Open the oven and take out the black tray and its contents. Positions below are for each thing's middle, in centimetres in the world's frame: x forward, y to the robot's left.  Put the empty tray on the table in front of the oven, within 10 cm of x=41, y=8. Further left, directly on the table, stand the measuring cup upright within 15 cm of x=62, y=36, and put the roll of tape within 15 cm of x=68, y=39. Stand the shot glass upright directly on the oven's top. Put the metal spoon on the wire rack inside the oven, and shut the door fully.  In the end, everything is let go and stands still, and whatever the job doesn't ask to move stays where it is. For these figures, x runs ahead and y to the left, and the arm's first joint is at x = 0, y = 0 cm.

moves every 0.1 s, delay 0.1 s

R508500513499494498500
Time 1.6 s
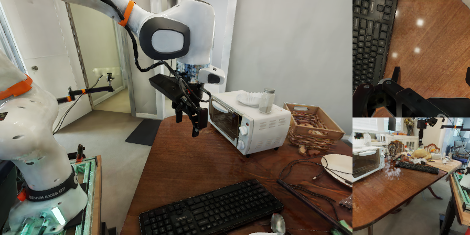C526 R505572371495600508446490584088e398466340

R516500525499488496500
R521499531498486495500
R527499537498483495500
R532499538497482494500
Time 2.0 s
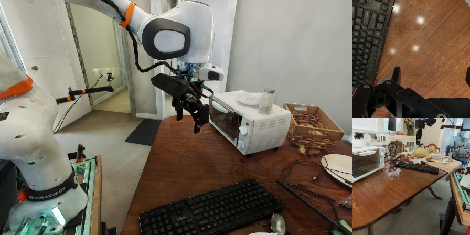C526 R507572377497600507439492579088e400466341

R532499534497482494500
R533500535497482494500
R534500536497481494500
R533499534497482494500
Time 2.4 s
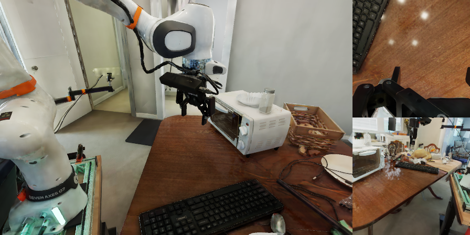C526 R514572390502600506425498566088e407466345

R534499536497481494500
R535499538497481493500
R533499535497482494500
R533499537497482494500
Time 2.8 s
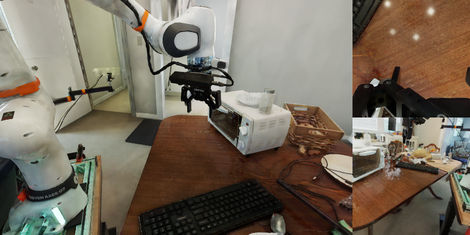C526 R521572401506600504414503552088e414467350

R534499538497481493500
R533499535497482493500
R534499537497481493500
R534499539497481493500
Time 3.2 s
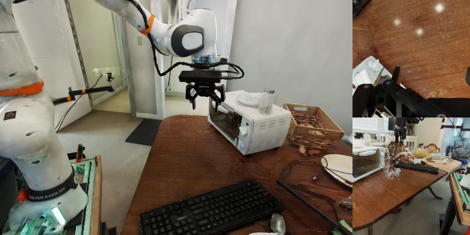C526 R527572410511599504408508538088e420468354

R533498537497482494500
R534499539497482494500
R535499541497481493500
R534499538497482493500
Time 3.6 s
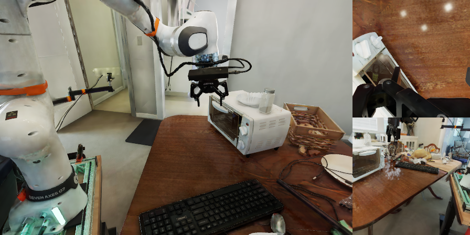C526 R533572421515599504403514522088e426470359

R534499540497481493500
R535499541497481493500
R533499538498482494500
R534499540498481494500
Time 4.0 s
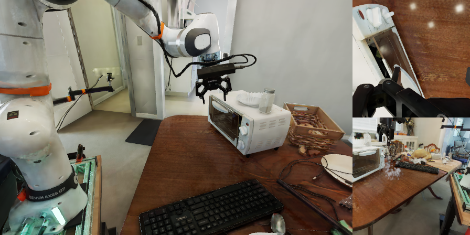C526 R541572433521598505402520502088e433474365

R534499540498482493500
R533498538498483493500
R526499529498487495500
R524499525498489495500
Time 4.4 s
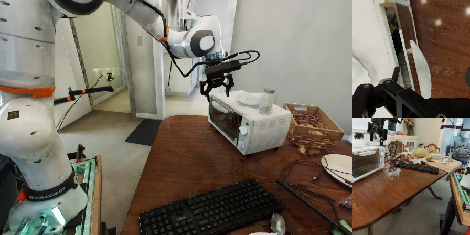C526 R547572443524597507404525486088e438478369

R522498522498490496500
R521497521499490496500
R519497519499491496500
R517498516499492497500
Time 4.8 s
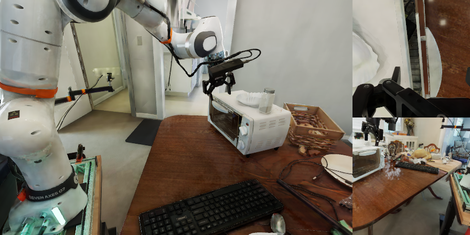C526 R551572448526596508406527479088e441480372

R515498514499493497500
R514498514499494497500
R513498513499494497500
R513498513499494497500
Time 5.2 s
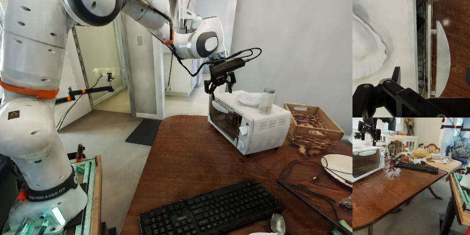C526 R553572451527596509408528474088e443482373

R512498511499495497500
R510498508499496498500
R509498506500497498500
R508498504
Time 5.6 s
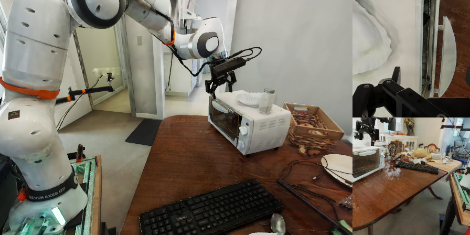C526 R554572453528596509409529471088e444483374

R507498503
R507498503
R506499503
R505500502
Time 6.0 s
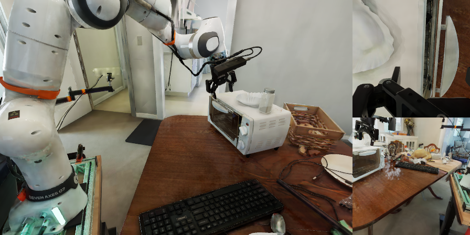C526 R555572454528595510409530470088e444483375

R503500501
hold
hold
hold
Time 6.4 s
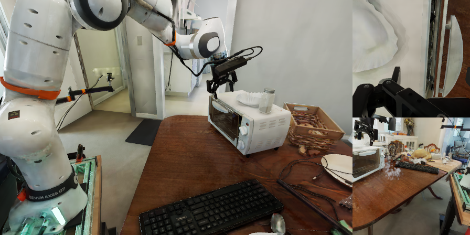C526 R556572454529595510410531469088e445484375

hold
hold
R493509498
R487519496
R481528494
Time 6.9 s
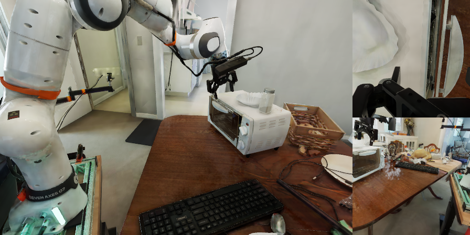C526 R556572454529595510410531469088e445484375

R476533492
R476530491
R477525491
R479519491
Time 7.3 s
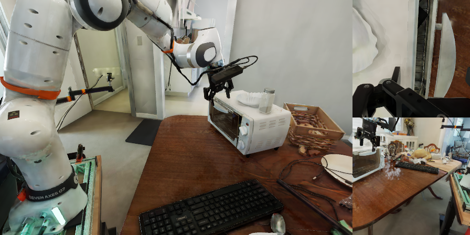C526 R552582454529595511411531467088e445484375

R481515492
R481512492500503500500
R482512492500503500500
R479512491500503500500
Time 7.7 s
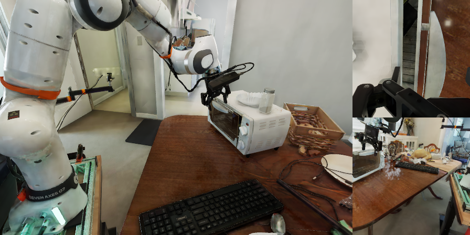C526 R550587453529595511411531467088e445484375

R475516489499503500500
R468520486499504501500
R463524484499504501500
R455525483499509501500
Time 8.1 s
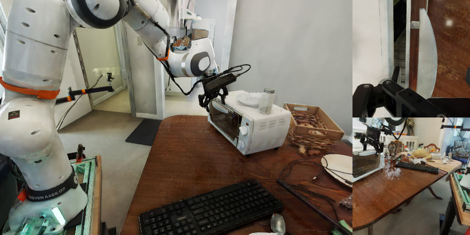C526 R546590453530595511411532468088e443483375

R450521481499513500500
R453515481499513501500
R452516481500515501500
R452519480500517500500
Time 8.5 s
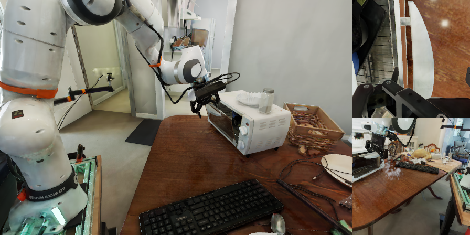C526 R537597451531595508409532475088e440481375

R458518481500515500500
R458524481500516500500
R459527482500517500500
R465524483500516499500
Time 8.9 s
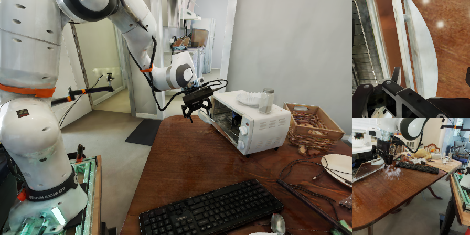C526 R527604449532595504406532486088e437480376

R468528485501517499500
R473529487501516499500
R477530489501516499500
R484523490501512500500
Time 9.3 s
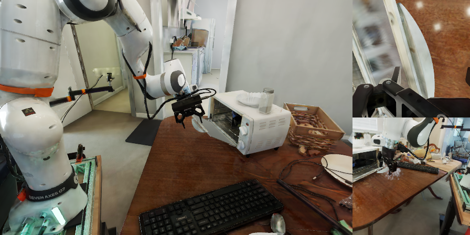C526 R518612447533595500405533499088e435480379

R489520492501511500500
R493517493500510499500
R495516493500509499500
R495514494500508499500
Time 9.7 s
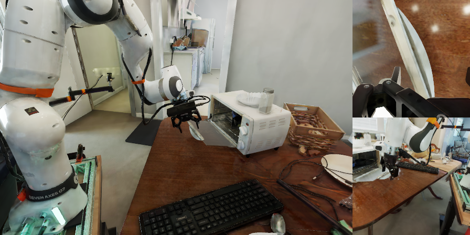C526 R515619446532595497406532507088e436482382

R496512495500508499500
R498510495500507498500
R499509496500507498500
R499509496501507498500
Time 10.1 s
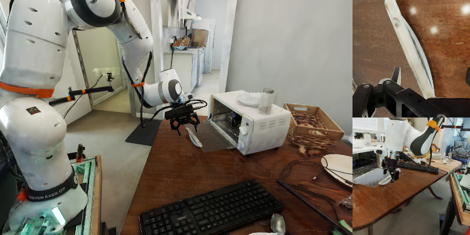C526 R513623445532595495406532512088e436484384

R500509496501506498500
R501506496500505498500
R502503496500504499500
R502500497500504499500
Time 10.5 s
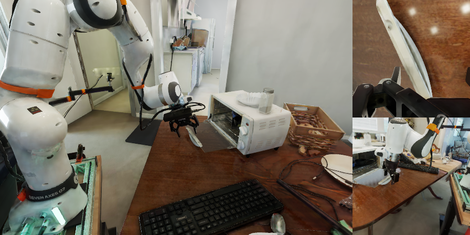C526 R512625445532595495406532514088e436485386

R502499497500504499500
R502499497500504499500
R502499496500504499500
R501499496500503499500
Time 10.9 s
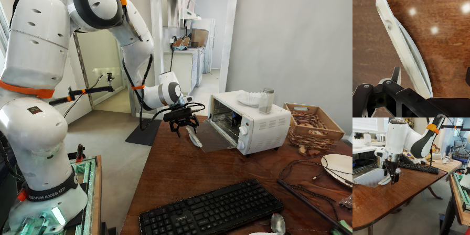C526 R513625445532595495407533515088e436485386

R500500497
R499500498
R499500499
R499500499
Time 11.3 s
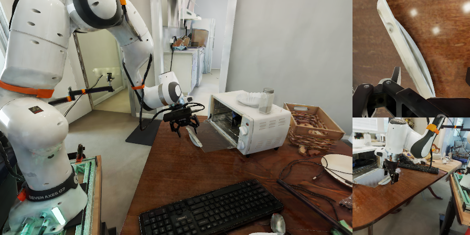C526 R513625445533594494407533517088e436485386

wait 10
R504484495498500493500
R510468491497500485500
R513453489496500479500
R512444488496500477500
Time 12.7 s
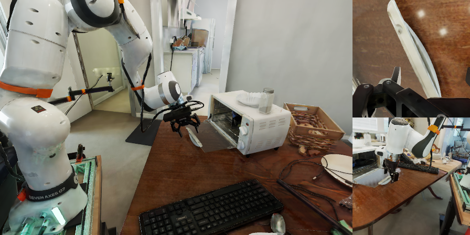C526 R516622443541591492410542516088e434484386

R514444489497498477491
R517448491498496477491
R523457496499493478479
R527465500499490478485
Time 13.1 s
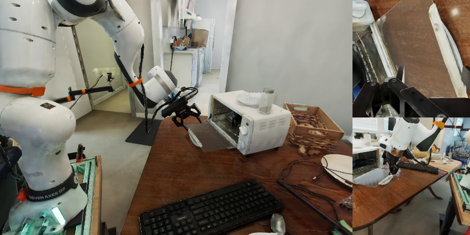C526 R523606442564576493424565510076e426479384

R530470504499488479474
R532471508499487478483
R537475509499487478474
R540479510498487477482
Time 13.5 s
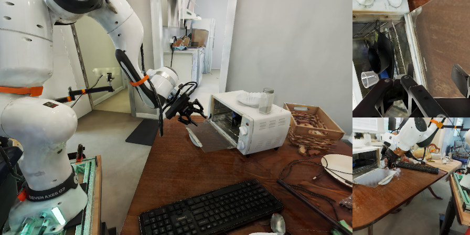C526 R530599442577563501437577501051e425478383

R544491506496487477486
R547502502495486477494
R547513499494487479492
R544518497494489482500
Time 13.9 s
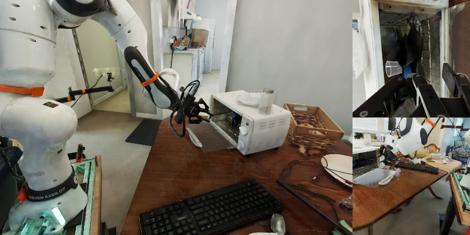C526 R541595441589544511457589489031e426481386

R539519497494491485500
R528514502496494490500
R523512504497494492500
R520509505498495493500
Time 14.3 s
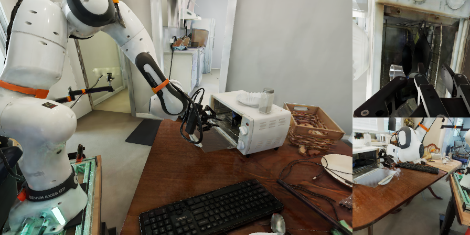C526 R551600438593532516472594480028e430488394

R519508504499495493500
R518509502499496494500
R516509502499496494500
R515508503499497495500
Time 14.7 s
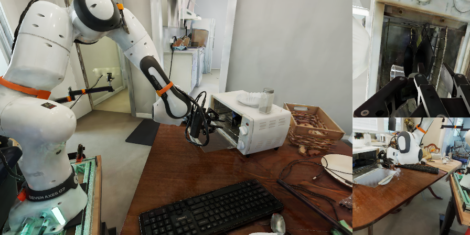C526 R555601438594527519478595477028e432491397

R514508503499497495500
R513507503499497496500
R512507503499497496500
R510506504500497497500
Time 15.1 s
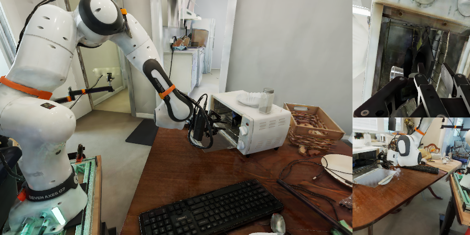C526 R557603437595523521482595475028e433493398

R508505504
R506504505
R505503505
R505502505
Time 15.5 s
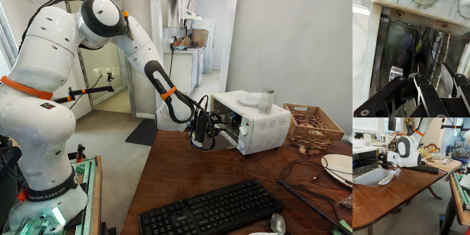C526 R559603437595522522484595474028e434494399

R504502505
R504502503
R503502502
R502502501
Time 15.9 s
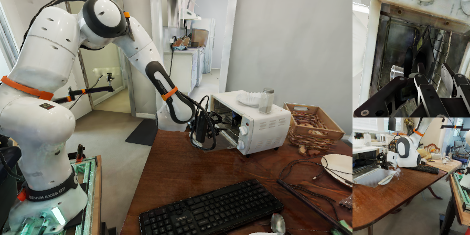C526 R559604438595521523485596475028e435495399

hold
hold
hold
hold
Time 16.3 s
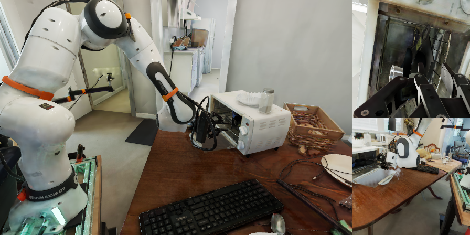C526 R560604438595521523485596475028e436496400

hold
R507504501500500502500
R514509502499500504500
R520511503499501505500
R523513504499501505500
R517511504499500504500
R515510505499500504500
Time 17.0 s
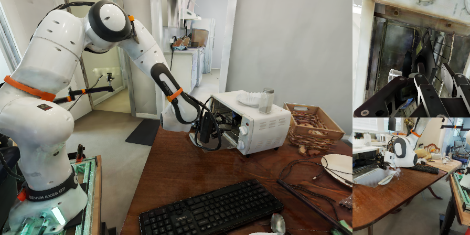C526 R566605439595522523484596475028e439498400

R513508505499500504500
R512507506499500503500
R512505505499500503500
R511505505499500503500
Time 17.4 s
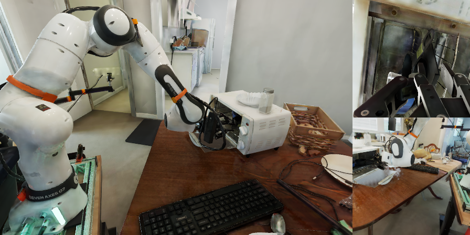C526 R569606440595522523484596475028e441501401

R510504504499500503500
R509503504498500503500
R507503504498500504500
R504504503498500504494
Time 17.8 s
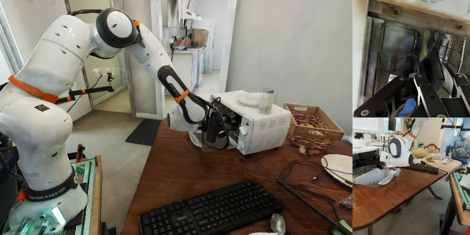C526 R572606441595522523484596476028e443502401

R502504502498500503494
R501504502498500503500
R500504502498500503500
R500504501498500503500
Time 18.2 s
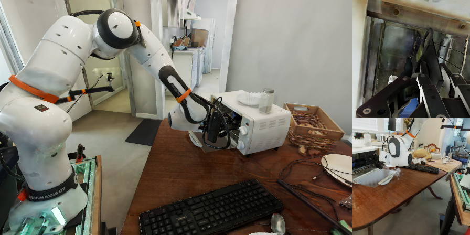C526 R573606441595523523483595476022e443503401

R500503501
hold
hold
hold
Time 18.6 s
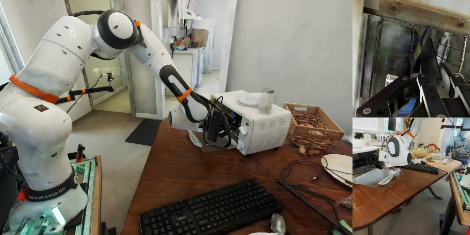C526 R573607441594525523481595474022e444503401

hold
R500500499500500500494
R500500499500500500494
R500500499500500500490
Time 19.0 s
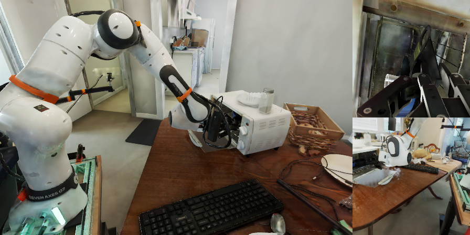C526 R573607441594525523481595474018e444503401

R500500499500500500495
R499500500500500500486
R499500500500500500490e497501503
R499500500500500500492
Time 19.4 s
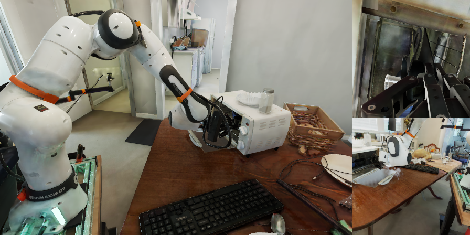C526 R573607441594525523481595474008e444503401

R499499500500500500493
R499499500500500500493
hold
hold
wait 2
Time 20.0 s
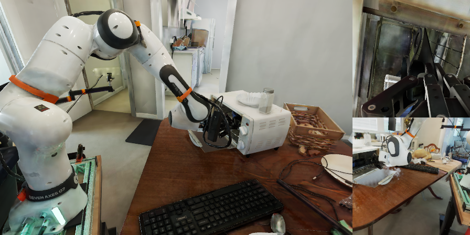C526 R573607441594526523481594473008e443503401

hold
hold
hold
hold
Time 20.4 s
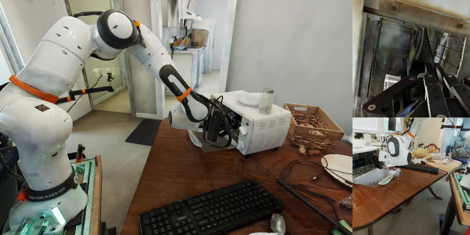C526 R573607441594526523481594473008e443503401

hold
R499494499501500498493
R498488498502500496493
R494485498502502495493
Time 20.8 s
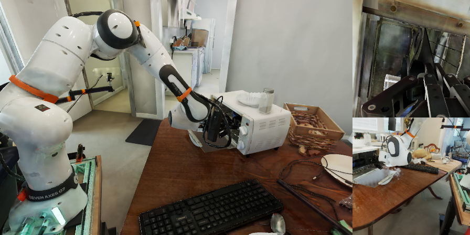C526 R573607441594526523480594473008e443503402

R491482499502503495493
R485482499501506495493
R481481498500507495493
R476480497499509495493
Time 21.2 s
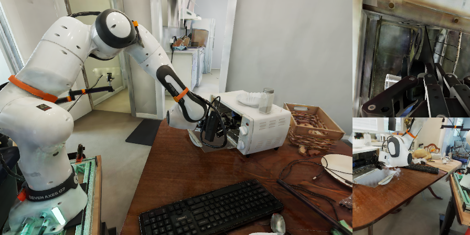C526 R570607442595525520480595476008e440503403

R473480495499509495493
R471479493499509496493
R469478491498509496493
R468477489498510496493
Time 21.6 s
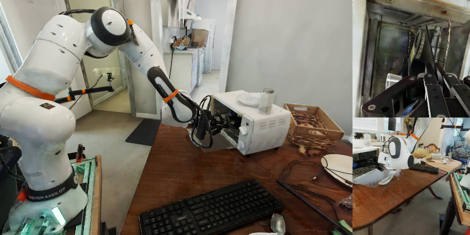C526 R563607443596524512478595478008e435501404

R467475488498510496493
R466475486498510496493
R465475485498510496493
R463476484497510496493
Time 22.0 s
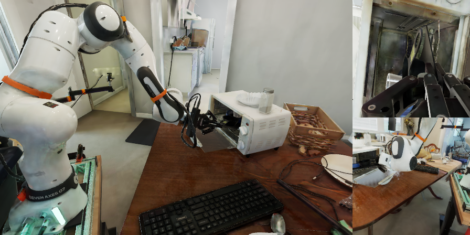C526 R553606442597524503477595481008e430497404

R461476483497510497493
R458477482497510497493e485472478
R455478481497510497493
R453478478497511497493
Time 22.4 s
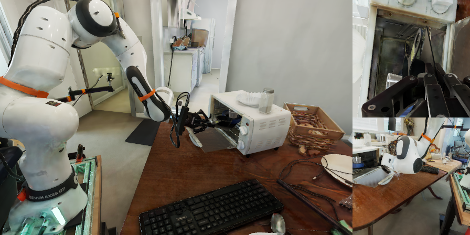C526 R543604440597524494476595483008e424493403

R452478477497511497493
R450478476497513497493
R450478475497515497493
R461478478496513498493
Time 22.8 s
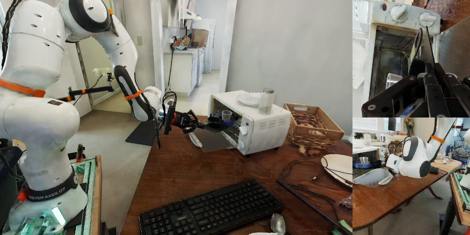C526 R529604436596524483474596486008e420490401

R461478478496515498493
R461479476496517498493
R464479476496516498493
R460480476496517498493
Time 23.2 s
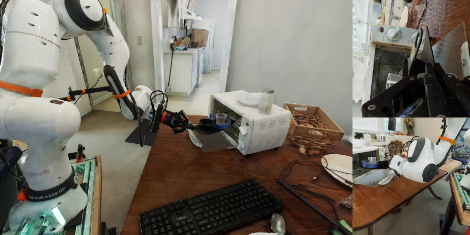C526 R517603431592524468472595491008e416488400

R457480475495518498493
R461480476495517498493
R460480477495518499493
R460481477495520499493
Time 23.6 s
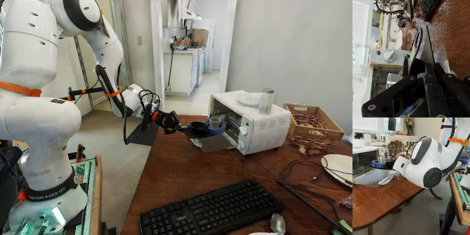C526 R505603425585524453470595496008e412488401

R467481480495517499493
R469485476496519500493
R470490471496522501493
R473497464496526502493
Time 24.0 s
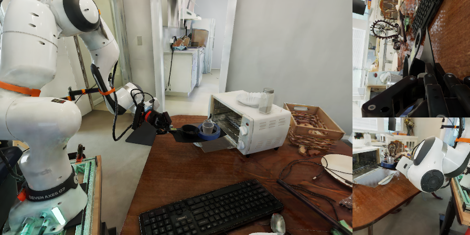C526 R494603419574526438469595502008e411488401

R477502461496527502493
R482507459496528503493
R485510458496528504493
R490504469495520502493
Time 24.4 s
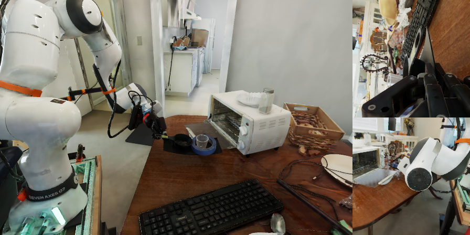C526 R485608407552530420467593514008e413490403

R493506476495516502493
R493507482495512502493
R492507485495510503493
R494508489495507503493
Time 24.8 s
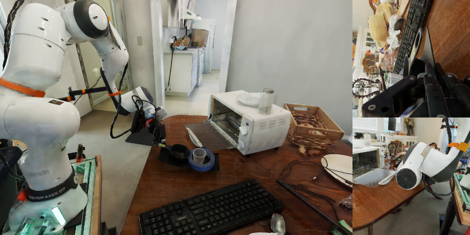C526 R483614401539532414467592519008e416494406

R496508493495505502493
R498507496496503502493
R499505497496502502493
R499505497497501502493
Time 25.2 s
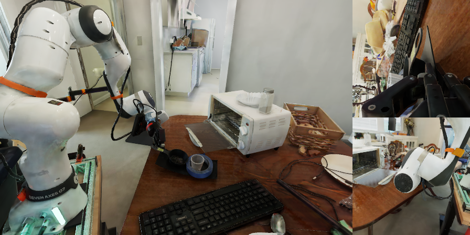C526 R483617400537531412467592519008e418496408

R499504497497501502493
R499504496497502502493
R499504496497502502493
R500501496497502502493
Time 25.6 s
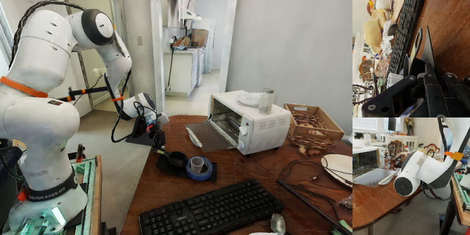C526 R483620400537531412466592518008e418499409

R500498496497502502493
R499497496498502502493
R499497496498502502493
R498496496498502502493
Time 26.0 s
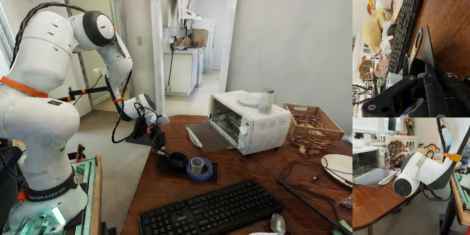C526 R483621400536531412466592518008e418500410

R498496496498501502493
R498496496498501502493
R498495496497501502493
R499495498
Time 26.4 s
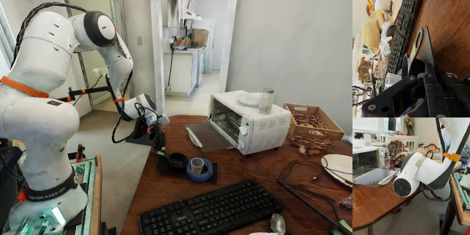C526 R483622400535531412465592518008e419500410

R500495499
R500495500
R500495501
R500496501
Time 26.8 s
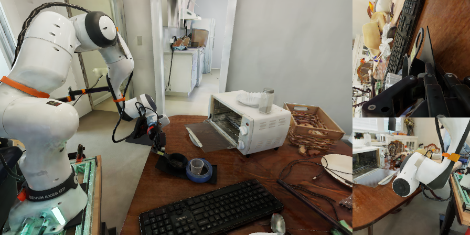C526 R482621399534530411464592517008e420500410

R500497501
R501498500
hold
hold
R501499500500499499514
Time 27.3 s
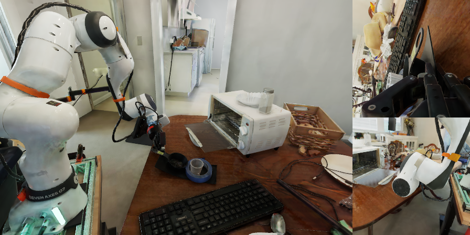C526 R482621399534529411464592517008e420500410

R501499500500499499511
R501499500500499499511
hold
R501502501
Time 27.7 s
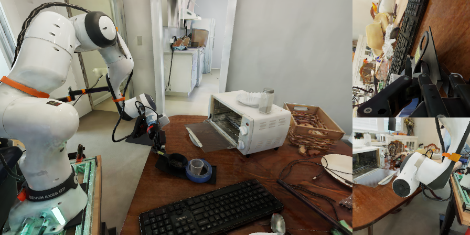C526 R482620399534528410464592515020e420500410

R501502500
R501503500
R501503500
R500503500
R500503500
R500503500
R500503501502500501513
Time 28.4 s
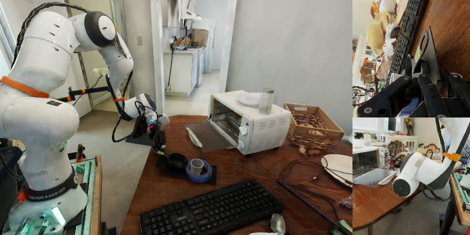C526 R482620399535528411465592516020e420500410

R499502502503500501513
R496501508504500502510
R493499514506500502500
R488496522505501502500
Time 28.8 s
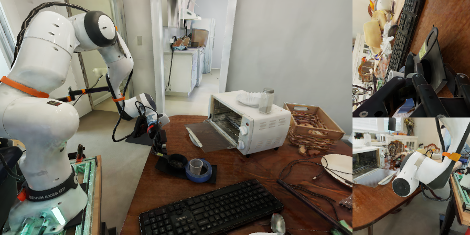C526 R483620401535531412465592518033e419499410

R484493528504502503500
R484488526508506504500
R485483521512510505500
R488476513516514507500
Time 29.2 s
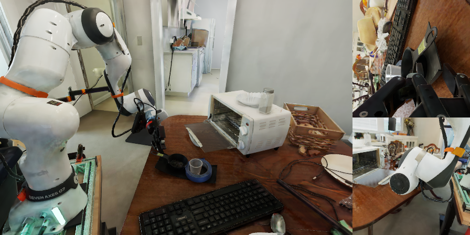C526 R481619408535537414464590525033e418496407

R491473507519516508500
R493474502521517509500
R493477498523517509500
R493482494523517508500
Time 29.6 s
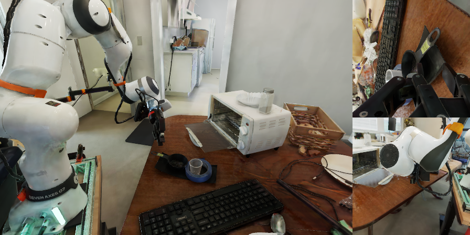C526 R480611411522553418466583545033e420488399

R492486492524517507500
R492490490523517506500
R492494488523517505500
R493496486523517504500
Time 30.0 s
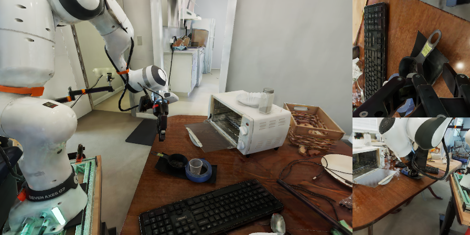C526 R480607409506571430473569567033e422479386

R494498485523517503500
R495499484523518503506
R495498485523518502506
R495498485523518502505
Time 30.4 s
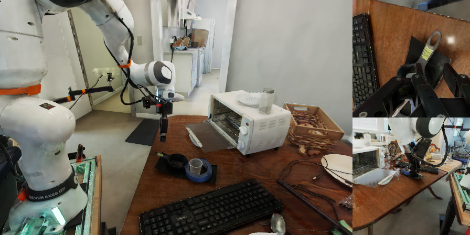C526 R481607405495585447486552584037e422473373

R495497486523518501500
R496497486523518501500
R496496486523517501500
R497496487522516501500
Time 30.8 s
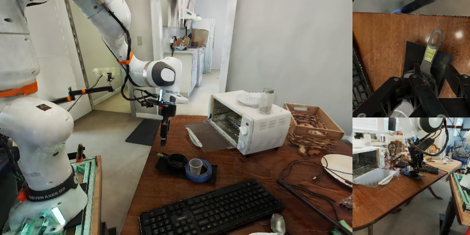C526 R482607401488594468503533594039e420469361

R497496489520514501500
R497496492518512501500
R498496493516510501505
R499496494515510501505
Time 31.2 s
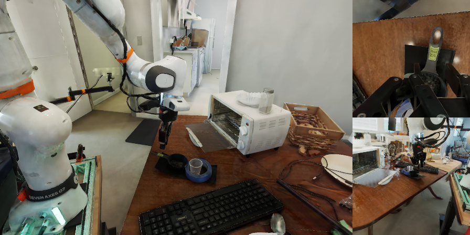C526 R482606396484598489519514597041e417467349

R500496494515510501500
R500497495513508501500
R500497497509505501500
R500497499506502501500
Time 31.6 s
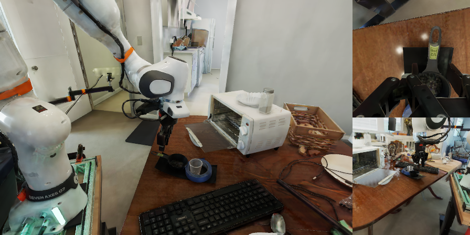C526 R482606395484599501527504596044e416467344

R500497501504501500500
R501498502
R501498501
hold
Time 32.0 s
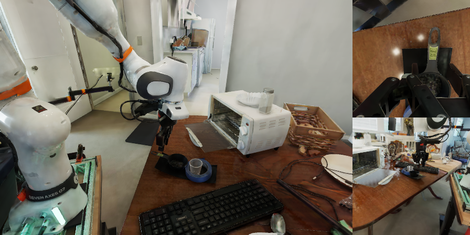C526 R482606395484599504529501596044e415467342

hold
hold
hold
hold
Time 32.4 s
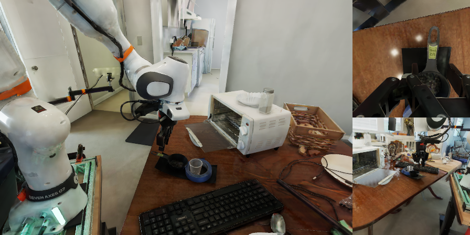C526 R482605394483598506529499596044e414467342

hold
hold
hold
hold
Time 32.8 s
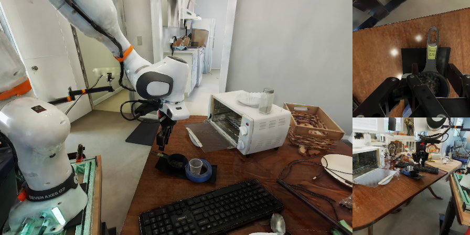C526 R482605395484598506529499596044e414467342

hold
R499514503
R498527507
R497537509499501500500
R498543509
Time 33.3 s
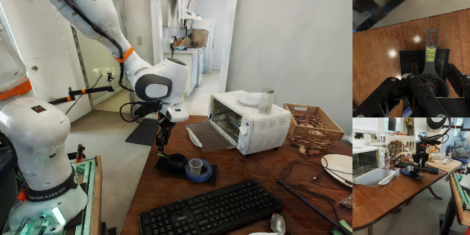C526 R481608396483598508530497595044e415467344

R499540507497500500500
R501535504497499500500
R502529502497499500500
R503525502497499499500
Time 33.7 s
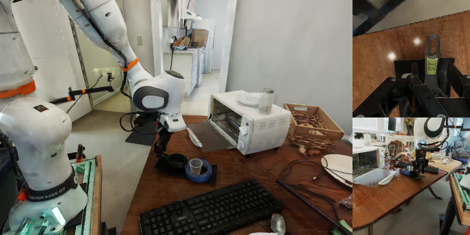C526 R479618398483598508531498595044e420468353

R504518502
R505512502
R505507502498498499489
R505504503499499499489
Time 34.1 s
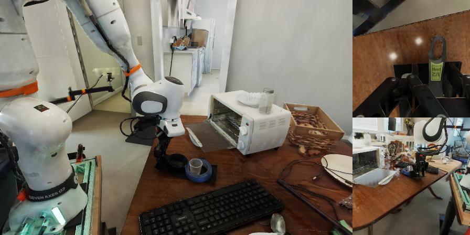C526 R479622397483598506531499595043e422469358

R506503503499499499492
R505503503
R504503501
R503502500
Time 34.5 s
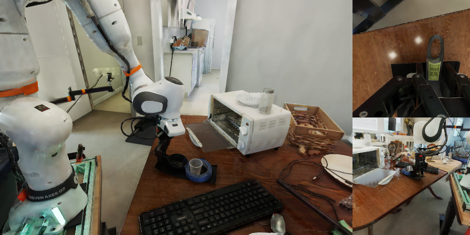C526 R479623398483598506530499595033e423469359

R502501499
R501500498
hold
hold
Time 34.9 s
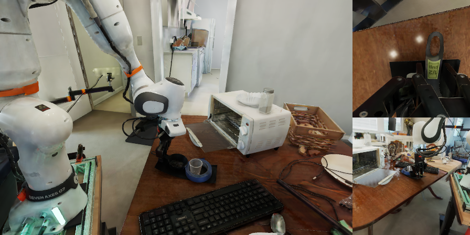C526 R480623398484599505530500595033e423470361

R499499500501500501468
R499499501501500501468
R499499501500500501471
R499499500500500500481
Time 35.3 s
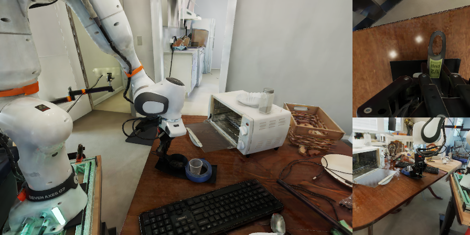C526 R480623398484598505530500595019e423470361

R499499500500500500483
R499499500500500500483
R499499500500500500483
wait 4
R497482501
R494465502
R492452504500499501490
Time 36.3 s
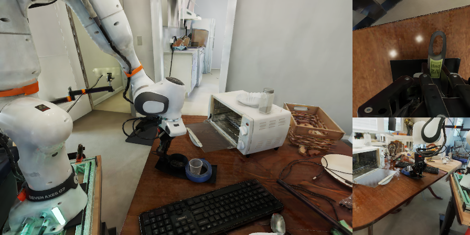C526 R481622398484599504529501596018e423469359

R489444507
R491452516502494501490
R494464523502489500490
R498479532500483500490
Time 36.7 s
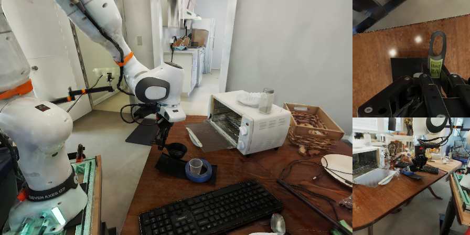C526 R479609401484599505525499597018e417467348

R500490539499478500490
R503497543497474499490
R505502544497473499490
R507505545497473500490
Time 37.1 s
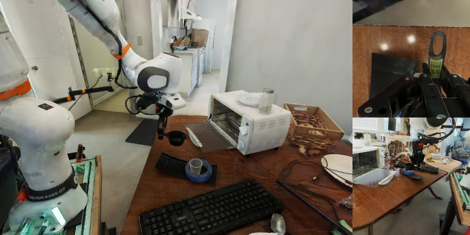C526 R479604412486599503504497600018e416467349

R507506546497473500490
R508506546497473501490
R508505547497472500490
R508505548497472500490
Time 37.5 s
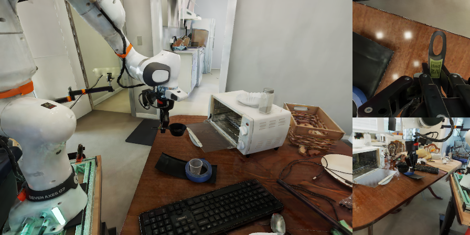C526 R480604427488599498473499596018e419469361

R508505548497473500490
R507505549497473501490
R507506549497473501490
R507506549498473501490
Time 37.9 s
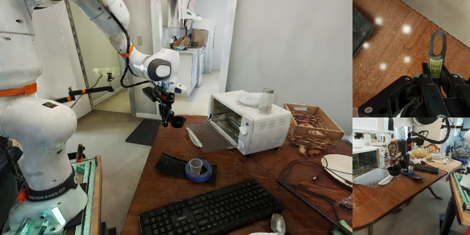C526 R482604439491599495451500587018e420471370

R507507549498473501490
R506507549498473501490
R506507549497473501490e513521536
R506507550497473500490e514522535
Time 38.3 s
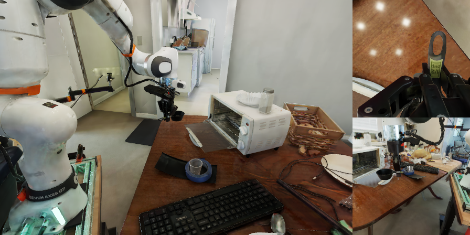C526 R483603454495600492427501568018e421476380

R508507549497472500490
R509519540497476500490
R509531532497480500490
R507542519497487501490
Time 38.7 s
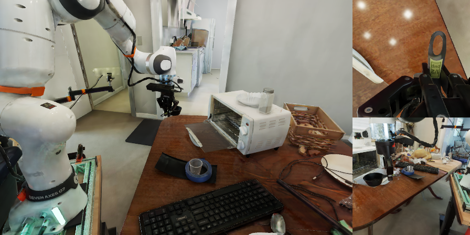C526 R483604466498600491414503551018e423480387

R506546512498493501490
R506543508499496501490
R506537507
R504530508
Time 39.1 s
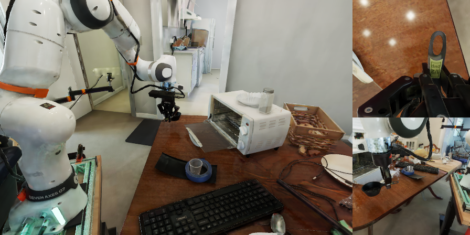C526 R484616468498599487410504544018e426486394

R503524508
R502520508
R501519508
R501518508
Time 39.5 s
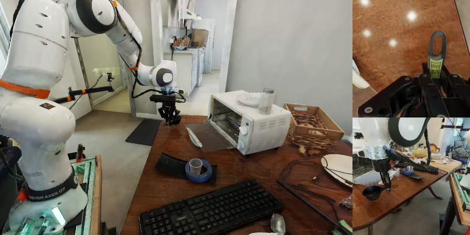C526 R485620468499599487410505544018e427488397

R501519508
R500519508
R500518507
R500515507
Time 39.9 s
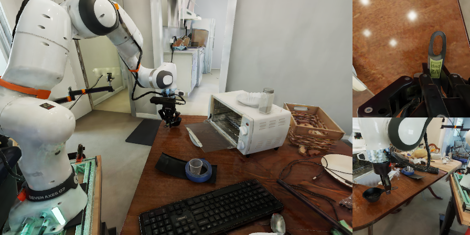C526 R485623468499599487410505543018e428489398

R500512507
R500509507
R500508508
R500508506
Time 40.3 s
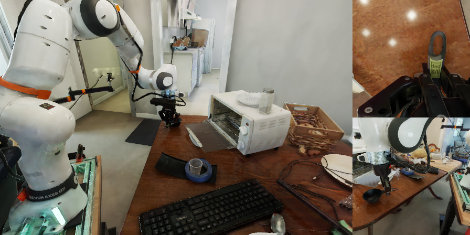C526 R485625468499599487410504543018e428490398

R501506504
R500504502
hold
hold
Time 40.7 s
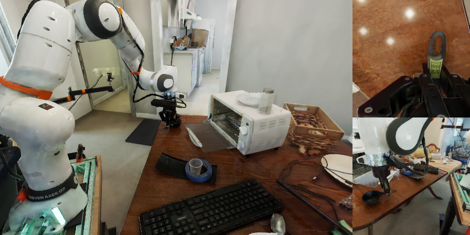C526 R485627470498599489410503543018e429492399

R499498500
R500498499
R500498499
R499499499
R499499499
R499499499
R499499499
R499499499
R499499499
R499499499
R499499499
R499499499
R499499499
R499499499
R499499499
R499499499
R500499499500500500514
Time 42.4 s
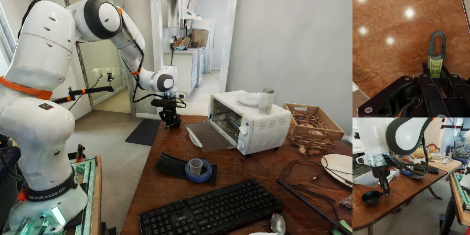C526 R485627470498599489410503543018e429492399

hold
R500499500500500500520
R500500500500500500512
R499484497500500500506
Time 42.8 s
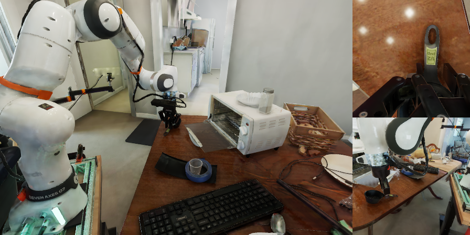C526 R485626470498599489410503543036e429491399

R497468494
R496453488499501499500
R495444482499502499500
R498450472499507497500
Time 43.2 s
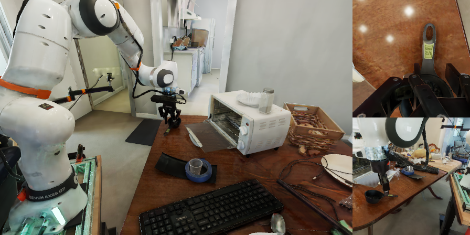C526 R485619471498600491410502543040e428488396

R501460464499511495500
R505476455500517493506
R508488450500521491506
R511496449502524490507
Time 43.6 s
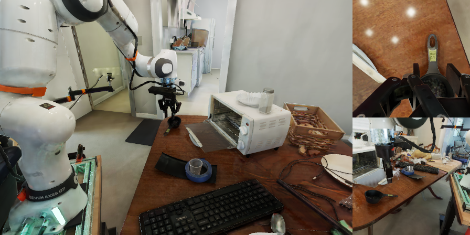C526 R487606461501600491417506555046e424479386

R512499450503525489500
R512499451504526488505
R512497451504526488500
R511496453505526488505
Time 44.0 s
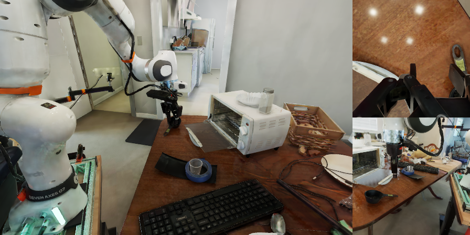C526 R492606446509599492435512575052e422475377

R511495453505525488500
R511495454506525488505
R511495455506525488500
R511495455506526488506
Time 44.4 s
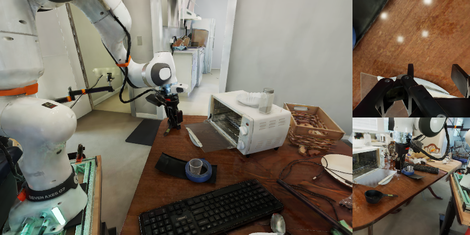C526 R496606433517598492455515588057e421471370

R511495456506526489500
R511495457506525489507
R512495457506525489500
R514495456506525488505
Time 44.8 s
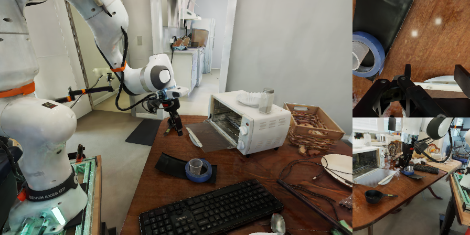C526 R500605420526596490480515597064e420469361

R515495456506525488500
R516494456507526488505
R516494456507526488500
R512495470506518492500
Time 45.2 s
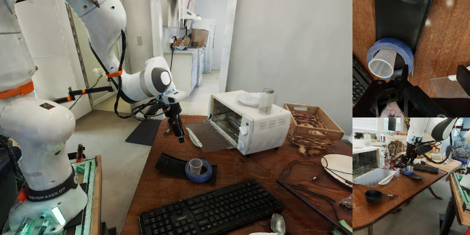C526 R504605406533593486508512599069e420468355

R511495472505516492500
R511495475505515492500
R512496474504515492500
R509496480503511494500
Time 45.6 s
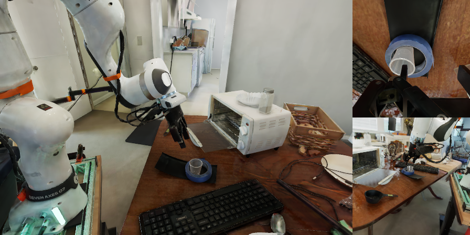C526 R507604396538591483528507596071e419467350

R509496482503509495506
R508496484502508495506
R509496484502508495500
R508496485502507495500
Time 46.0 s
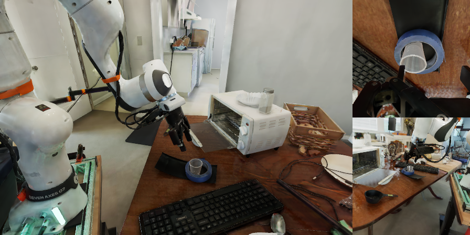C526 R508604392539590482535504593077e419467348

R508496486501507496500
R508496487501506496500
R508496487501506496500
R508496486501506496500
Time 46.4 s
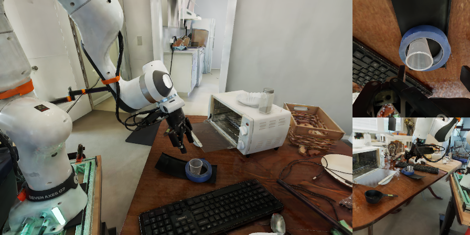C526 R509604389540590480541502591077e419467348

R507496488500504497500
R506496491500503497500
R505496494
R504496495
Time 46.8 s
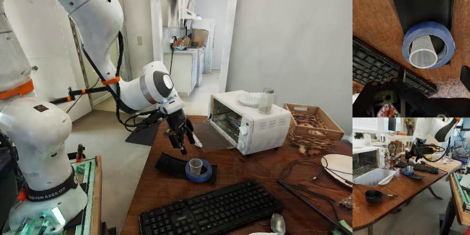C526 R510604388540589480545500589077e419467347

R504496495
R504496495
R504496495
R503497496
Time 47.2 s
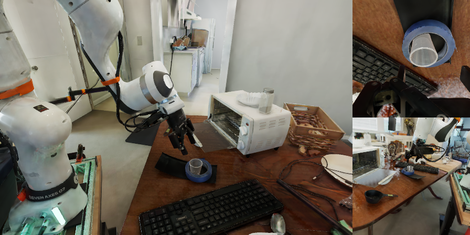C526 R511604387541589480545500589077e418467347

R501498497
hold
hold
hold
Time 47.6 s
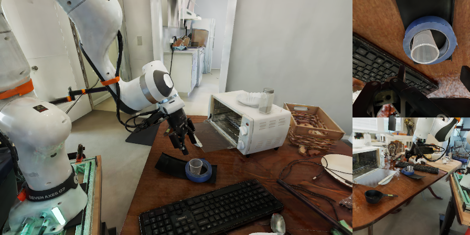C526 R511603386542588479546499589077e418467346

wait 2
R504514498
R507529495
R509537493
R512542494
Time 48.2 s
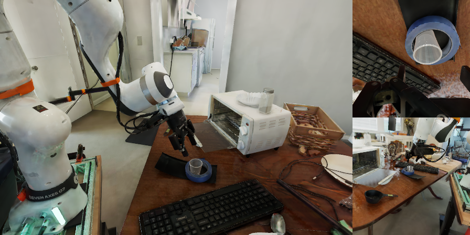C526 R511605385542588478546500589077e419468348

R515541496
R519536498
R521532500
R519524502
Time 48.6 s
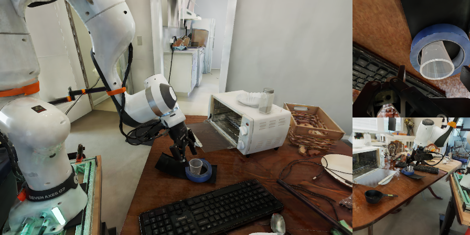C526 R513616382542588478546501589077e426470357

R515517503
R512511504501498500490
R510507505502498500490
R509506505502498500493
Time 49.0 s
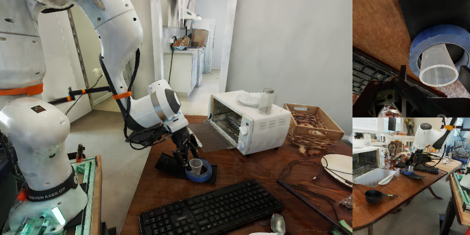C526 R514618381542588477546501589070e429472362

R508505504
R507505503
R505504502
R503503502
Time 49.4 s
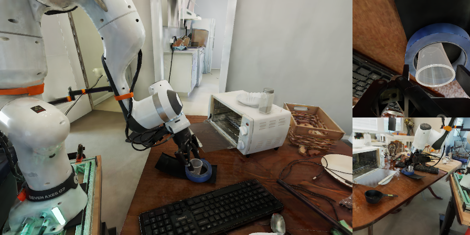C526 R516619382542588479545500589067e430472364

hold
hold
hold
R498498500500501500460
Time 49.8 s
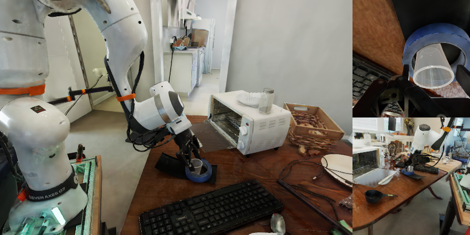C526 R517620383542588479545500589067e431473365

R498498500500501500460
R498498500500501500460
R498498500500501500460
R498498500500500500460
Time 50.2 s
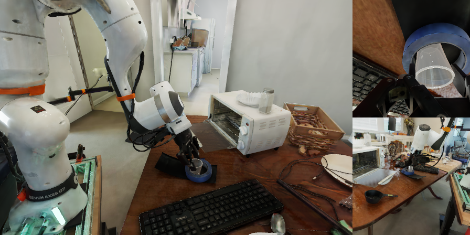C526 R517620383542588479545500589051e431473365

R498498500500500500460
R498498500500500500460
R498498500
R498498500
R498499500
R498499499
R498484499
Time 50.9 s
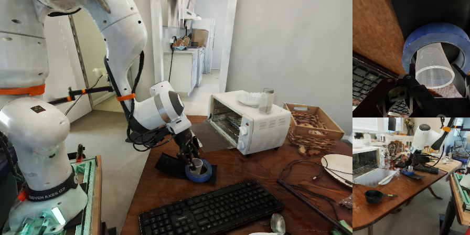C526 R517620383542588479545499589051e430473364

R498468499
R499454499
R497445500
R498445515500497501490
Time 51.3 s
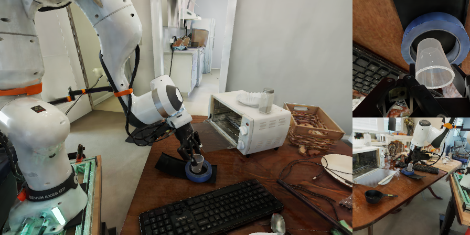C526 R518612383543588479546499589051e427471359

R500447530500495502490
R504451547499494502490
R509454558498493501490
R515456565497492501490
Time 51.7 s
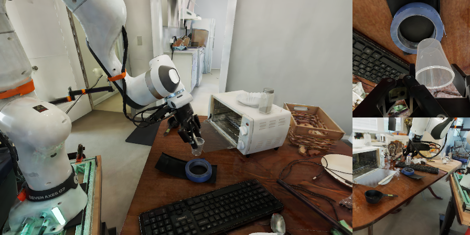C526 R518597392543589482544497590051e419467348

R519457567497492500490
R522458567497492500490
R524459567496492500490
R526462568496492500490
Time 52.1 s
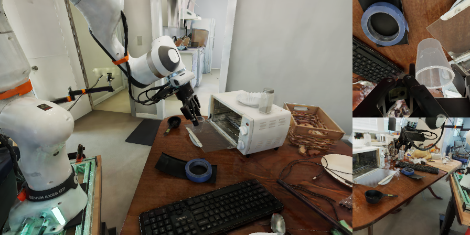C526 R520583411544589486537496593051e417467350

R526463570496492500490
R527470564495492500490
R527477557495492500490
R528482551495492500490
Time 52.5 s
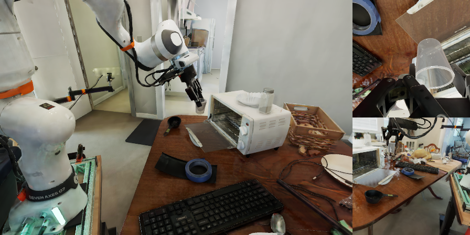C526 R525570429545589490530496595051e419468357

R523491537495494500490
R525493537496493500490
R526493540496492501490
R529491545496490501490
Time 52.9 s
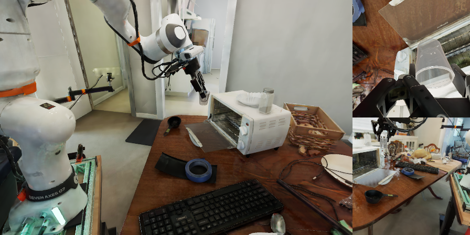C526 R530565440546589492524497597051e421470364

R524495537496492500490
R528497537496491500490
R532500538496490500490
R537499542497488500490
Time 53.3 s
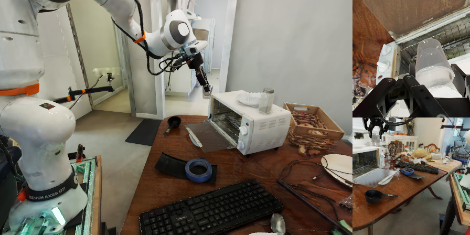C526 R534561449546588495516497599051e423472371

R532501535497491500490
R534504537497489500490
R537506539497488500490
R542506543497486500490
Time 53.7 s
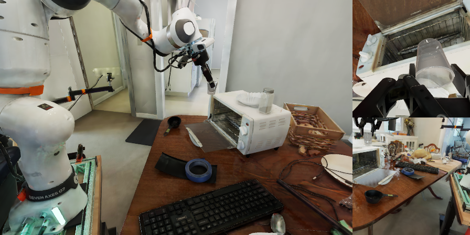C526 R542558457547588499506498600051e427476378

R537507537497488500490
R539509538498487500490e533532529
R540510540498486500490e536536529
R543509543498485500490
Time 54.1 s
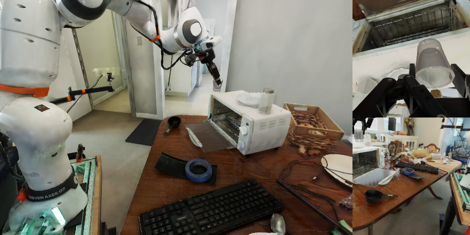C526 R550557466547588504495498600051e432481384

R538510536498487500490
R539512537498487501490
R540512540498486501490
R541512542498485501490
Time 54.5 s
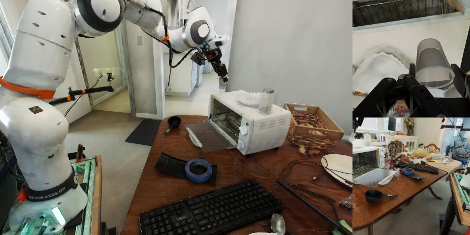C526 R560556475546588510481499598051e441490389

R538513538498487501490
R532522532499490501490
R526529527499492501490
R520532523499493501490
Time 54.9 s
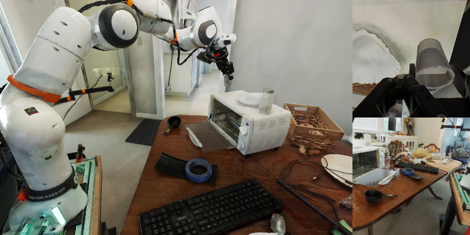C526 R568556482545588514472499596051e448499393

R516532520499494501490
R513527516500495501490
R510525513500496501490
R507523510500497501490
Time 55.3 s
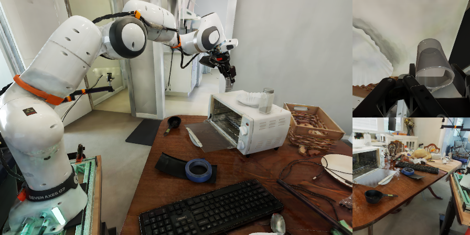C526 R571561485545588515469500595051e452505396

R506523508500497501490
R505524508
R505525508
R505523508
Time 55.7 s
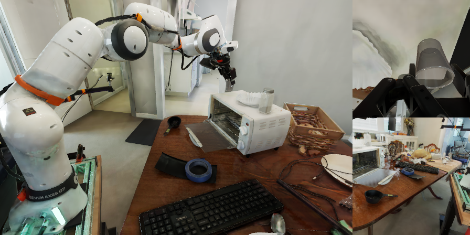C526 R571563485544588514469500595051e452507396

R505521508
R505518509
R505517509501497500490
R505516509501497500490
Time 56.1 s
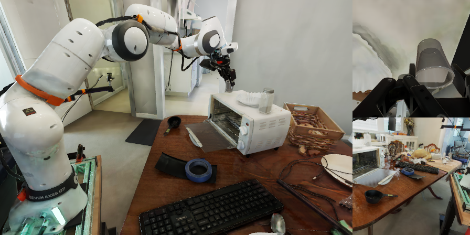C526 R571565485544589514469501595051e453507396

R505516509
R506514508
R506510506
R504504504
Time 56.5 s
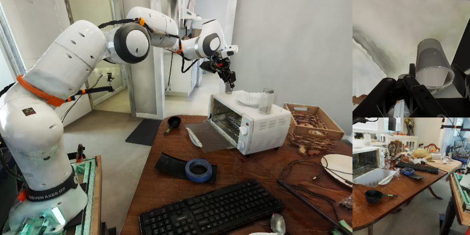C526 R571568486543589515467500594051e453509397

R502499502
R500498501
R498498500
R498499499
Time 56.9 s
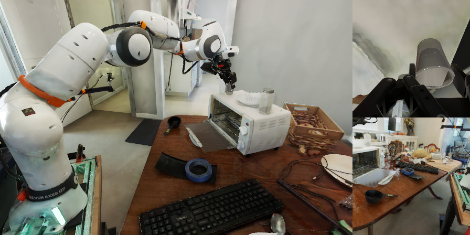C526 R573569487544588516466500594051e454511397

R498500498
R498500498
R498500498
R498500498
R498500498
R498500498
R498500498
R498500498
R498500498
R498500498
R498500498
R498500498
R498500498
R498500498
R499499499
hold
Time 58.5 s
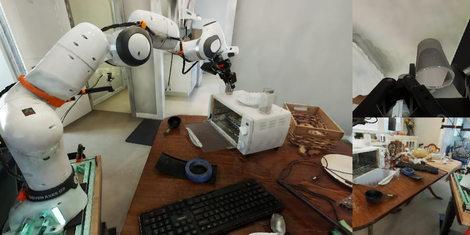C526 R572569487544588516466500594051e454511397

hold
R500500500
R501501501500500500514
R501501501500500500506
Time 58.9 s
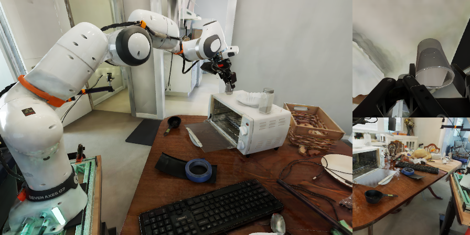C526 R572569487544589516466500594051e454510397

R500498501500500500521
R500497501500500500515
R493485498500500500512
R487474496
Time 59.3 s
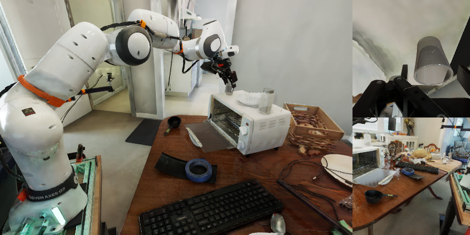C526 R572568487544588516466500594071e454509397

R479476483498495501500
R473482471497490503500
R475492468496489503500
R474500463497487503500
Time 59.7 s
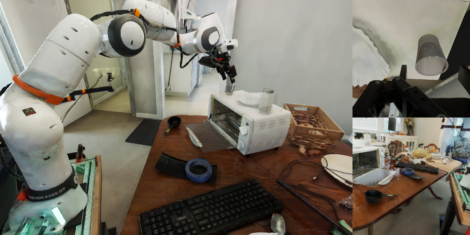C526 R567560482541590516461502592072e450500393

R473505462498484503500
R473508461499483503500
R472508458499482503500
R472506457499482503500
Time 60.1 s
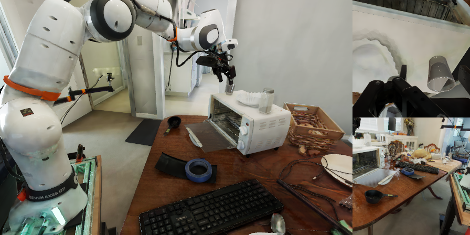C526 R561561472535592518449503586072e446490385

R473505459499482502500
R474506460499483502500
R475508460499484502500
R477509462499486502500
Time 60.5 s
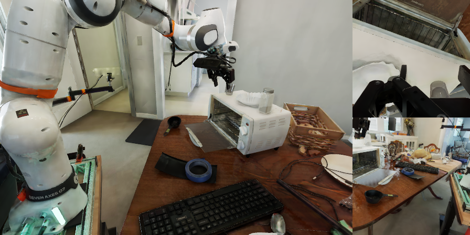C526 R553563459527594520435503576072e441482376

R478512462499488501500
R479514463499490501500
R480515465499491501500
R481517465500493501494
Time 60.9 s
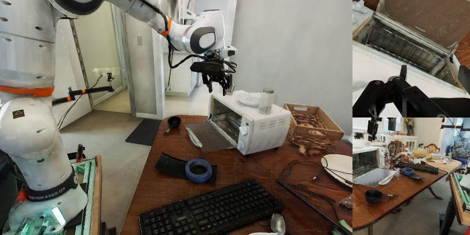C526 R545568447520596519426502567072e436477369

R483518466500495501494
R484519465499496501500
R485522466499498501500
R486523468499500500500
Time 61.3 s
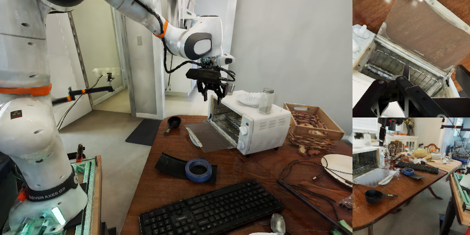C526 R536575434513598516422500562066e432473364

R486524468499501500500
R493517477
R494517476499501499492
R495518474499501499492
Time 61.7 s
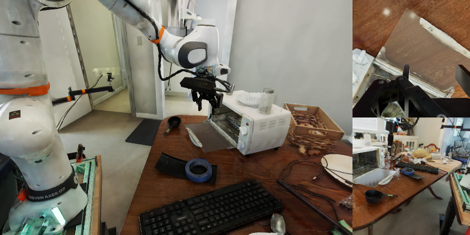C526 R530582427509599513422499562065e429472362

R493522470498502499494
R498517476
R498518475498502498495
R497519473498502498495
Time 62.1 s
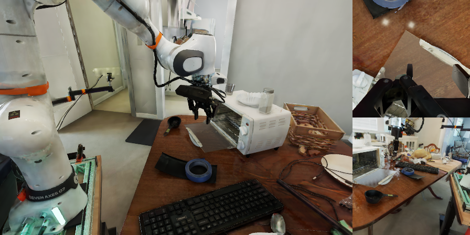C526 R524590418505599510423498564056e428471360

R495522469497502499500
R499517474498501498500
R499517473497501498500
R498518472497501498500
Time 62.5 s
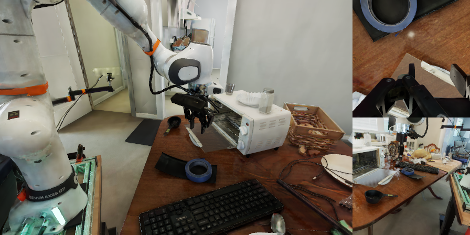C526 R518597410502600507424497565053e427471359

R497520470497501498500
R500516475498501498500
R502514477498501497492
R505511481498501497492
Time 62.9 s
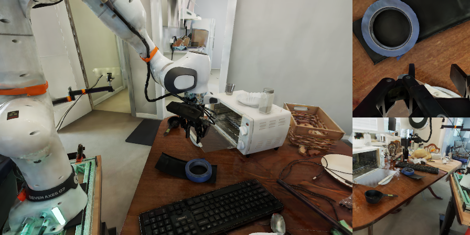C526 R513604403499600504425497566052e427470358

R506510482498501497494
R508508485499501496500
R510506487499501496500
R511504489499501496500
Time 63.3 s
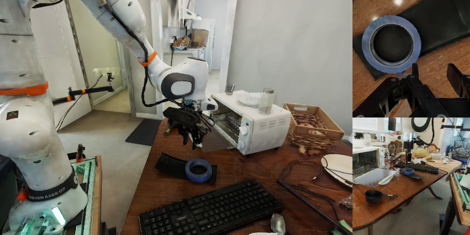C526 R510608398497600501426497567045e427470358

R512503491499501496500
R513502492500501496500
R514502492500501495500
R514503491500501495500
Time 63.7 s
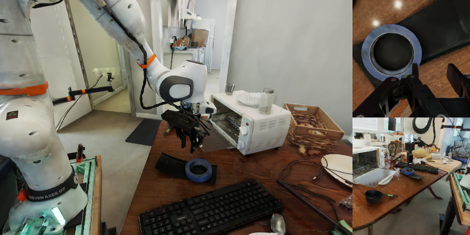C526 R508610396495600500426496567045e427470357

R515501493500501495500
R516499495500500495500
R518498497500500495500
R518497498500500495500
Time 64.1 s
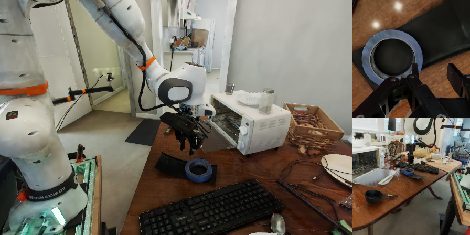C526 R507611394495600500426497567045e427470357

R518497498500500495500
R518497498500500495500
R516497498500501496500
R511498499
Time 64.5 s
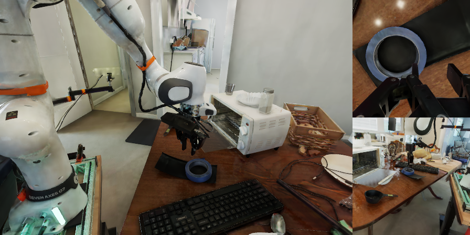C526 R509611394498600500426498567045e427470357

R508499501
R505500502
R503501502
R501502502
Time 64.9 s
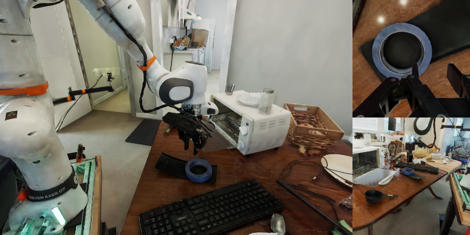C526 R512610393500600500426500567045e427470357

R500503501
R500503501
R500502501
hold
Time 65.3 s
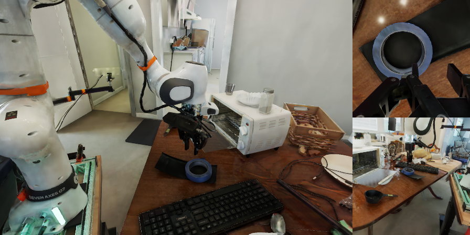C526 R512610393500600500427500568045e428470357

hold
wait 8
R497514499
R495529497
R494538496
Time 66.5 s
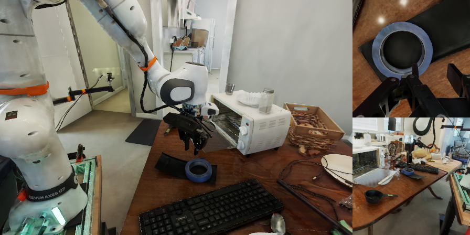C526 R512611394500600500426500568045e429471358

R495542497
R496541498
R498535500
R499530501
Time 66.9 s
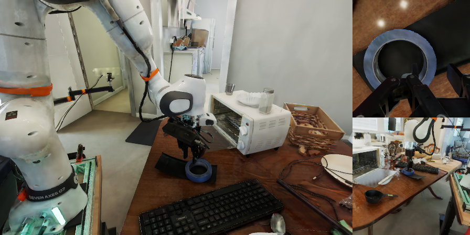C526 R510622392499600498427500568045e435474362

R500520501
R501512500
R501505500502499499489
R502502500502499499489
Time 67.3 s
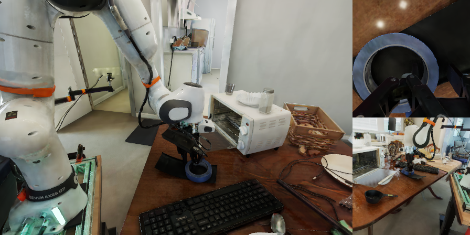C526 R510628392499600498427500568043e439476364

R502501500502499499492
R502501500
hold
hold
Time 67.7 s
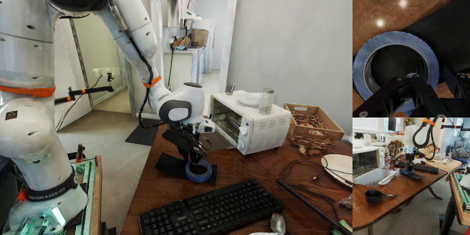C526 R510628393499600499427500568033e439477364

R499501499
R499501499
hold
hold
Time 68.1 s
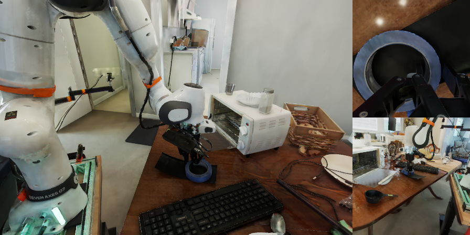C526 R511628393499600500426500567033e439477364

R499500499500500500467
R499500500500500500467
R499499500500500500470
R500499500500500500480
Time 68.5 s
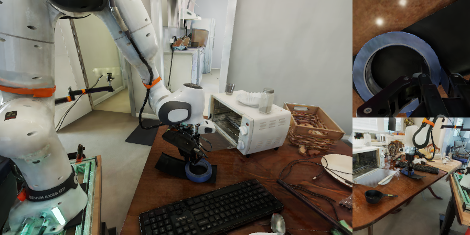C526 R510629393499600500426500567018e439477364

R499499500500500500485
R499499500500500500485
R499499500500500500485
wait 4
R499482500
R499465500
R499450501
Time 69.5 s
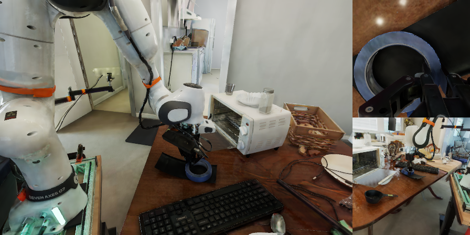C526 R511628393500600500426500567016e438476363

R497440502
R496448515499498501490
R496460527499496501490
R496475530498496501490
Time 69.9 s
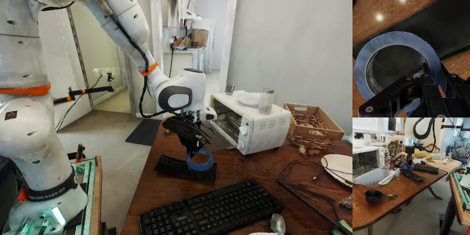C526 R511613397501600503424499565016e430472359

R498487537497496502490
R501494541497496502490
R504496545496495502490
R506499535496497502490
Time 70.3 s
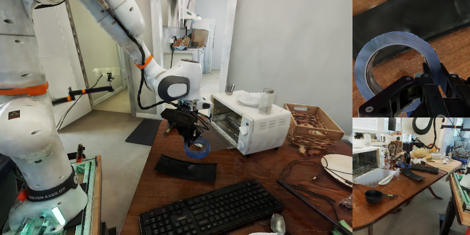C526 R509609407501600503421499561016e428471360

R507501537496497502490
R508502539496496501490
R508501544496495501490
R507501536496497501490
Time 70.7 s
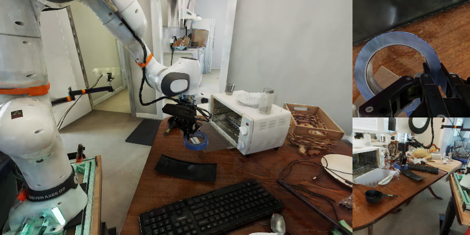C526 R509609418501600503417499556016e430473364

R507501538496497501490
R508501539496496501490
R508501545496495501490
R508501536496497501490
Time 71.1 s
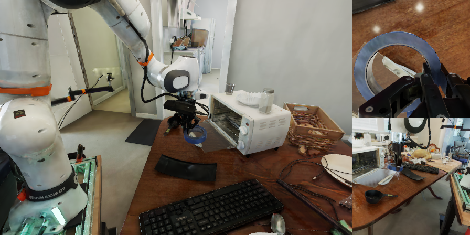C526 R508609430501600504414499551016e432475368

R508502538496497501490
R508502540495496501490
R508501545495496501490
R508501538495497501490
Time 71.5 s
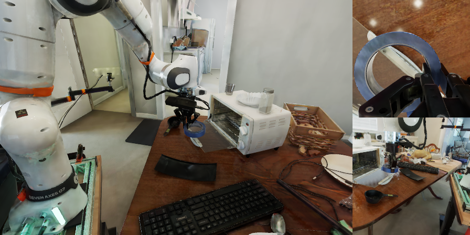C526 R508609442500600504411498546016e435477373

R508502539496497501490
R509503541496496501490
R509502546496495500490
R508503537495496500490
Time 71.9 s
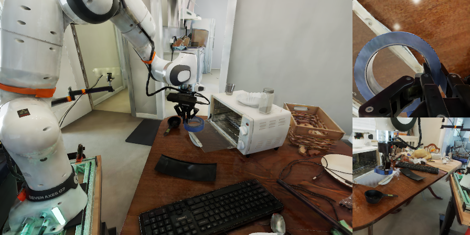C526 R508608454500600504409498541016e437481378

R508503539495496500490
R508503541495496500490
R509502546496496500490
R508503538496497500490
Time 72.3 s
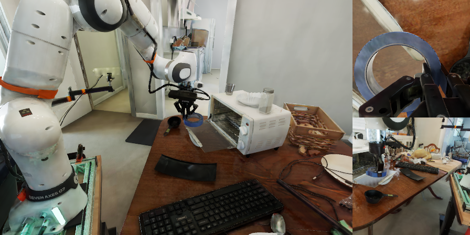C526 R508608467499600504406498535016e440486385

R508504539495497500490
R508504541495496500490
R509503547495495499490
R508503539496496499490
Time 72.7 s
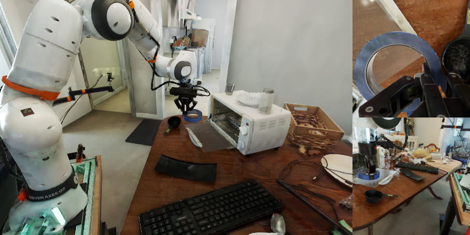C526 R508608477499600504405498530016e442491389

R508504540496496499490
R509505542495496499490
R509504547495495499490
R509504539496496499490
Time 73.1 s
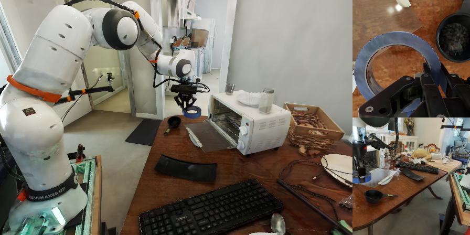C526 R508607489499600504403498526016e444498395

R508510540496495499490
R509516540496495499490
R509517537496495499490
R509527528496496498490
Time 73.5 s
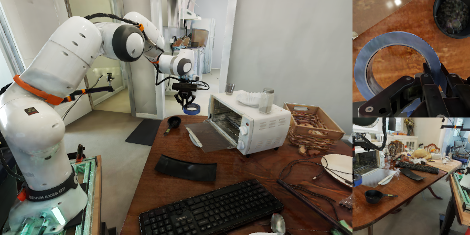C526 R508609500498600503402497521016e446507402

R508533517496498498490
R507536509496498498490
R507532505496499498490
R507526504496499498490
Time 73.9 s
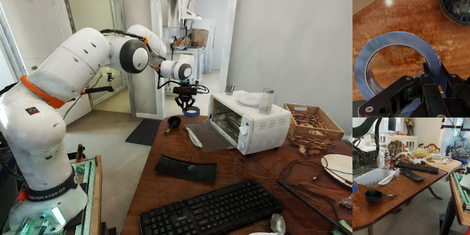C526 R509617505497600502402497519016e448516406

R507518505497499497490
R506515504498499497490
R505513504498499497490
R505513504498499497490
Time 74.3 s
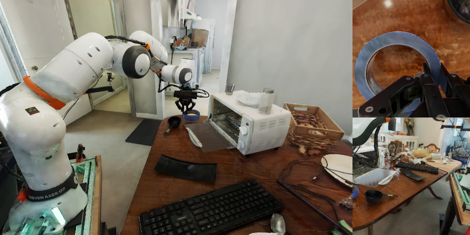C526 R509622505497600502402497519016e448520408

R505514504498499497490
R506515505498499497490
R506515505498499497490
R506513505498499496490
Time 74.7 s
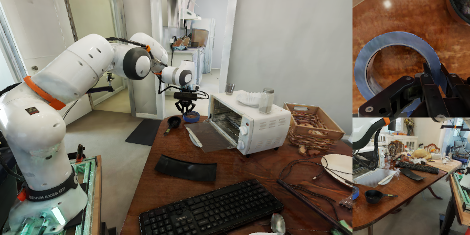C526 R509625505496600501402496519016e449521408

R506510505499499496490
R505507504499499496490
R505505504498499496490
R505504503498499497490
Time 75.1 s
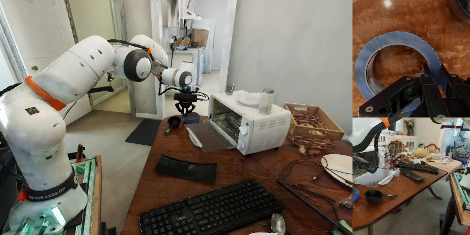C526 R509626505497600502402496519016e449523408

R505504503498499497490
R504504502498499497490
R503504501
R502502500
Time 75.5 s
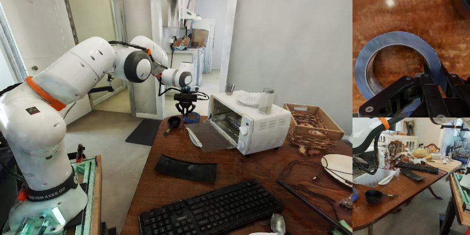C526 R510627506499600501402499517016e449524409

hold
R501499498
R500498497
R499499497
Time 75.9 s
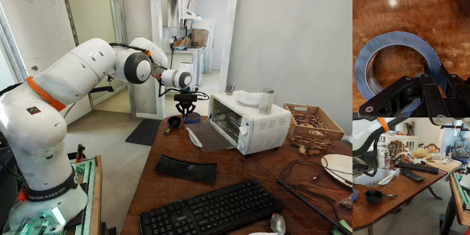C526 R511628507500600501401500517016e448525410

R498499497
R498499498
R498499498
hold
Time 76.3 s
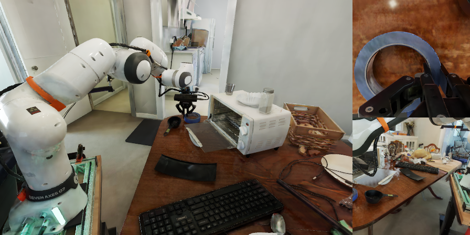C526 R510628506500600500402500518016e448525410

hold
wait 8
R499499500500500500514
R500500500
R500499500500500501521
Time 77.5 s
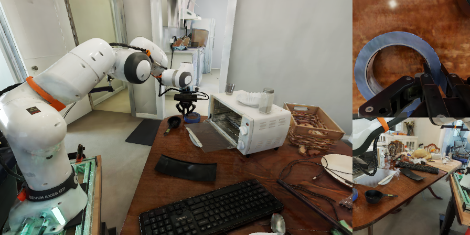C526 R510627506500600500402500518024e448525410

R500498500500500501513
R500478500500500501505
R501458501
R496447495501502500500
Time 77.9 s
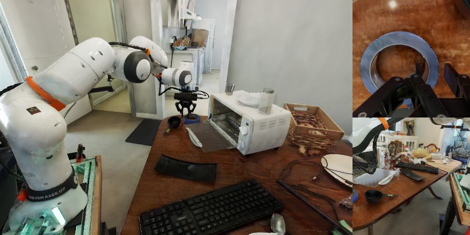C526 R511623506500600499402500518036e448522409

R491444488502503500500
R480462475503505500500
R471481463504506500500
R467496457505507500500
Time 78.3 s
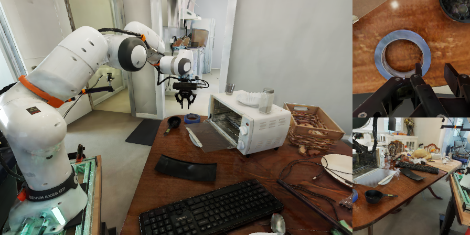C526 R509609504502600500402501521036e446512405

R473503465505505501500
R472504463506506501500
R471502463507507500500
R468501460508508499500
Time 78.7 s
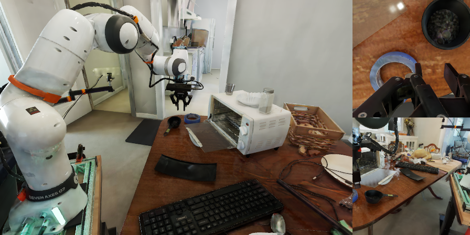C526 R501609493502600502404502527036e441497397

R473499467507507499500
R473498466507507499505
R473497465508507499505
R473498463508508499500
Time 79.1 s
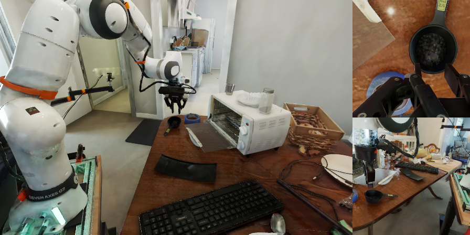C526 R494609484504600505405502532040e436488391

R478498469508507499500
R480497472507506499500
R484496477507506499500
R487496480507506499500
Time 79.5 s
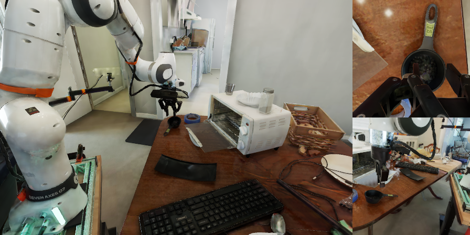C526 R487609473505599509407501537042e431481383

R490496484506505499500
R492497487506504499500
R495497491506504499500
R497497494506504499500
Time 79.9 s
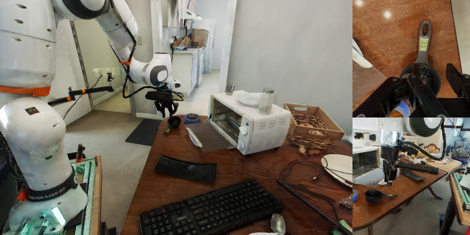C526 R483609468505599511408501540042e428477379

R498497495505503499500
R499497496505503499500
R499497496505503499500
R501497499505503499500
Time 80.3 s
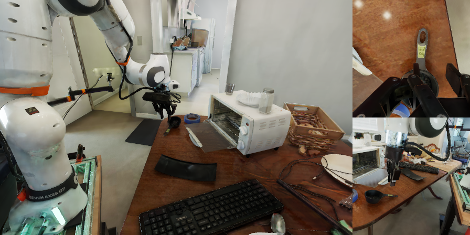C526 R481609465506599512409500541042e426476377

R502497501505503499500
R504496503504502499500
R505497505504502499500
R506497506504502499500
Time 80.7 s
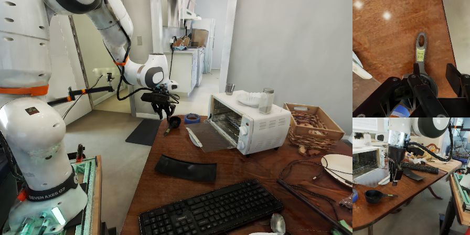C526 R480609464506599512409500542042e426475376

R506497506504502499500
R505498504503501499500
R504499502
R502500501
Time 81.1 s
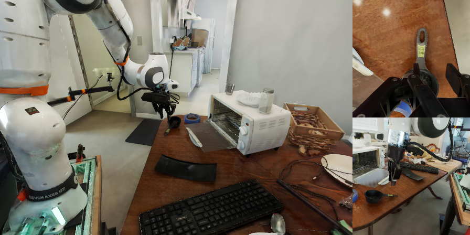C526 R481608465507599515410500544042e426475376

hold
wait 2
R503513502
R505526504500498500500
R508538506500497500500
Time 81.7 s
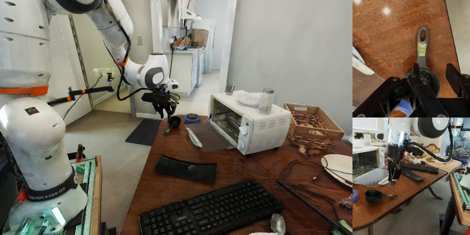C526 R481609465507599515410500544042e426476377

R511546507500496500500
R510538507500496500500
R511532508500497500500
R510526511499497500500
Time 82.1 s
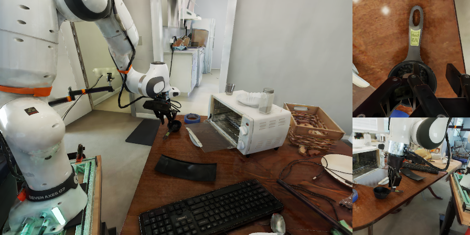C526 R482619465507598516409500543042e430479381

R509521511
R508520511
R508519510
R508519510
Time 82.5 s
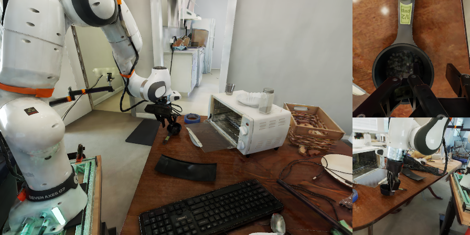C526 R483624466506599516409499542042e433482384

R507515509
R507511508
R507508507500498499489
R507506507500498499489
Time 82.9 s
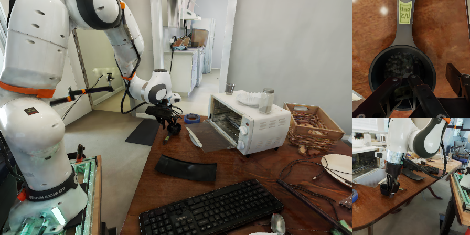C526 R483626467506599516409499542039e434484386

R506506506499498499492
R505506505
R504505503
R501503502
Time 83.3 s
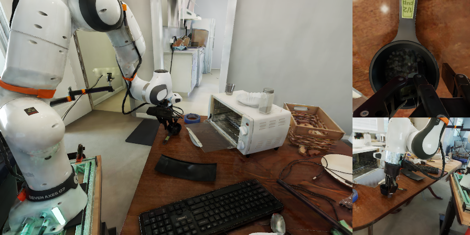C526 R485627468507598516409499541030e435485387

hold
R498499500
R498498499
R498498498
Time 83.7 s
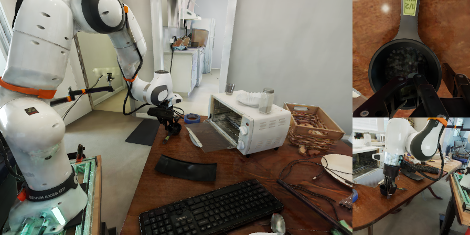C526 R485628469507598516408500540030e436486388

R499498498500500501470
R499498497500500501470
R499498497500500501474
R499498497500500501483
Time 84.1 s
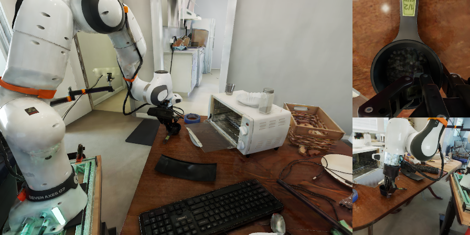C526 R485628469507598516408500540014e435486388

R498500497500500501489
R495506496499500502493
R493508496499500502495
R493508496499500502495
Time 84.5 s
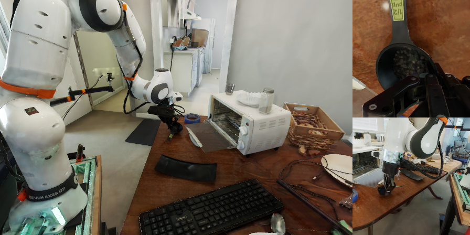C526 R487626469508598517409501540006e435485387

R493508496499500502495
R493508496
R493508496
R493508496
R493508496
R494504497491500503495
R495500498484501504495
R496496499478502504495
R499492504476502503495
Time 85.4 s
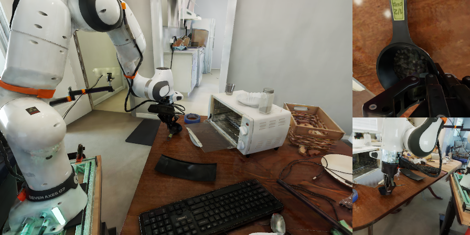C526 R485625468506600508408502539005e434485388

R502496508481502502495
R504501508485502501495
R505507506491502500495
R505509504495502500495
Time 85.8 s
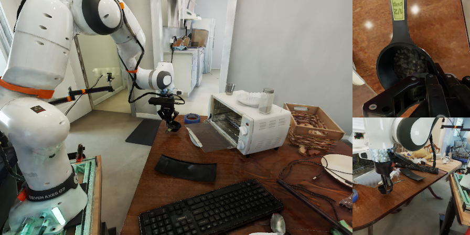C526 R485622468503599489408507539005e433487392

R503507503497502500495
R502504502
R500502502
R500501502
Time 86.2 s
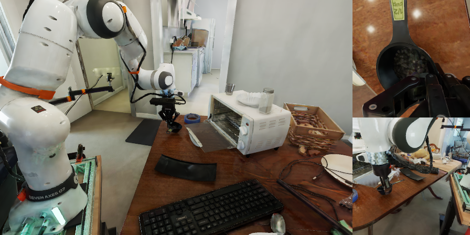C526 R486624469503599486408509539005e433490395

R499501502
hold
hold
hold
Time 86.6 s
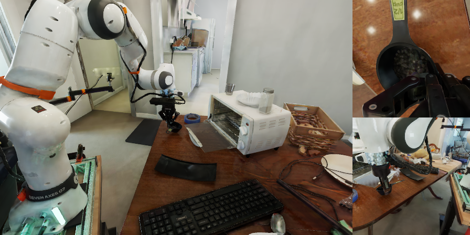C526 R486624469503599485409509540005e433490395

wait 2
R498499512501500494495
R497498524502499488495
R496499536504498484495
R495501544505498482495
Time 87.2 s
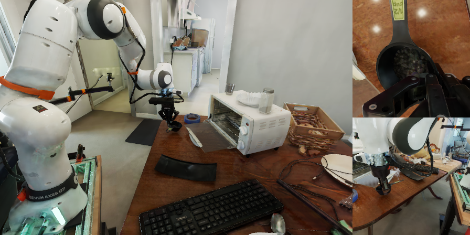C526 R486623472510598485409515540005e432491397

R499506543506498483495
R504509538505498485495
R508510530505498488495
R510511525504499490495
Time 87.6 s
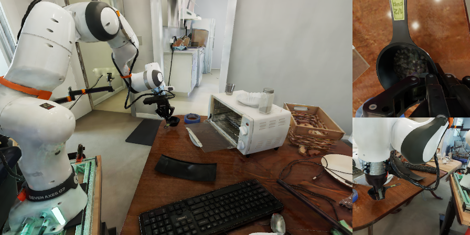C526 R484623483527596488413529539005e426493402

R509510522504499492495
R508509520504499494495
R506508518504498495495
R505507516504498496495
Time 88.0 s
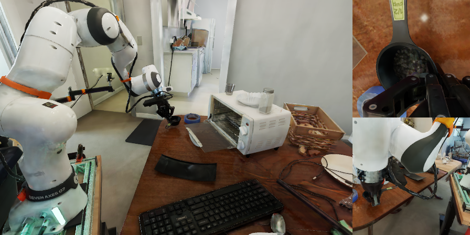C526 R486625488535593489415537539005e424497406

R503506514504498497495
R502508511503498498495
R501510508503498499495
R501510507503499500495
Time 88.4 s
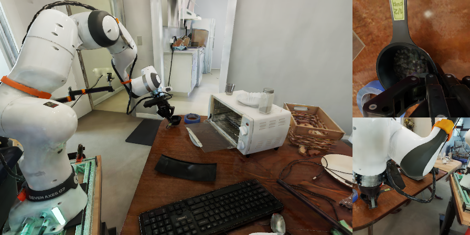C526 R487626490538592489416539538005e423498408

R501509506503499500495
R500506506503499500495
R500504506503498500495
R499503506503498500495
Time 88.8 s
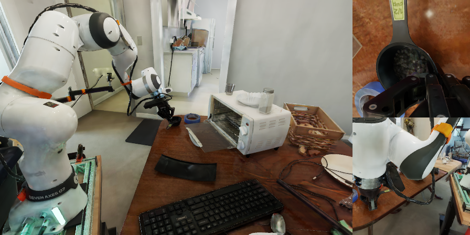C526 R487628490538592489417539539005e423500409

R499503505503498500495
R499504503
R499503501
R499502499
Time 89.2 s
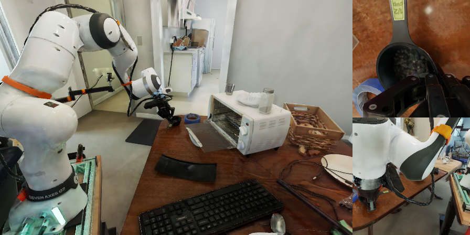C526 R487628492539592492416539538005e423500409

R499500498
R499499498
R499499498
R499499498
R499499498
R499499498
R499498499
R499498499
R499498499
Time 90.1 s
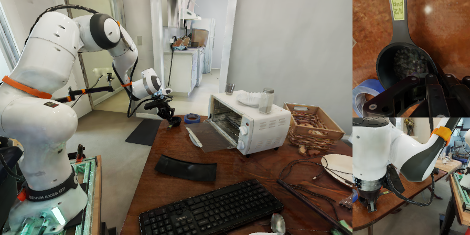C526 R487629492538592492416538538005e423500409

R499498499
R500498499
R500498499
hold
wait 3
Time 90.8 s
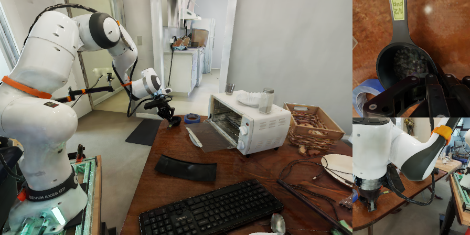C526 R487629491538592492416538538005e423500409

hold
R500501500
R500502500
R500503500
R500504501
R500504501
R500505501
R500506502
R500506502
R501507503
R501507503
R501507503
R501507503
R501506503
R501506504
R502506504
R502504503
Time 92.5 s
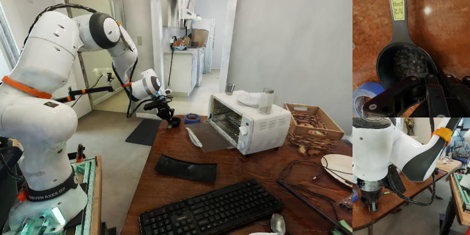C526 R487630491538592492416538538005e423500409

R500500500
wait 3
R500500500500500500514
R500500500500500500510
R500500500500500500509
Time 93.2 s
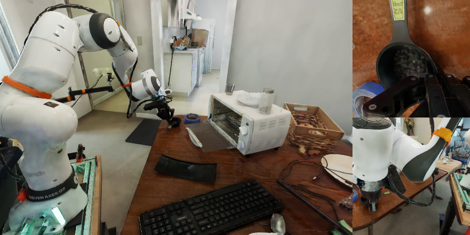C526 R487630491539592492416539538015e423500409

R498501500
R497501500
R498501499
R498501499
R498501499
R498501499
R498501499
R496497500500500501510
R494493500500500501510
R491486501500500501511
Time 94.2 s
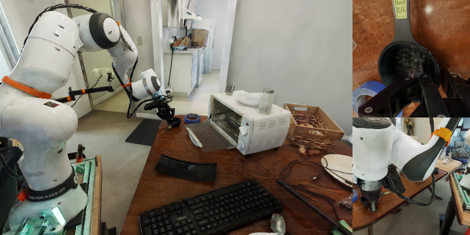C526 R487629491539592493416539538026e423500409

R488480500
R486468499
R485459496
R486447488
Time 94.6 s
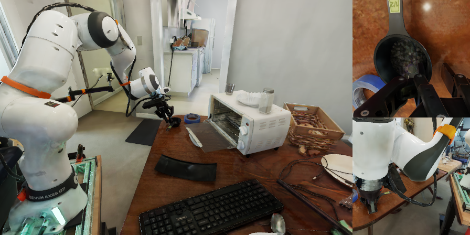C526 R484627494539592494416538538029e422498408

R486439482498502501500
R489451480497502502500
R492466481497501502500
R494481483497501502500
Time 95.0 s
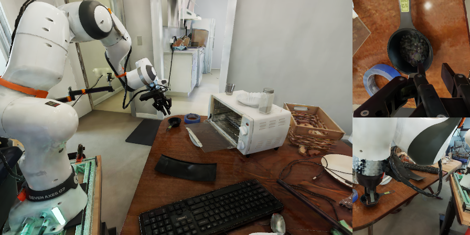C526 R482614493540592495416539539029e420492403

R496491486497500502500
R496493488497500502500
R497492490497500502500
R498491492
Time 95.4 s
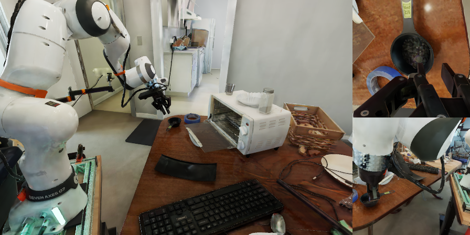C526 R481613491539592494416539539029e419490401

R498492494
R499495496
R500498498
hold
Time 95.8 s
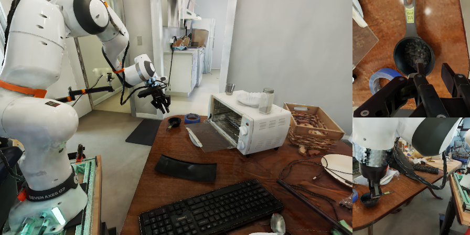C526 R480610489538592492416538538029e419488400

R501502500
R501502501
R501502502
R501501502
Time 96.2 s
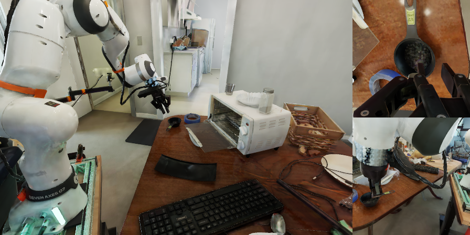C526 R481610489538592492416538538029e420488399

R501501502
R501501502
R501501502
R501501502
R501501502
R501501502
R501501502
R501501502
R501501502
R501501502
R507500488499500502500
R512500474498500504500
R517499461496500506500
R513497464497500506500
R510493460497500507500
R507491457497500507500
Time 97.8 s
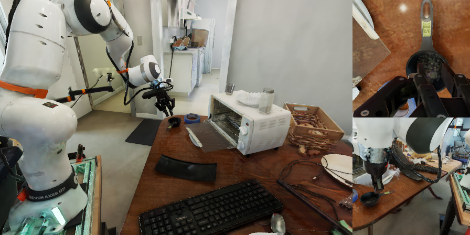C526 R487612481534593488414535537029e422487397

R507490451496500508500
R504491458496500507500
R505491456496500507500
R505491455496500508500
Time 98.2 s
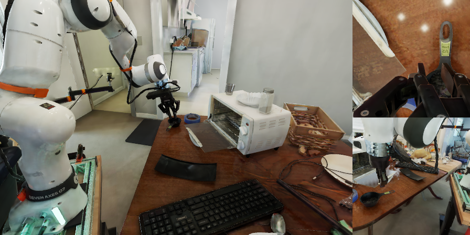C526 R493611470527595485412531537029e425484393

R506491450495500508500
R504491459496500507500
R504491457496500507500
R504491456496500507500
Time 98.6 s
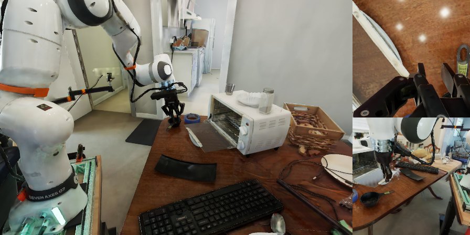C526 R497610460521596481411527536029e427482389

R506491451495500508500
R504491459496500507500
R506491458496500507500
R507491456496500507500
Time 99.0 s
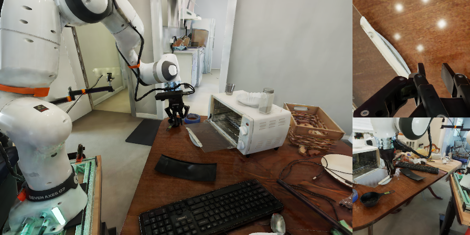C526 R501610449515596477409522535029e429481385

R508491451495500508500
R506491459496500506500
R507491458497500507500
R507491457496500507500
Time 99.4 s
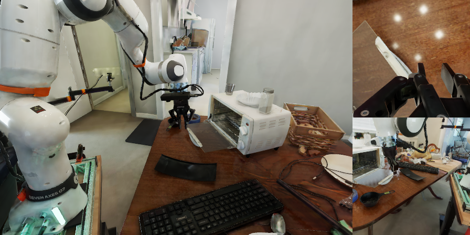C526 R506609437508596473407517534029e431480382

R509491452496500508500
R506492460497500506500
R508492460497501506500
R508492458496501506500
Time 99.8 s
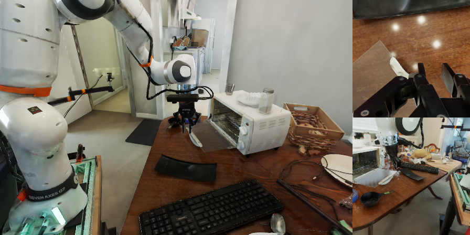C526 R510608427503595470407513533029e433480380

R510492454495500507500
R508492464496500505500
R511493464497500505500
R514493463496500505500
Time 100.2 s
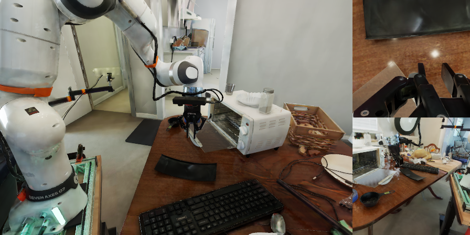C526 R514608414497594466406509533029e436480377

R517493458495500506500
R515494467496501505500
R518496466496501504500
R520498465495500504500
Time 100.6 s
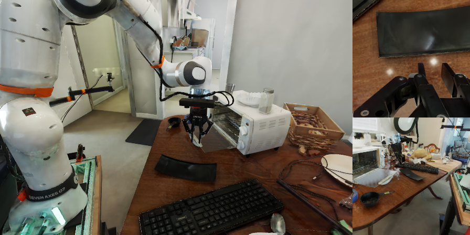C526 R518607405493593463406506533029e438480376

R522500461495500505500
R519500468495500504500
R521500467495500504500
R523500465494499503500
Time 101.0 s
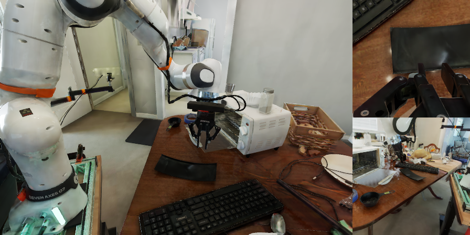C526 R524607394488591461406502533029e441482375

R527500461494499503500
R522499467494499502500
R524500465494499502505
R526500464493499502505
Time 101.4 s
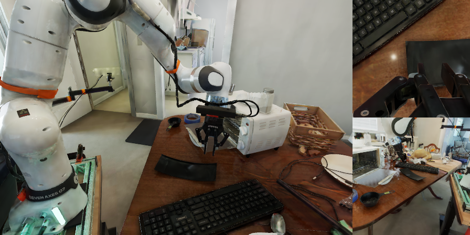C526 R529608386486590459405500532030e445484375

R530500460493498503500
R525500467493499502500
R527501466493499502500
R528501464493498501500
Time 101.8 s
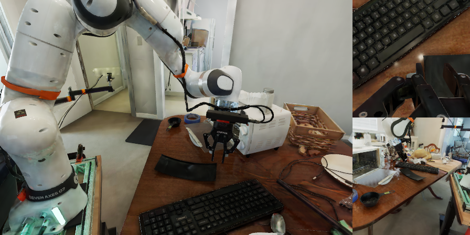C526 R536610376484588455405499532034e449487375

R531501461493498501500
R526500467494498501500
R527500466493498501505
R529500465493498501505
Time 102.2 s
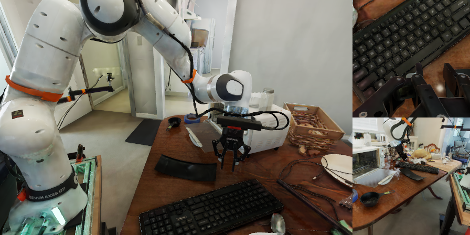C526 R544611366484586452405499530036e455491374

R532501461492498501500
R527500468493499501500
R528501466493499501500
R530501465493498501500
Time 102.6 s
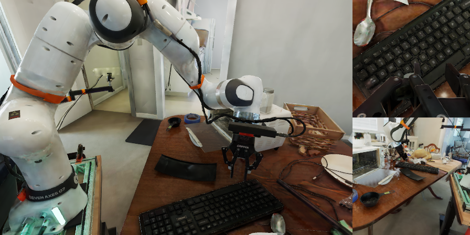C526 R551613357483584449404499529039e459496374

R533501461493498501500
R527499468494498501500
R528500466493499501505
R530500465493498501505
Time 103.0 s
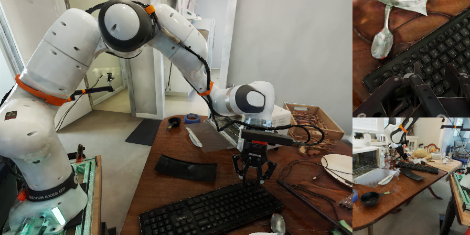C526 R557615349483583447404499528040e464501373

R532500463492498501500
R528499468493498501500
R526499470493499501500
R523498474494499501500
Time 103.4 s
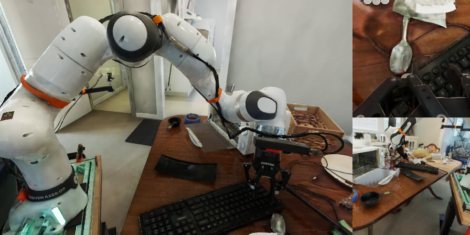C526 R564616340483581444404499527044e469506371

R522497477494499501500
R520496480494499501500
R517495482494499500500
R515495485495499500500
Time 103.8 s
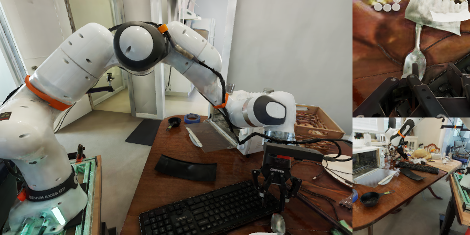C526 R570617334483579442404499527044e472512369

R513495486495499500500
R512494487495499500500
R511494486495499500500
R511494486495499500500
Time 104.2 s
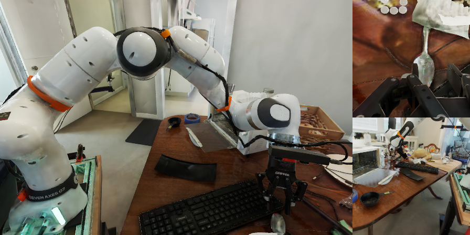C526 R572618332483579441404499526044e474514369

R509494488496499500500
R507493491496499500500
R505493493496499500500
R504492495496500500500
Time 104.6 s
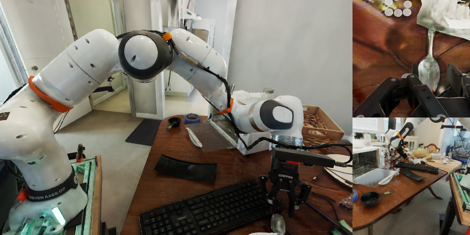C526 R573618330483578440403499526044e475516368

R504492495496500500500
R504492495496500500500
R504494496497500500500
R502496497
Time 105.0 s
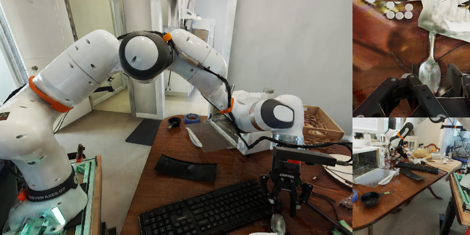C526 R574617329483577439403499526044e475516368

R501498498
hold
hold
hold
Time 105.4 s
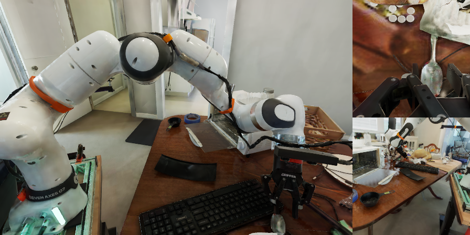C526 R574616328483576438403500526044e475517368

hold
R493507489495501501493
R487513480490502503493
R484518474487502503495
R487517481490502502500
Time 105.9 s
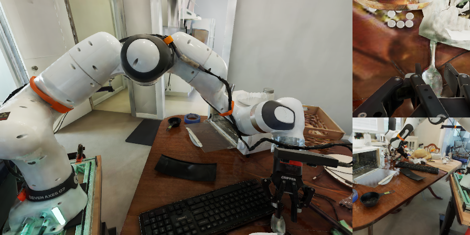C526 R572618324481572433404499526037e476519369

R489516484492502501495
R490513487494502500495
R491511487495502500500
R492510488495502500500
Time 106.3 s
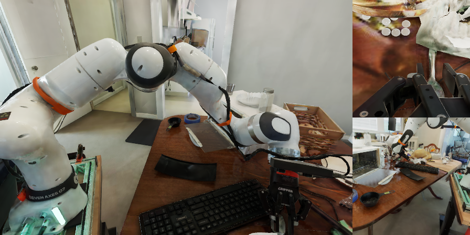C526 R570623319479566428404499527032e477523370

R493507492497502500500
R495507495
R496507497
R497508497
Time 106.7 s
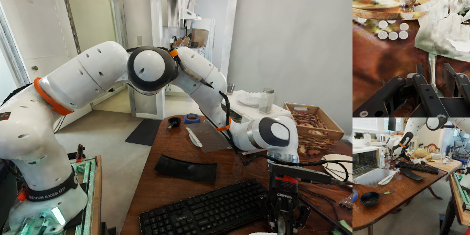C526 R569625317478564427404498528032e477525370

R497509496
R497509496
R498510496
R499508497
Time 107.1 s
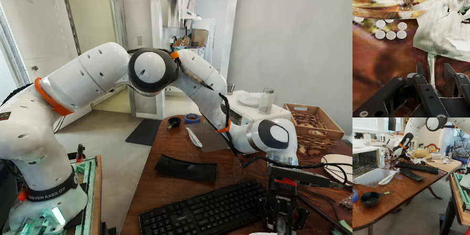C526 R568627316477563426404498528032e478526370

R500506498
R501504498501500497492
R501504498501500497492
R501504498501500498495
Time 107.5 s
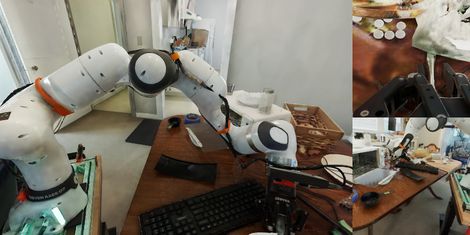C526 R568628316477563426404499529024e478527370

R500503499
R499503499
R499502500
hold
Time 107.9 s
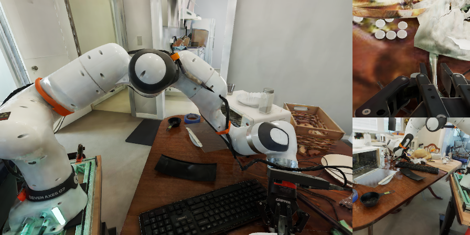C526 R568629315478564426404500529025e478527370

hold
R499499502
R499499502
R499499502501500500476
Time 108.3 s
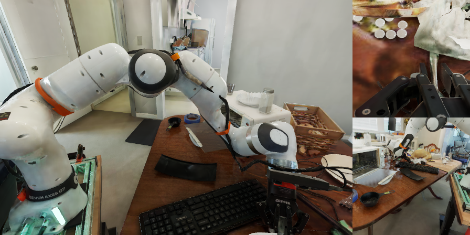C526 R568629315478564426404500529025e478527370

R499499502501500500476
R499499502501500500480
R499499501500500500489
R499499501500500500490
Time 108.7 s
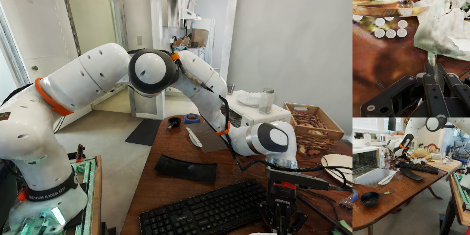C526 R568629316478564426404500528011e478526370

R499499500500500500490
hold
hold
hold
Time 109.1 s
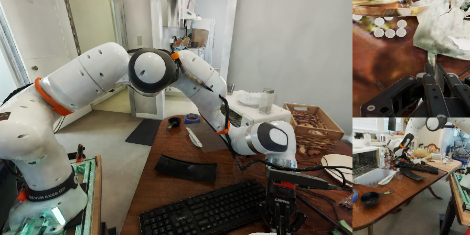C526 R568629316478564426404500528011e478526370

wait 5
R509498503502499499490
R517495506504499499490
R523492513506496498490
R528490519508494499490
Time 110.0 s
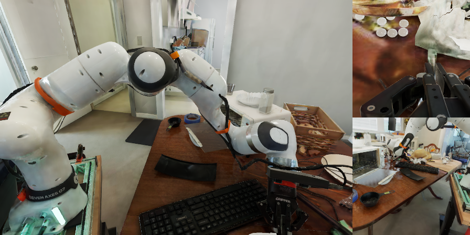C526 R569628317479565427404501528011e478525369

R528489526510490499490
R528489531511488500490
R520480535513484500490
R511472536514481501490
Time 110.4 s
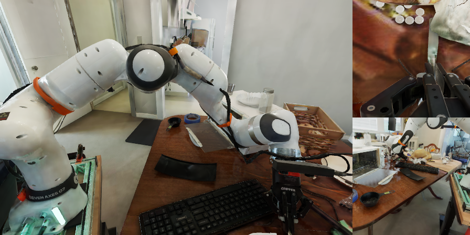C526 R577624324488571431402502519011e477522369

R493472536511481501490
R477474535506482502490
R465480535502483503490
R458486535500483503490
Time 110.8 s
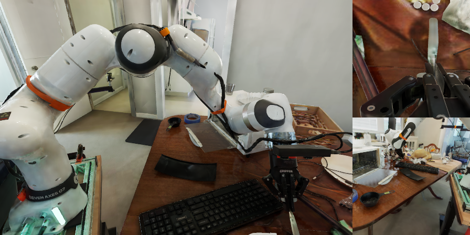C526 R579617335501577437400503502011e471511370

R456490534498484502490
R456490531497485501490
R464491520497489500490
R465489518497489500490
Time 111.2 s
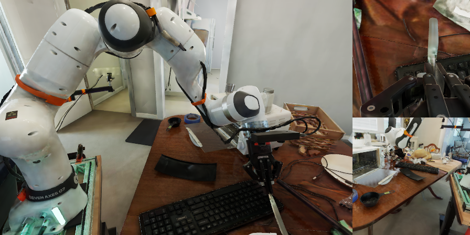C526 R569614348511576436401501484011e462499374

R467488518497489499490
R466487521496488499490
R471488516497491499490
R471487518497490499490
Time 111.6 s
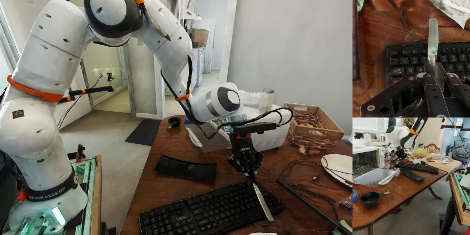C526 R559612356520574436404501472011e454491376

R471486519497489499490
R470486521496488498490
R475487516497491498490
R475487518497491498490
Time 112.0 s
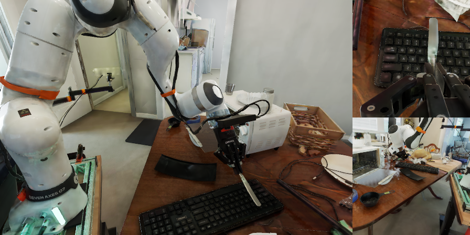C526 R549610366530572437409501458011e446485376

R476487520497490498490
R475486523496488498490
R481488517497491498490
R482488520497491498490
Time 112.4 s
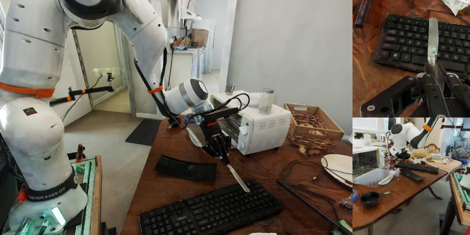C526 R542608374537570439414501449011e440481376

R484487523497490497490
R483487528497488497490
R487489522497491497490
R489489524498491497490
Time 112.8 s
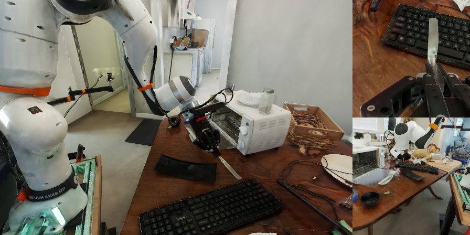C526 R536606384546568443422501438011e435478376

R492489527497491496490
R493488532497489495490
R495490525497492496490
R497490526497492496490
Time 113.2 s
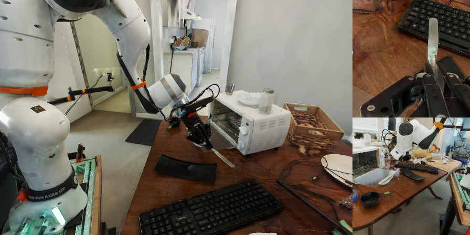C526 R530605396556566450432503427011e431477376

R499490529497491495490
R500490534497490494490
R501491527498492495490
R500491529498492495490
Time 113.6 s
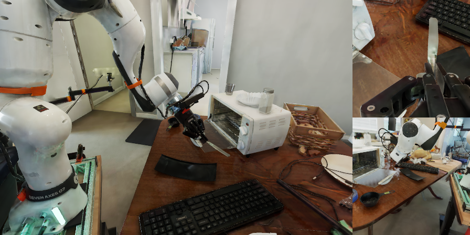C526 R527605408564564457441505419011e428477378

R501491531497491495490
R501492537497489494490
R503492530498492495490
R506493533498491494490
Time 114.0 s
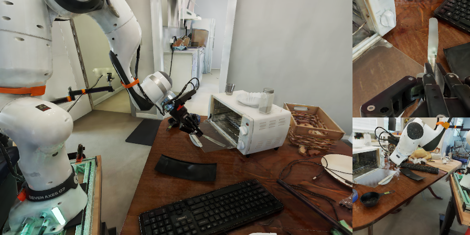C526 R524604417570562464450505413011e427477379

R510493536498490494490
R512494542498489494490
R520496546498488494490
R529498548498487494490
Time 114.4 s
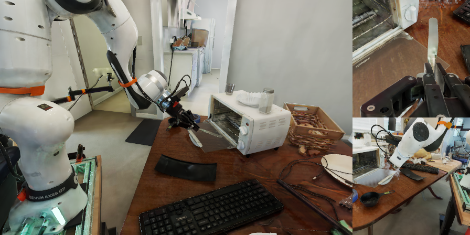C526 R522602428576559473462507408011e425477381

R533501541498489494490
R543503535498490494490
R551504532498491494490
R559504530499491495490
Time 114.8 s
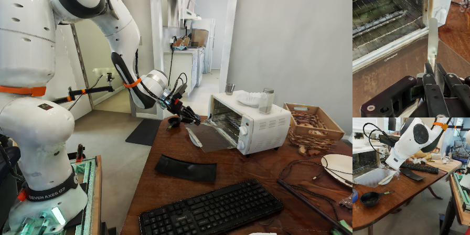C526 R526601440582555484476507403011e426479384

R551504521499495496490e523522520
R553504519499495496490
R555504520499494496490
R559504524499492496490
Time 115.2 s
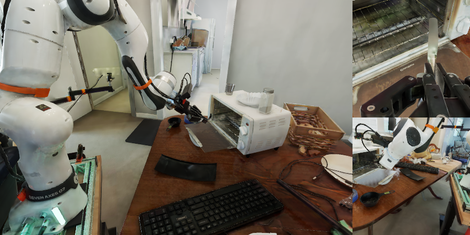C526 R536601447584553491484508402011e431484388

R553504520499494496490
R555506520498494496490
R558507520498494496490
R562507522498493496490
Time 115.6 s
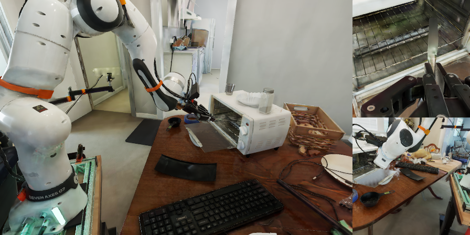C526 R548602453586551498493508401011e437489391

R555506517498494497490
R558507513498494497490
R559508510498494497490
R560508509497495497490
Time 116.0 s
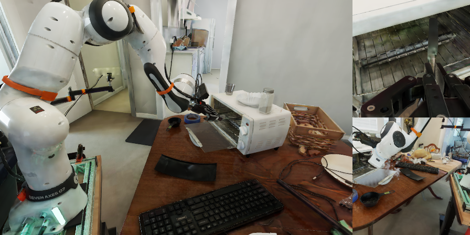C526 R559603456586551504499509400011e443495394

R557508508497495497490
R545507507497496497490
R539508508497497497490
R535508507497498497490
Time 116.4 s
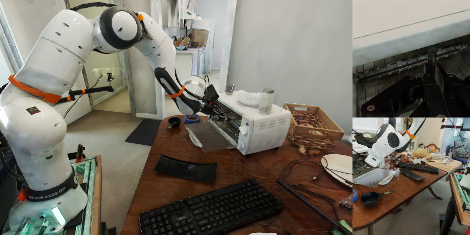C526 R568605457586551506502509400011e448500394

R534507507497498497490
R532507505497498498490
R531507504497498498490
R529507503498499498490
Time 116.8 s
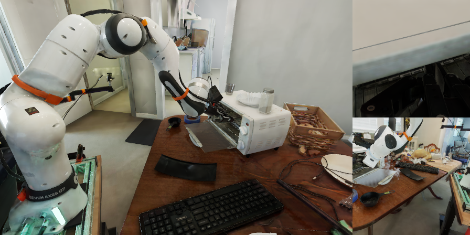C526 R573606458586550507503509400011e451504395

R528506503498499498490
R527506503498499498490
R525506503497499498490
R522505503497499498490
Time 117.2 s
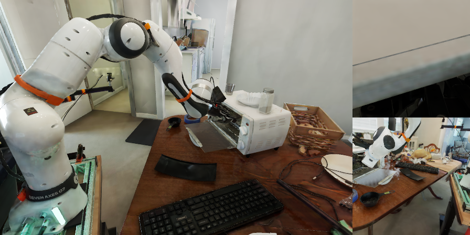C526 R576607458586550508504509401011e453506396

R519505503497500498490
R517504502
R516503502
R516503501
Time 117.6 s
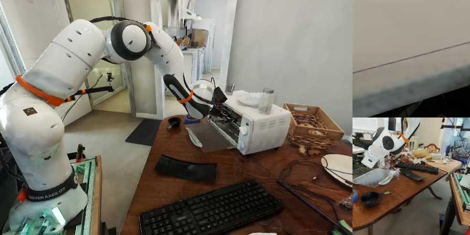C526 R577608459586550508505509400011e454508396

R515502501
R514502501
R511500502
R507499502
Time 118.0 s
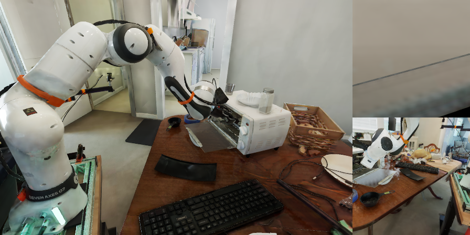C526 R580609459587549507504507400011e455510396

R503498502
R501497501
R499498500
R498498499
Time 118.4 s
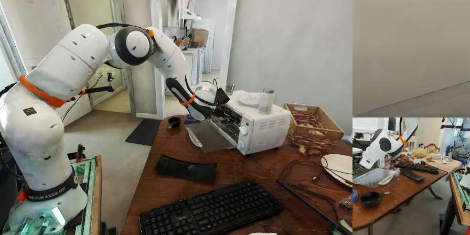C526 R582609459587548507504507400011e455512397

R498499499
R498500499
R498500499
R498499499
R498499499
R498499498
R498499498
R498499498
R498499499
R498499499
R498499499
R498499499
R498499499500500500514
R498499499500500500509
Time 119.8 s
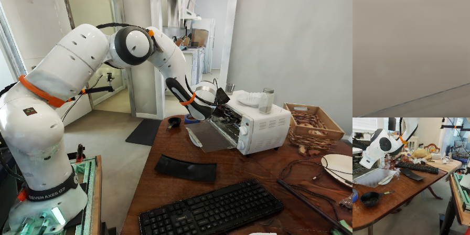C526 R582608459587549507504507400011e455511397

R499499500500500500509
R499500500
hold
hold
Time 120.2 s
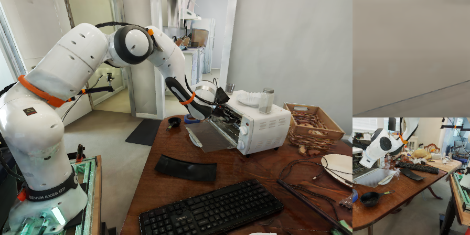C526 R581608459587549507504507400019e455511397

hold
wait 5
R500500500500500500517
R499500500500500500517
R490497499500500500514
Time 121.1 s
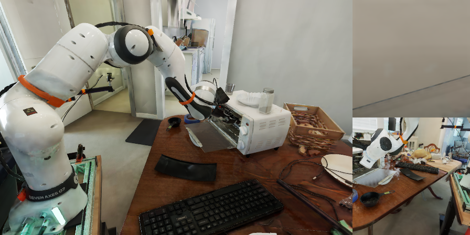C526 R581608459587549507504507400027e455510397

R481493498
R472490498
R467486496
R461482494
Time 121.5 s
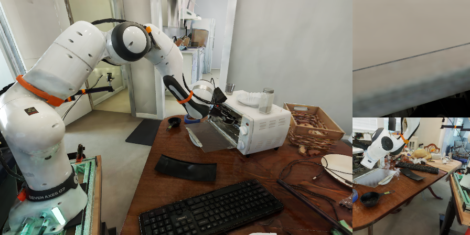C526 R576608460586550508506506400037e452508397

R456480491
R459481490
R457480488501502498500
R455480487502503498500
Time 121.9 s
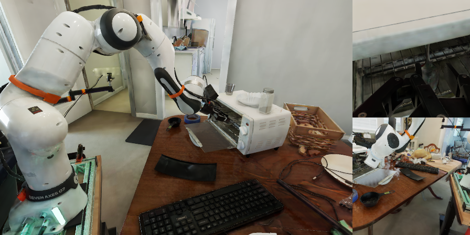C526 R565604460586550509506507400037e446500396

R462482487502503498500
R463484484505505499500
R465486480509507499500
R469490475514511500500
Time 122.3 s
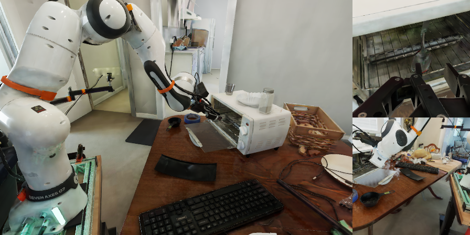C526 R554601457586551508503510401037e439492393

R473493471518514500500
R476496470520516500500
R478497470521516500500
R479497472522516501500
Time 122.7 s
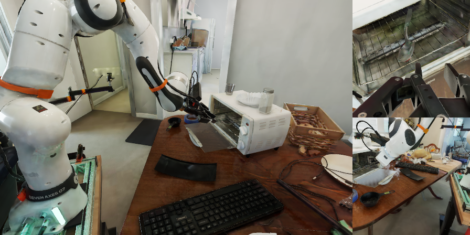C526 R546602450585552505490526404037e436486389

R480497473523516501500
R481496473523517500500
R481496472523517500500
R482496472523517500500
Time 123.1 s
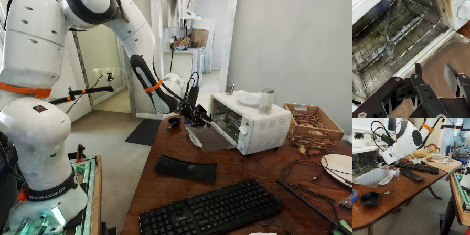C526 R539604441584555503473545415037e433483385

R482496472523516500500
R483495472523516500500
R484495472523516500500
R484494472523517500500
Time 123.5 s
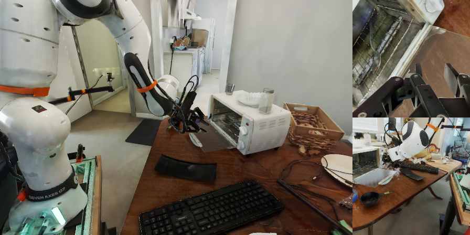C526 R533606433582557502458561433037e432479380

R484494473523517500500
R484495473523517500500
R484495473523516500500
R484495473523516500500
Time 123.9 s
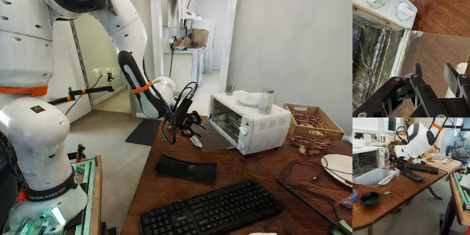C526 R527607425580560501446572456037e430476375

R484495473523516500500
R485496475522515500500
R487498476521515500500
R492508483516511500500
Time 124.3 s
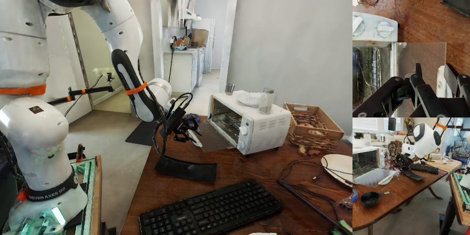C526 R522609417578562501439577482037e428474371

R498518489512508499500
R505528496507504498500
R510534501504502498500
R513529503502501497500
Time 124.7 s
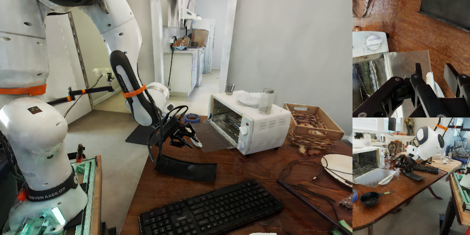C526 R518614412577564502436577497037e429474371

R523522508501500497500
R531514512501500497500
R535509513501500497500
R533507513
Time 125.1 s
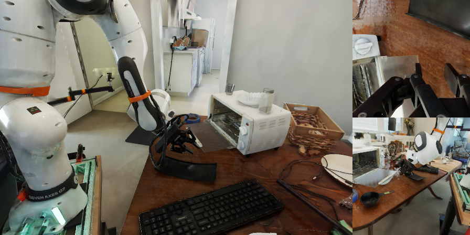C526 R520621411577563502437577498037e433478376

R529507512
R525507512
R522506511
R521506511
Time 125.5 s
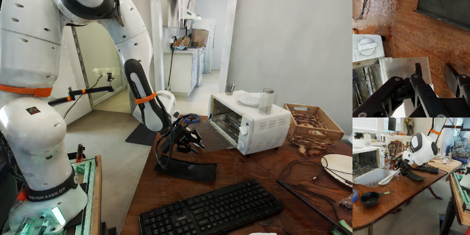C526 R526622413578562501438578498037e436480378

R520506511
R520506510
R517505510
R514505509
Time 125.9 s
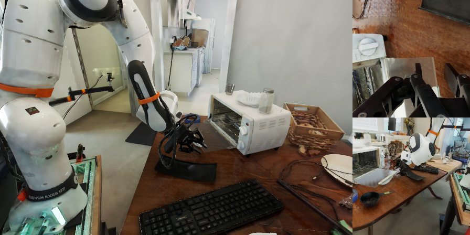C526 R529622414579562501438579498037e437482380

R511504508
R510504508
R510503508
R510503508
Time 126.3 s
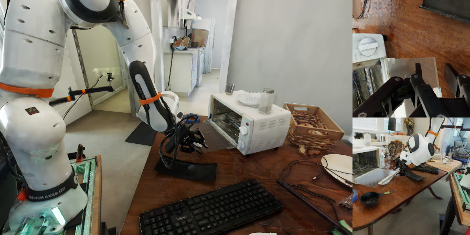C526 R530622414579562501438579498037e438482380

R509503506
R506503504
R503502502
hold
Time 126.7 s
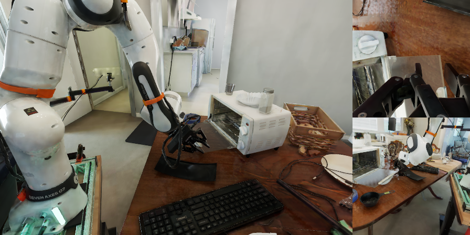C526 R532623415578562502438578498037e439483381

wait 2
R499499499
R499499499
R499499499
R499499499
R499499499
R499499499
R499499499
R499499499
R499499499
R499499499
R499499499
R499499499
R499499499
R500490500
R501482500
R504471501
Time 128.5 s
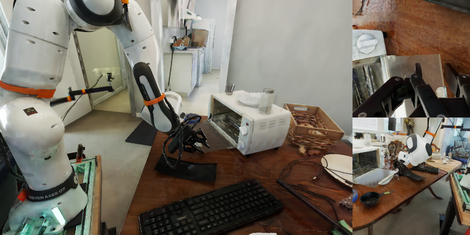C526 R532623416578562503438578498037e440483380

R505462500
R510452501
R514444502
R522437505
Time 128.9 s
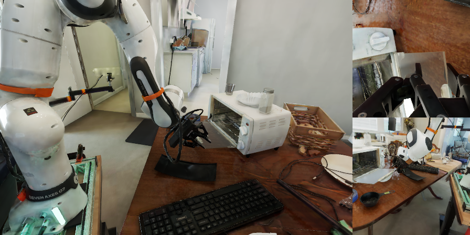C526 R534613417578563503437578499037e436479375

R529434507
R536437511
R542442513
R545452515
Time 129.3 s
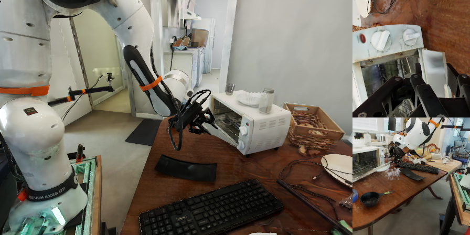C526 R541597419578562503438578500037e432475369

R547461516
R545471515
R543479515
R538487514
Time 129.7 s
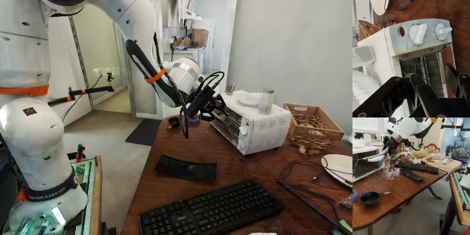C526 R553583423579561503439579500037e433475368

R534492513
R515490507498499501508
R497486501498499501508
R481481496498499501514
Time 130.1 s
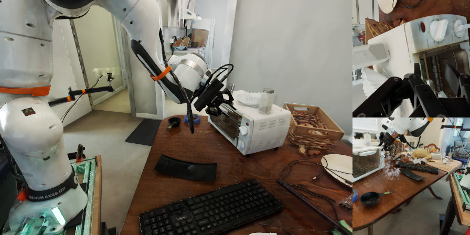C526 R559579425579561503439579500042e434475368

R470475492498499501508
R461472488498499501513
R458470484498500501507
R467478485497501500505
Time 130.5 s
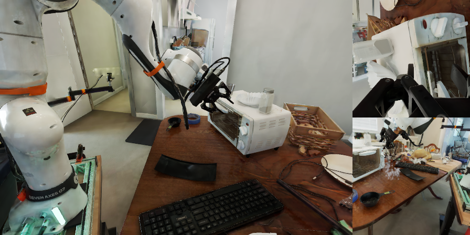C526 R553573424579562505438579499058e429472364

R478487487497502500500
R487495491497502500500
R494500494496502501500
R497502496496502500500
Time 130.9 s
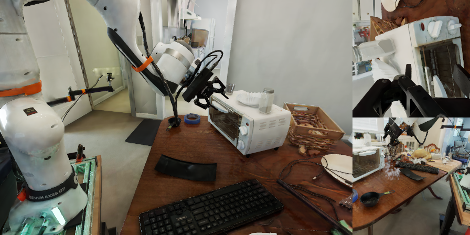C526 R546568422579562506438579499061e423469357

R499501496496502500500
R499500498497501500500
hold
hold
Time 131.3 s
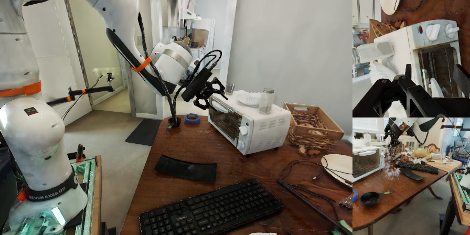C526 R546569421578562503438579498060e423469357

hold
hold
hold
hold
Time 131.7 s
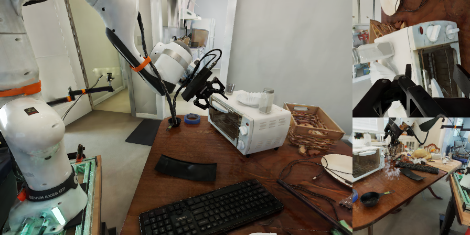C526 R546568421579562503438579497060e422469357

hold
hold
hold
hold
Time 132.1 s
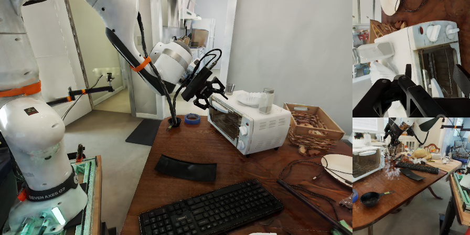C526 R546568421579562503438579497060e422469357

hold
hold
hold
hold
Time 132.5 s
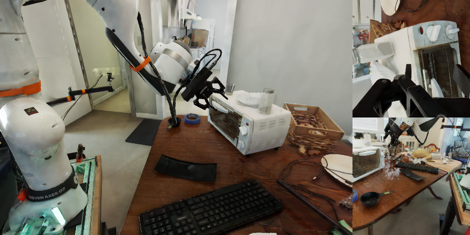C526 R546568421579562503438579497060e422469357

hold
hold
hold
hold
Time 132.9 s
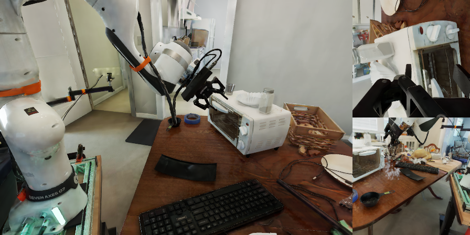C526 R546568421579562503438579497060e422469357

done
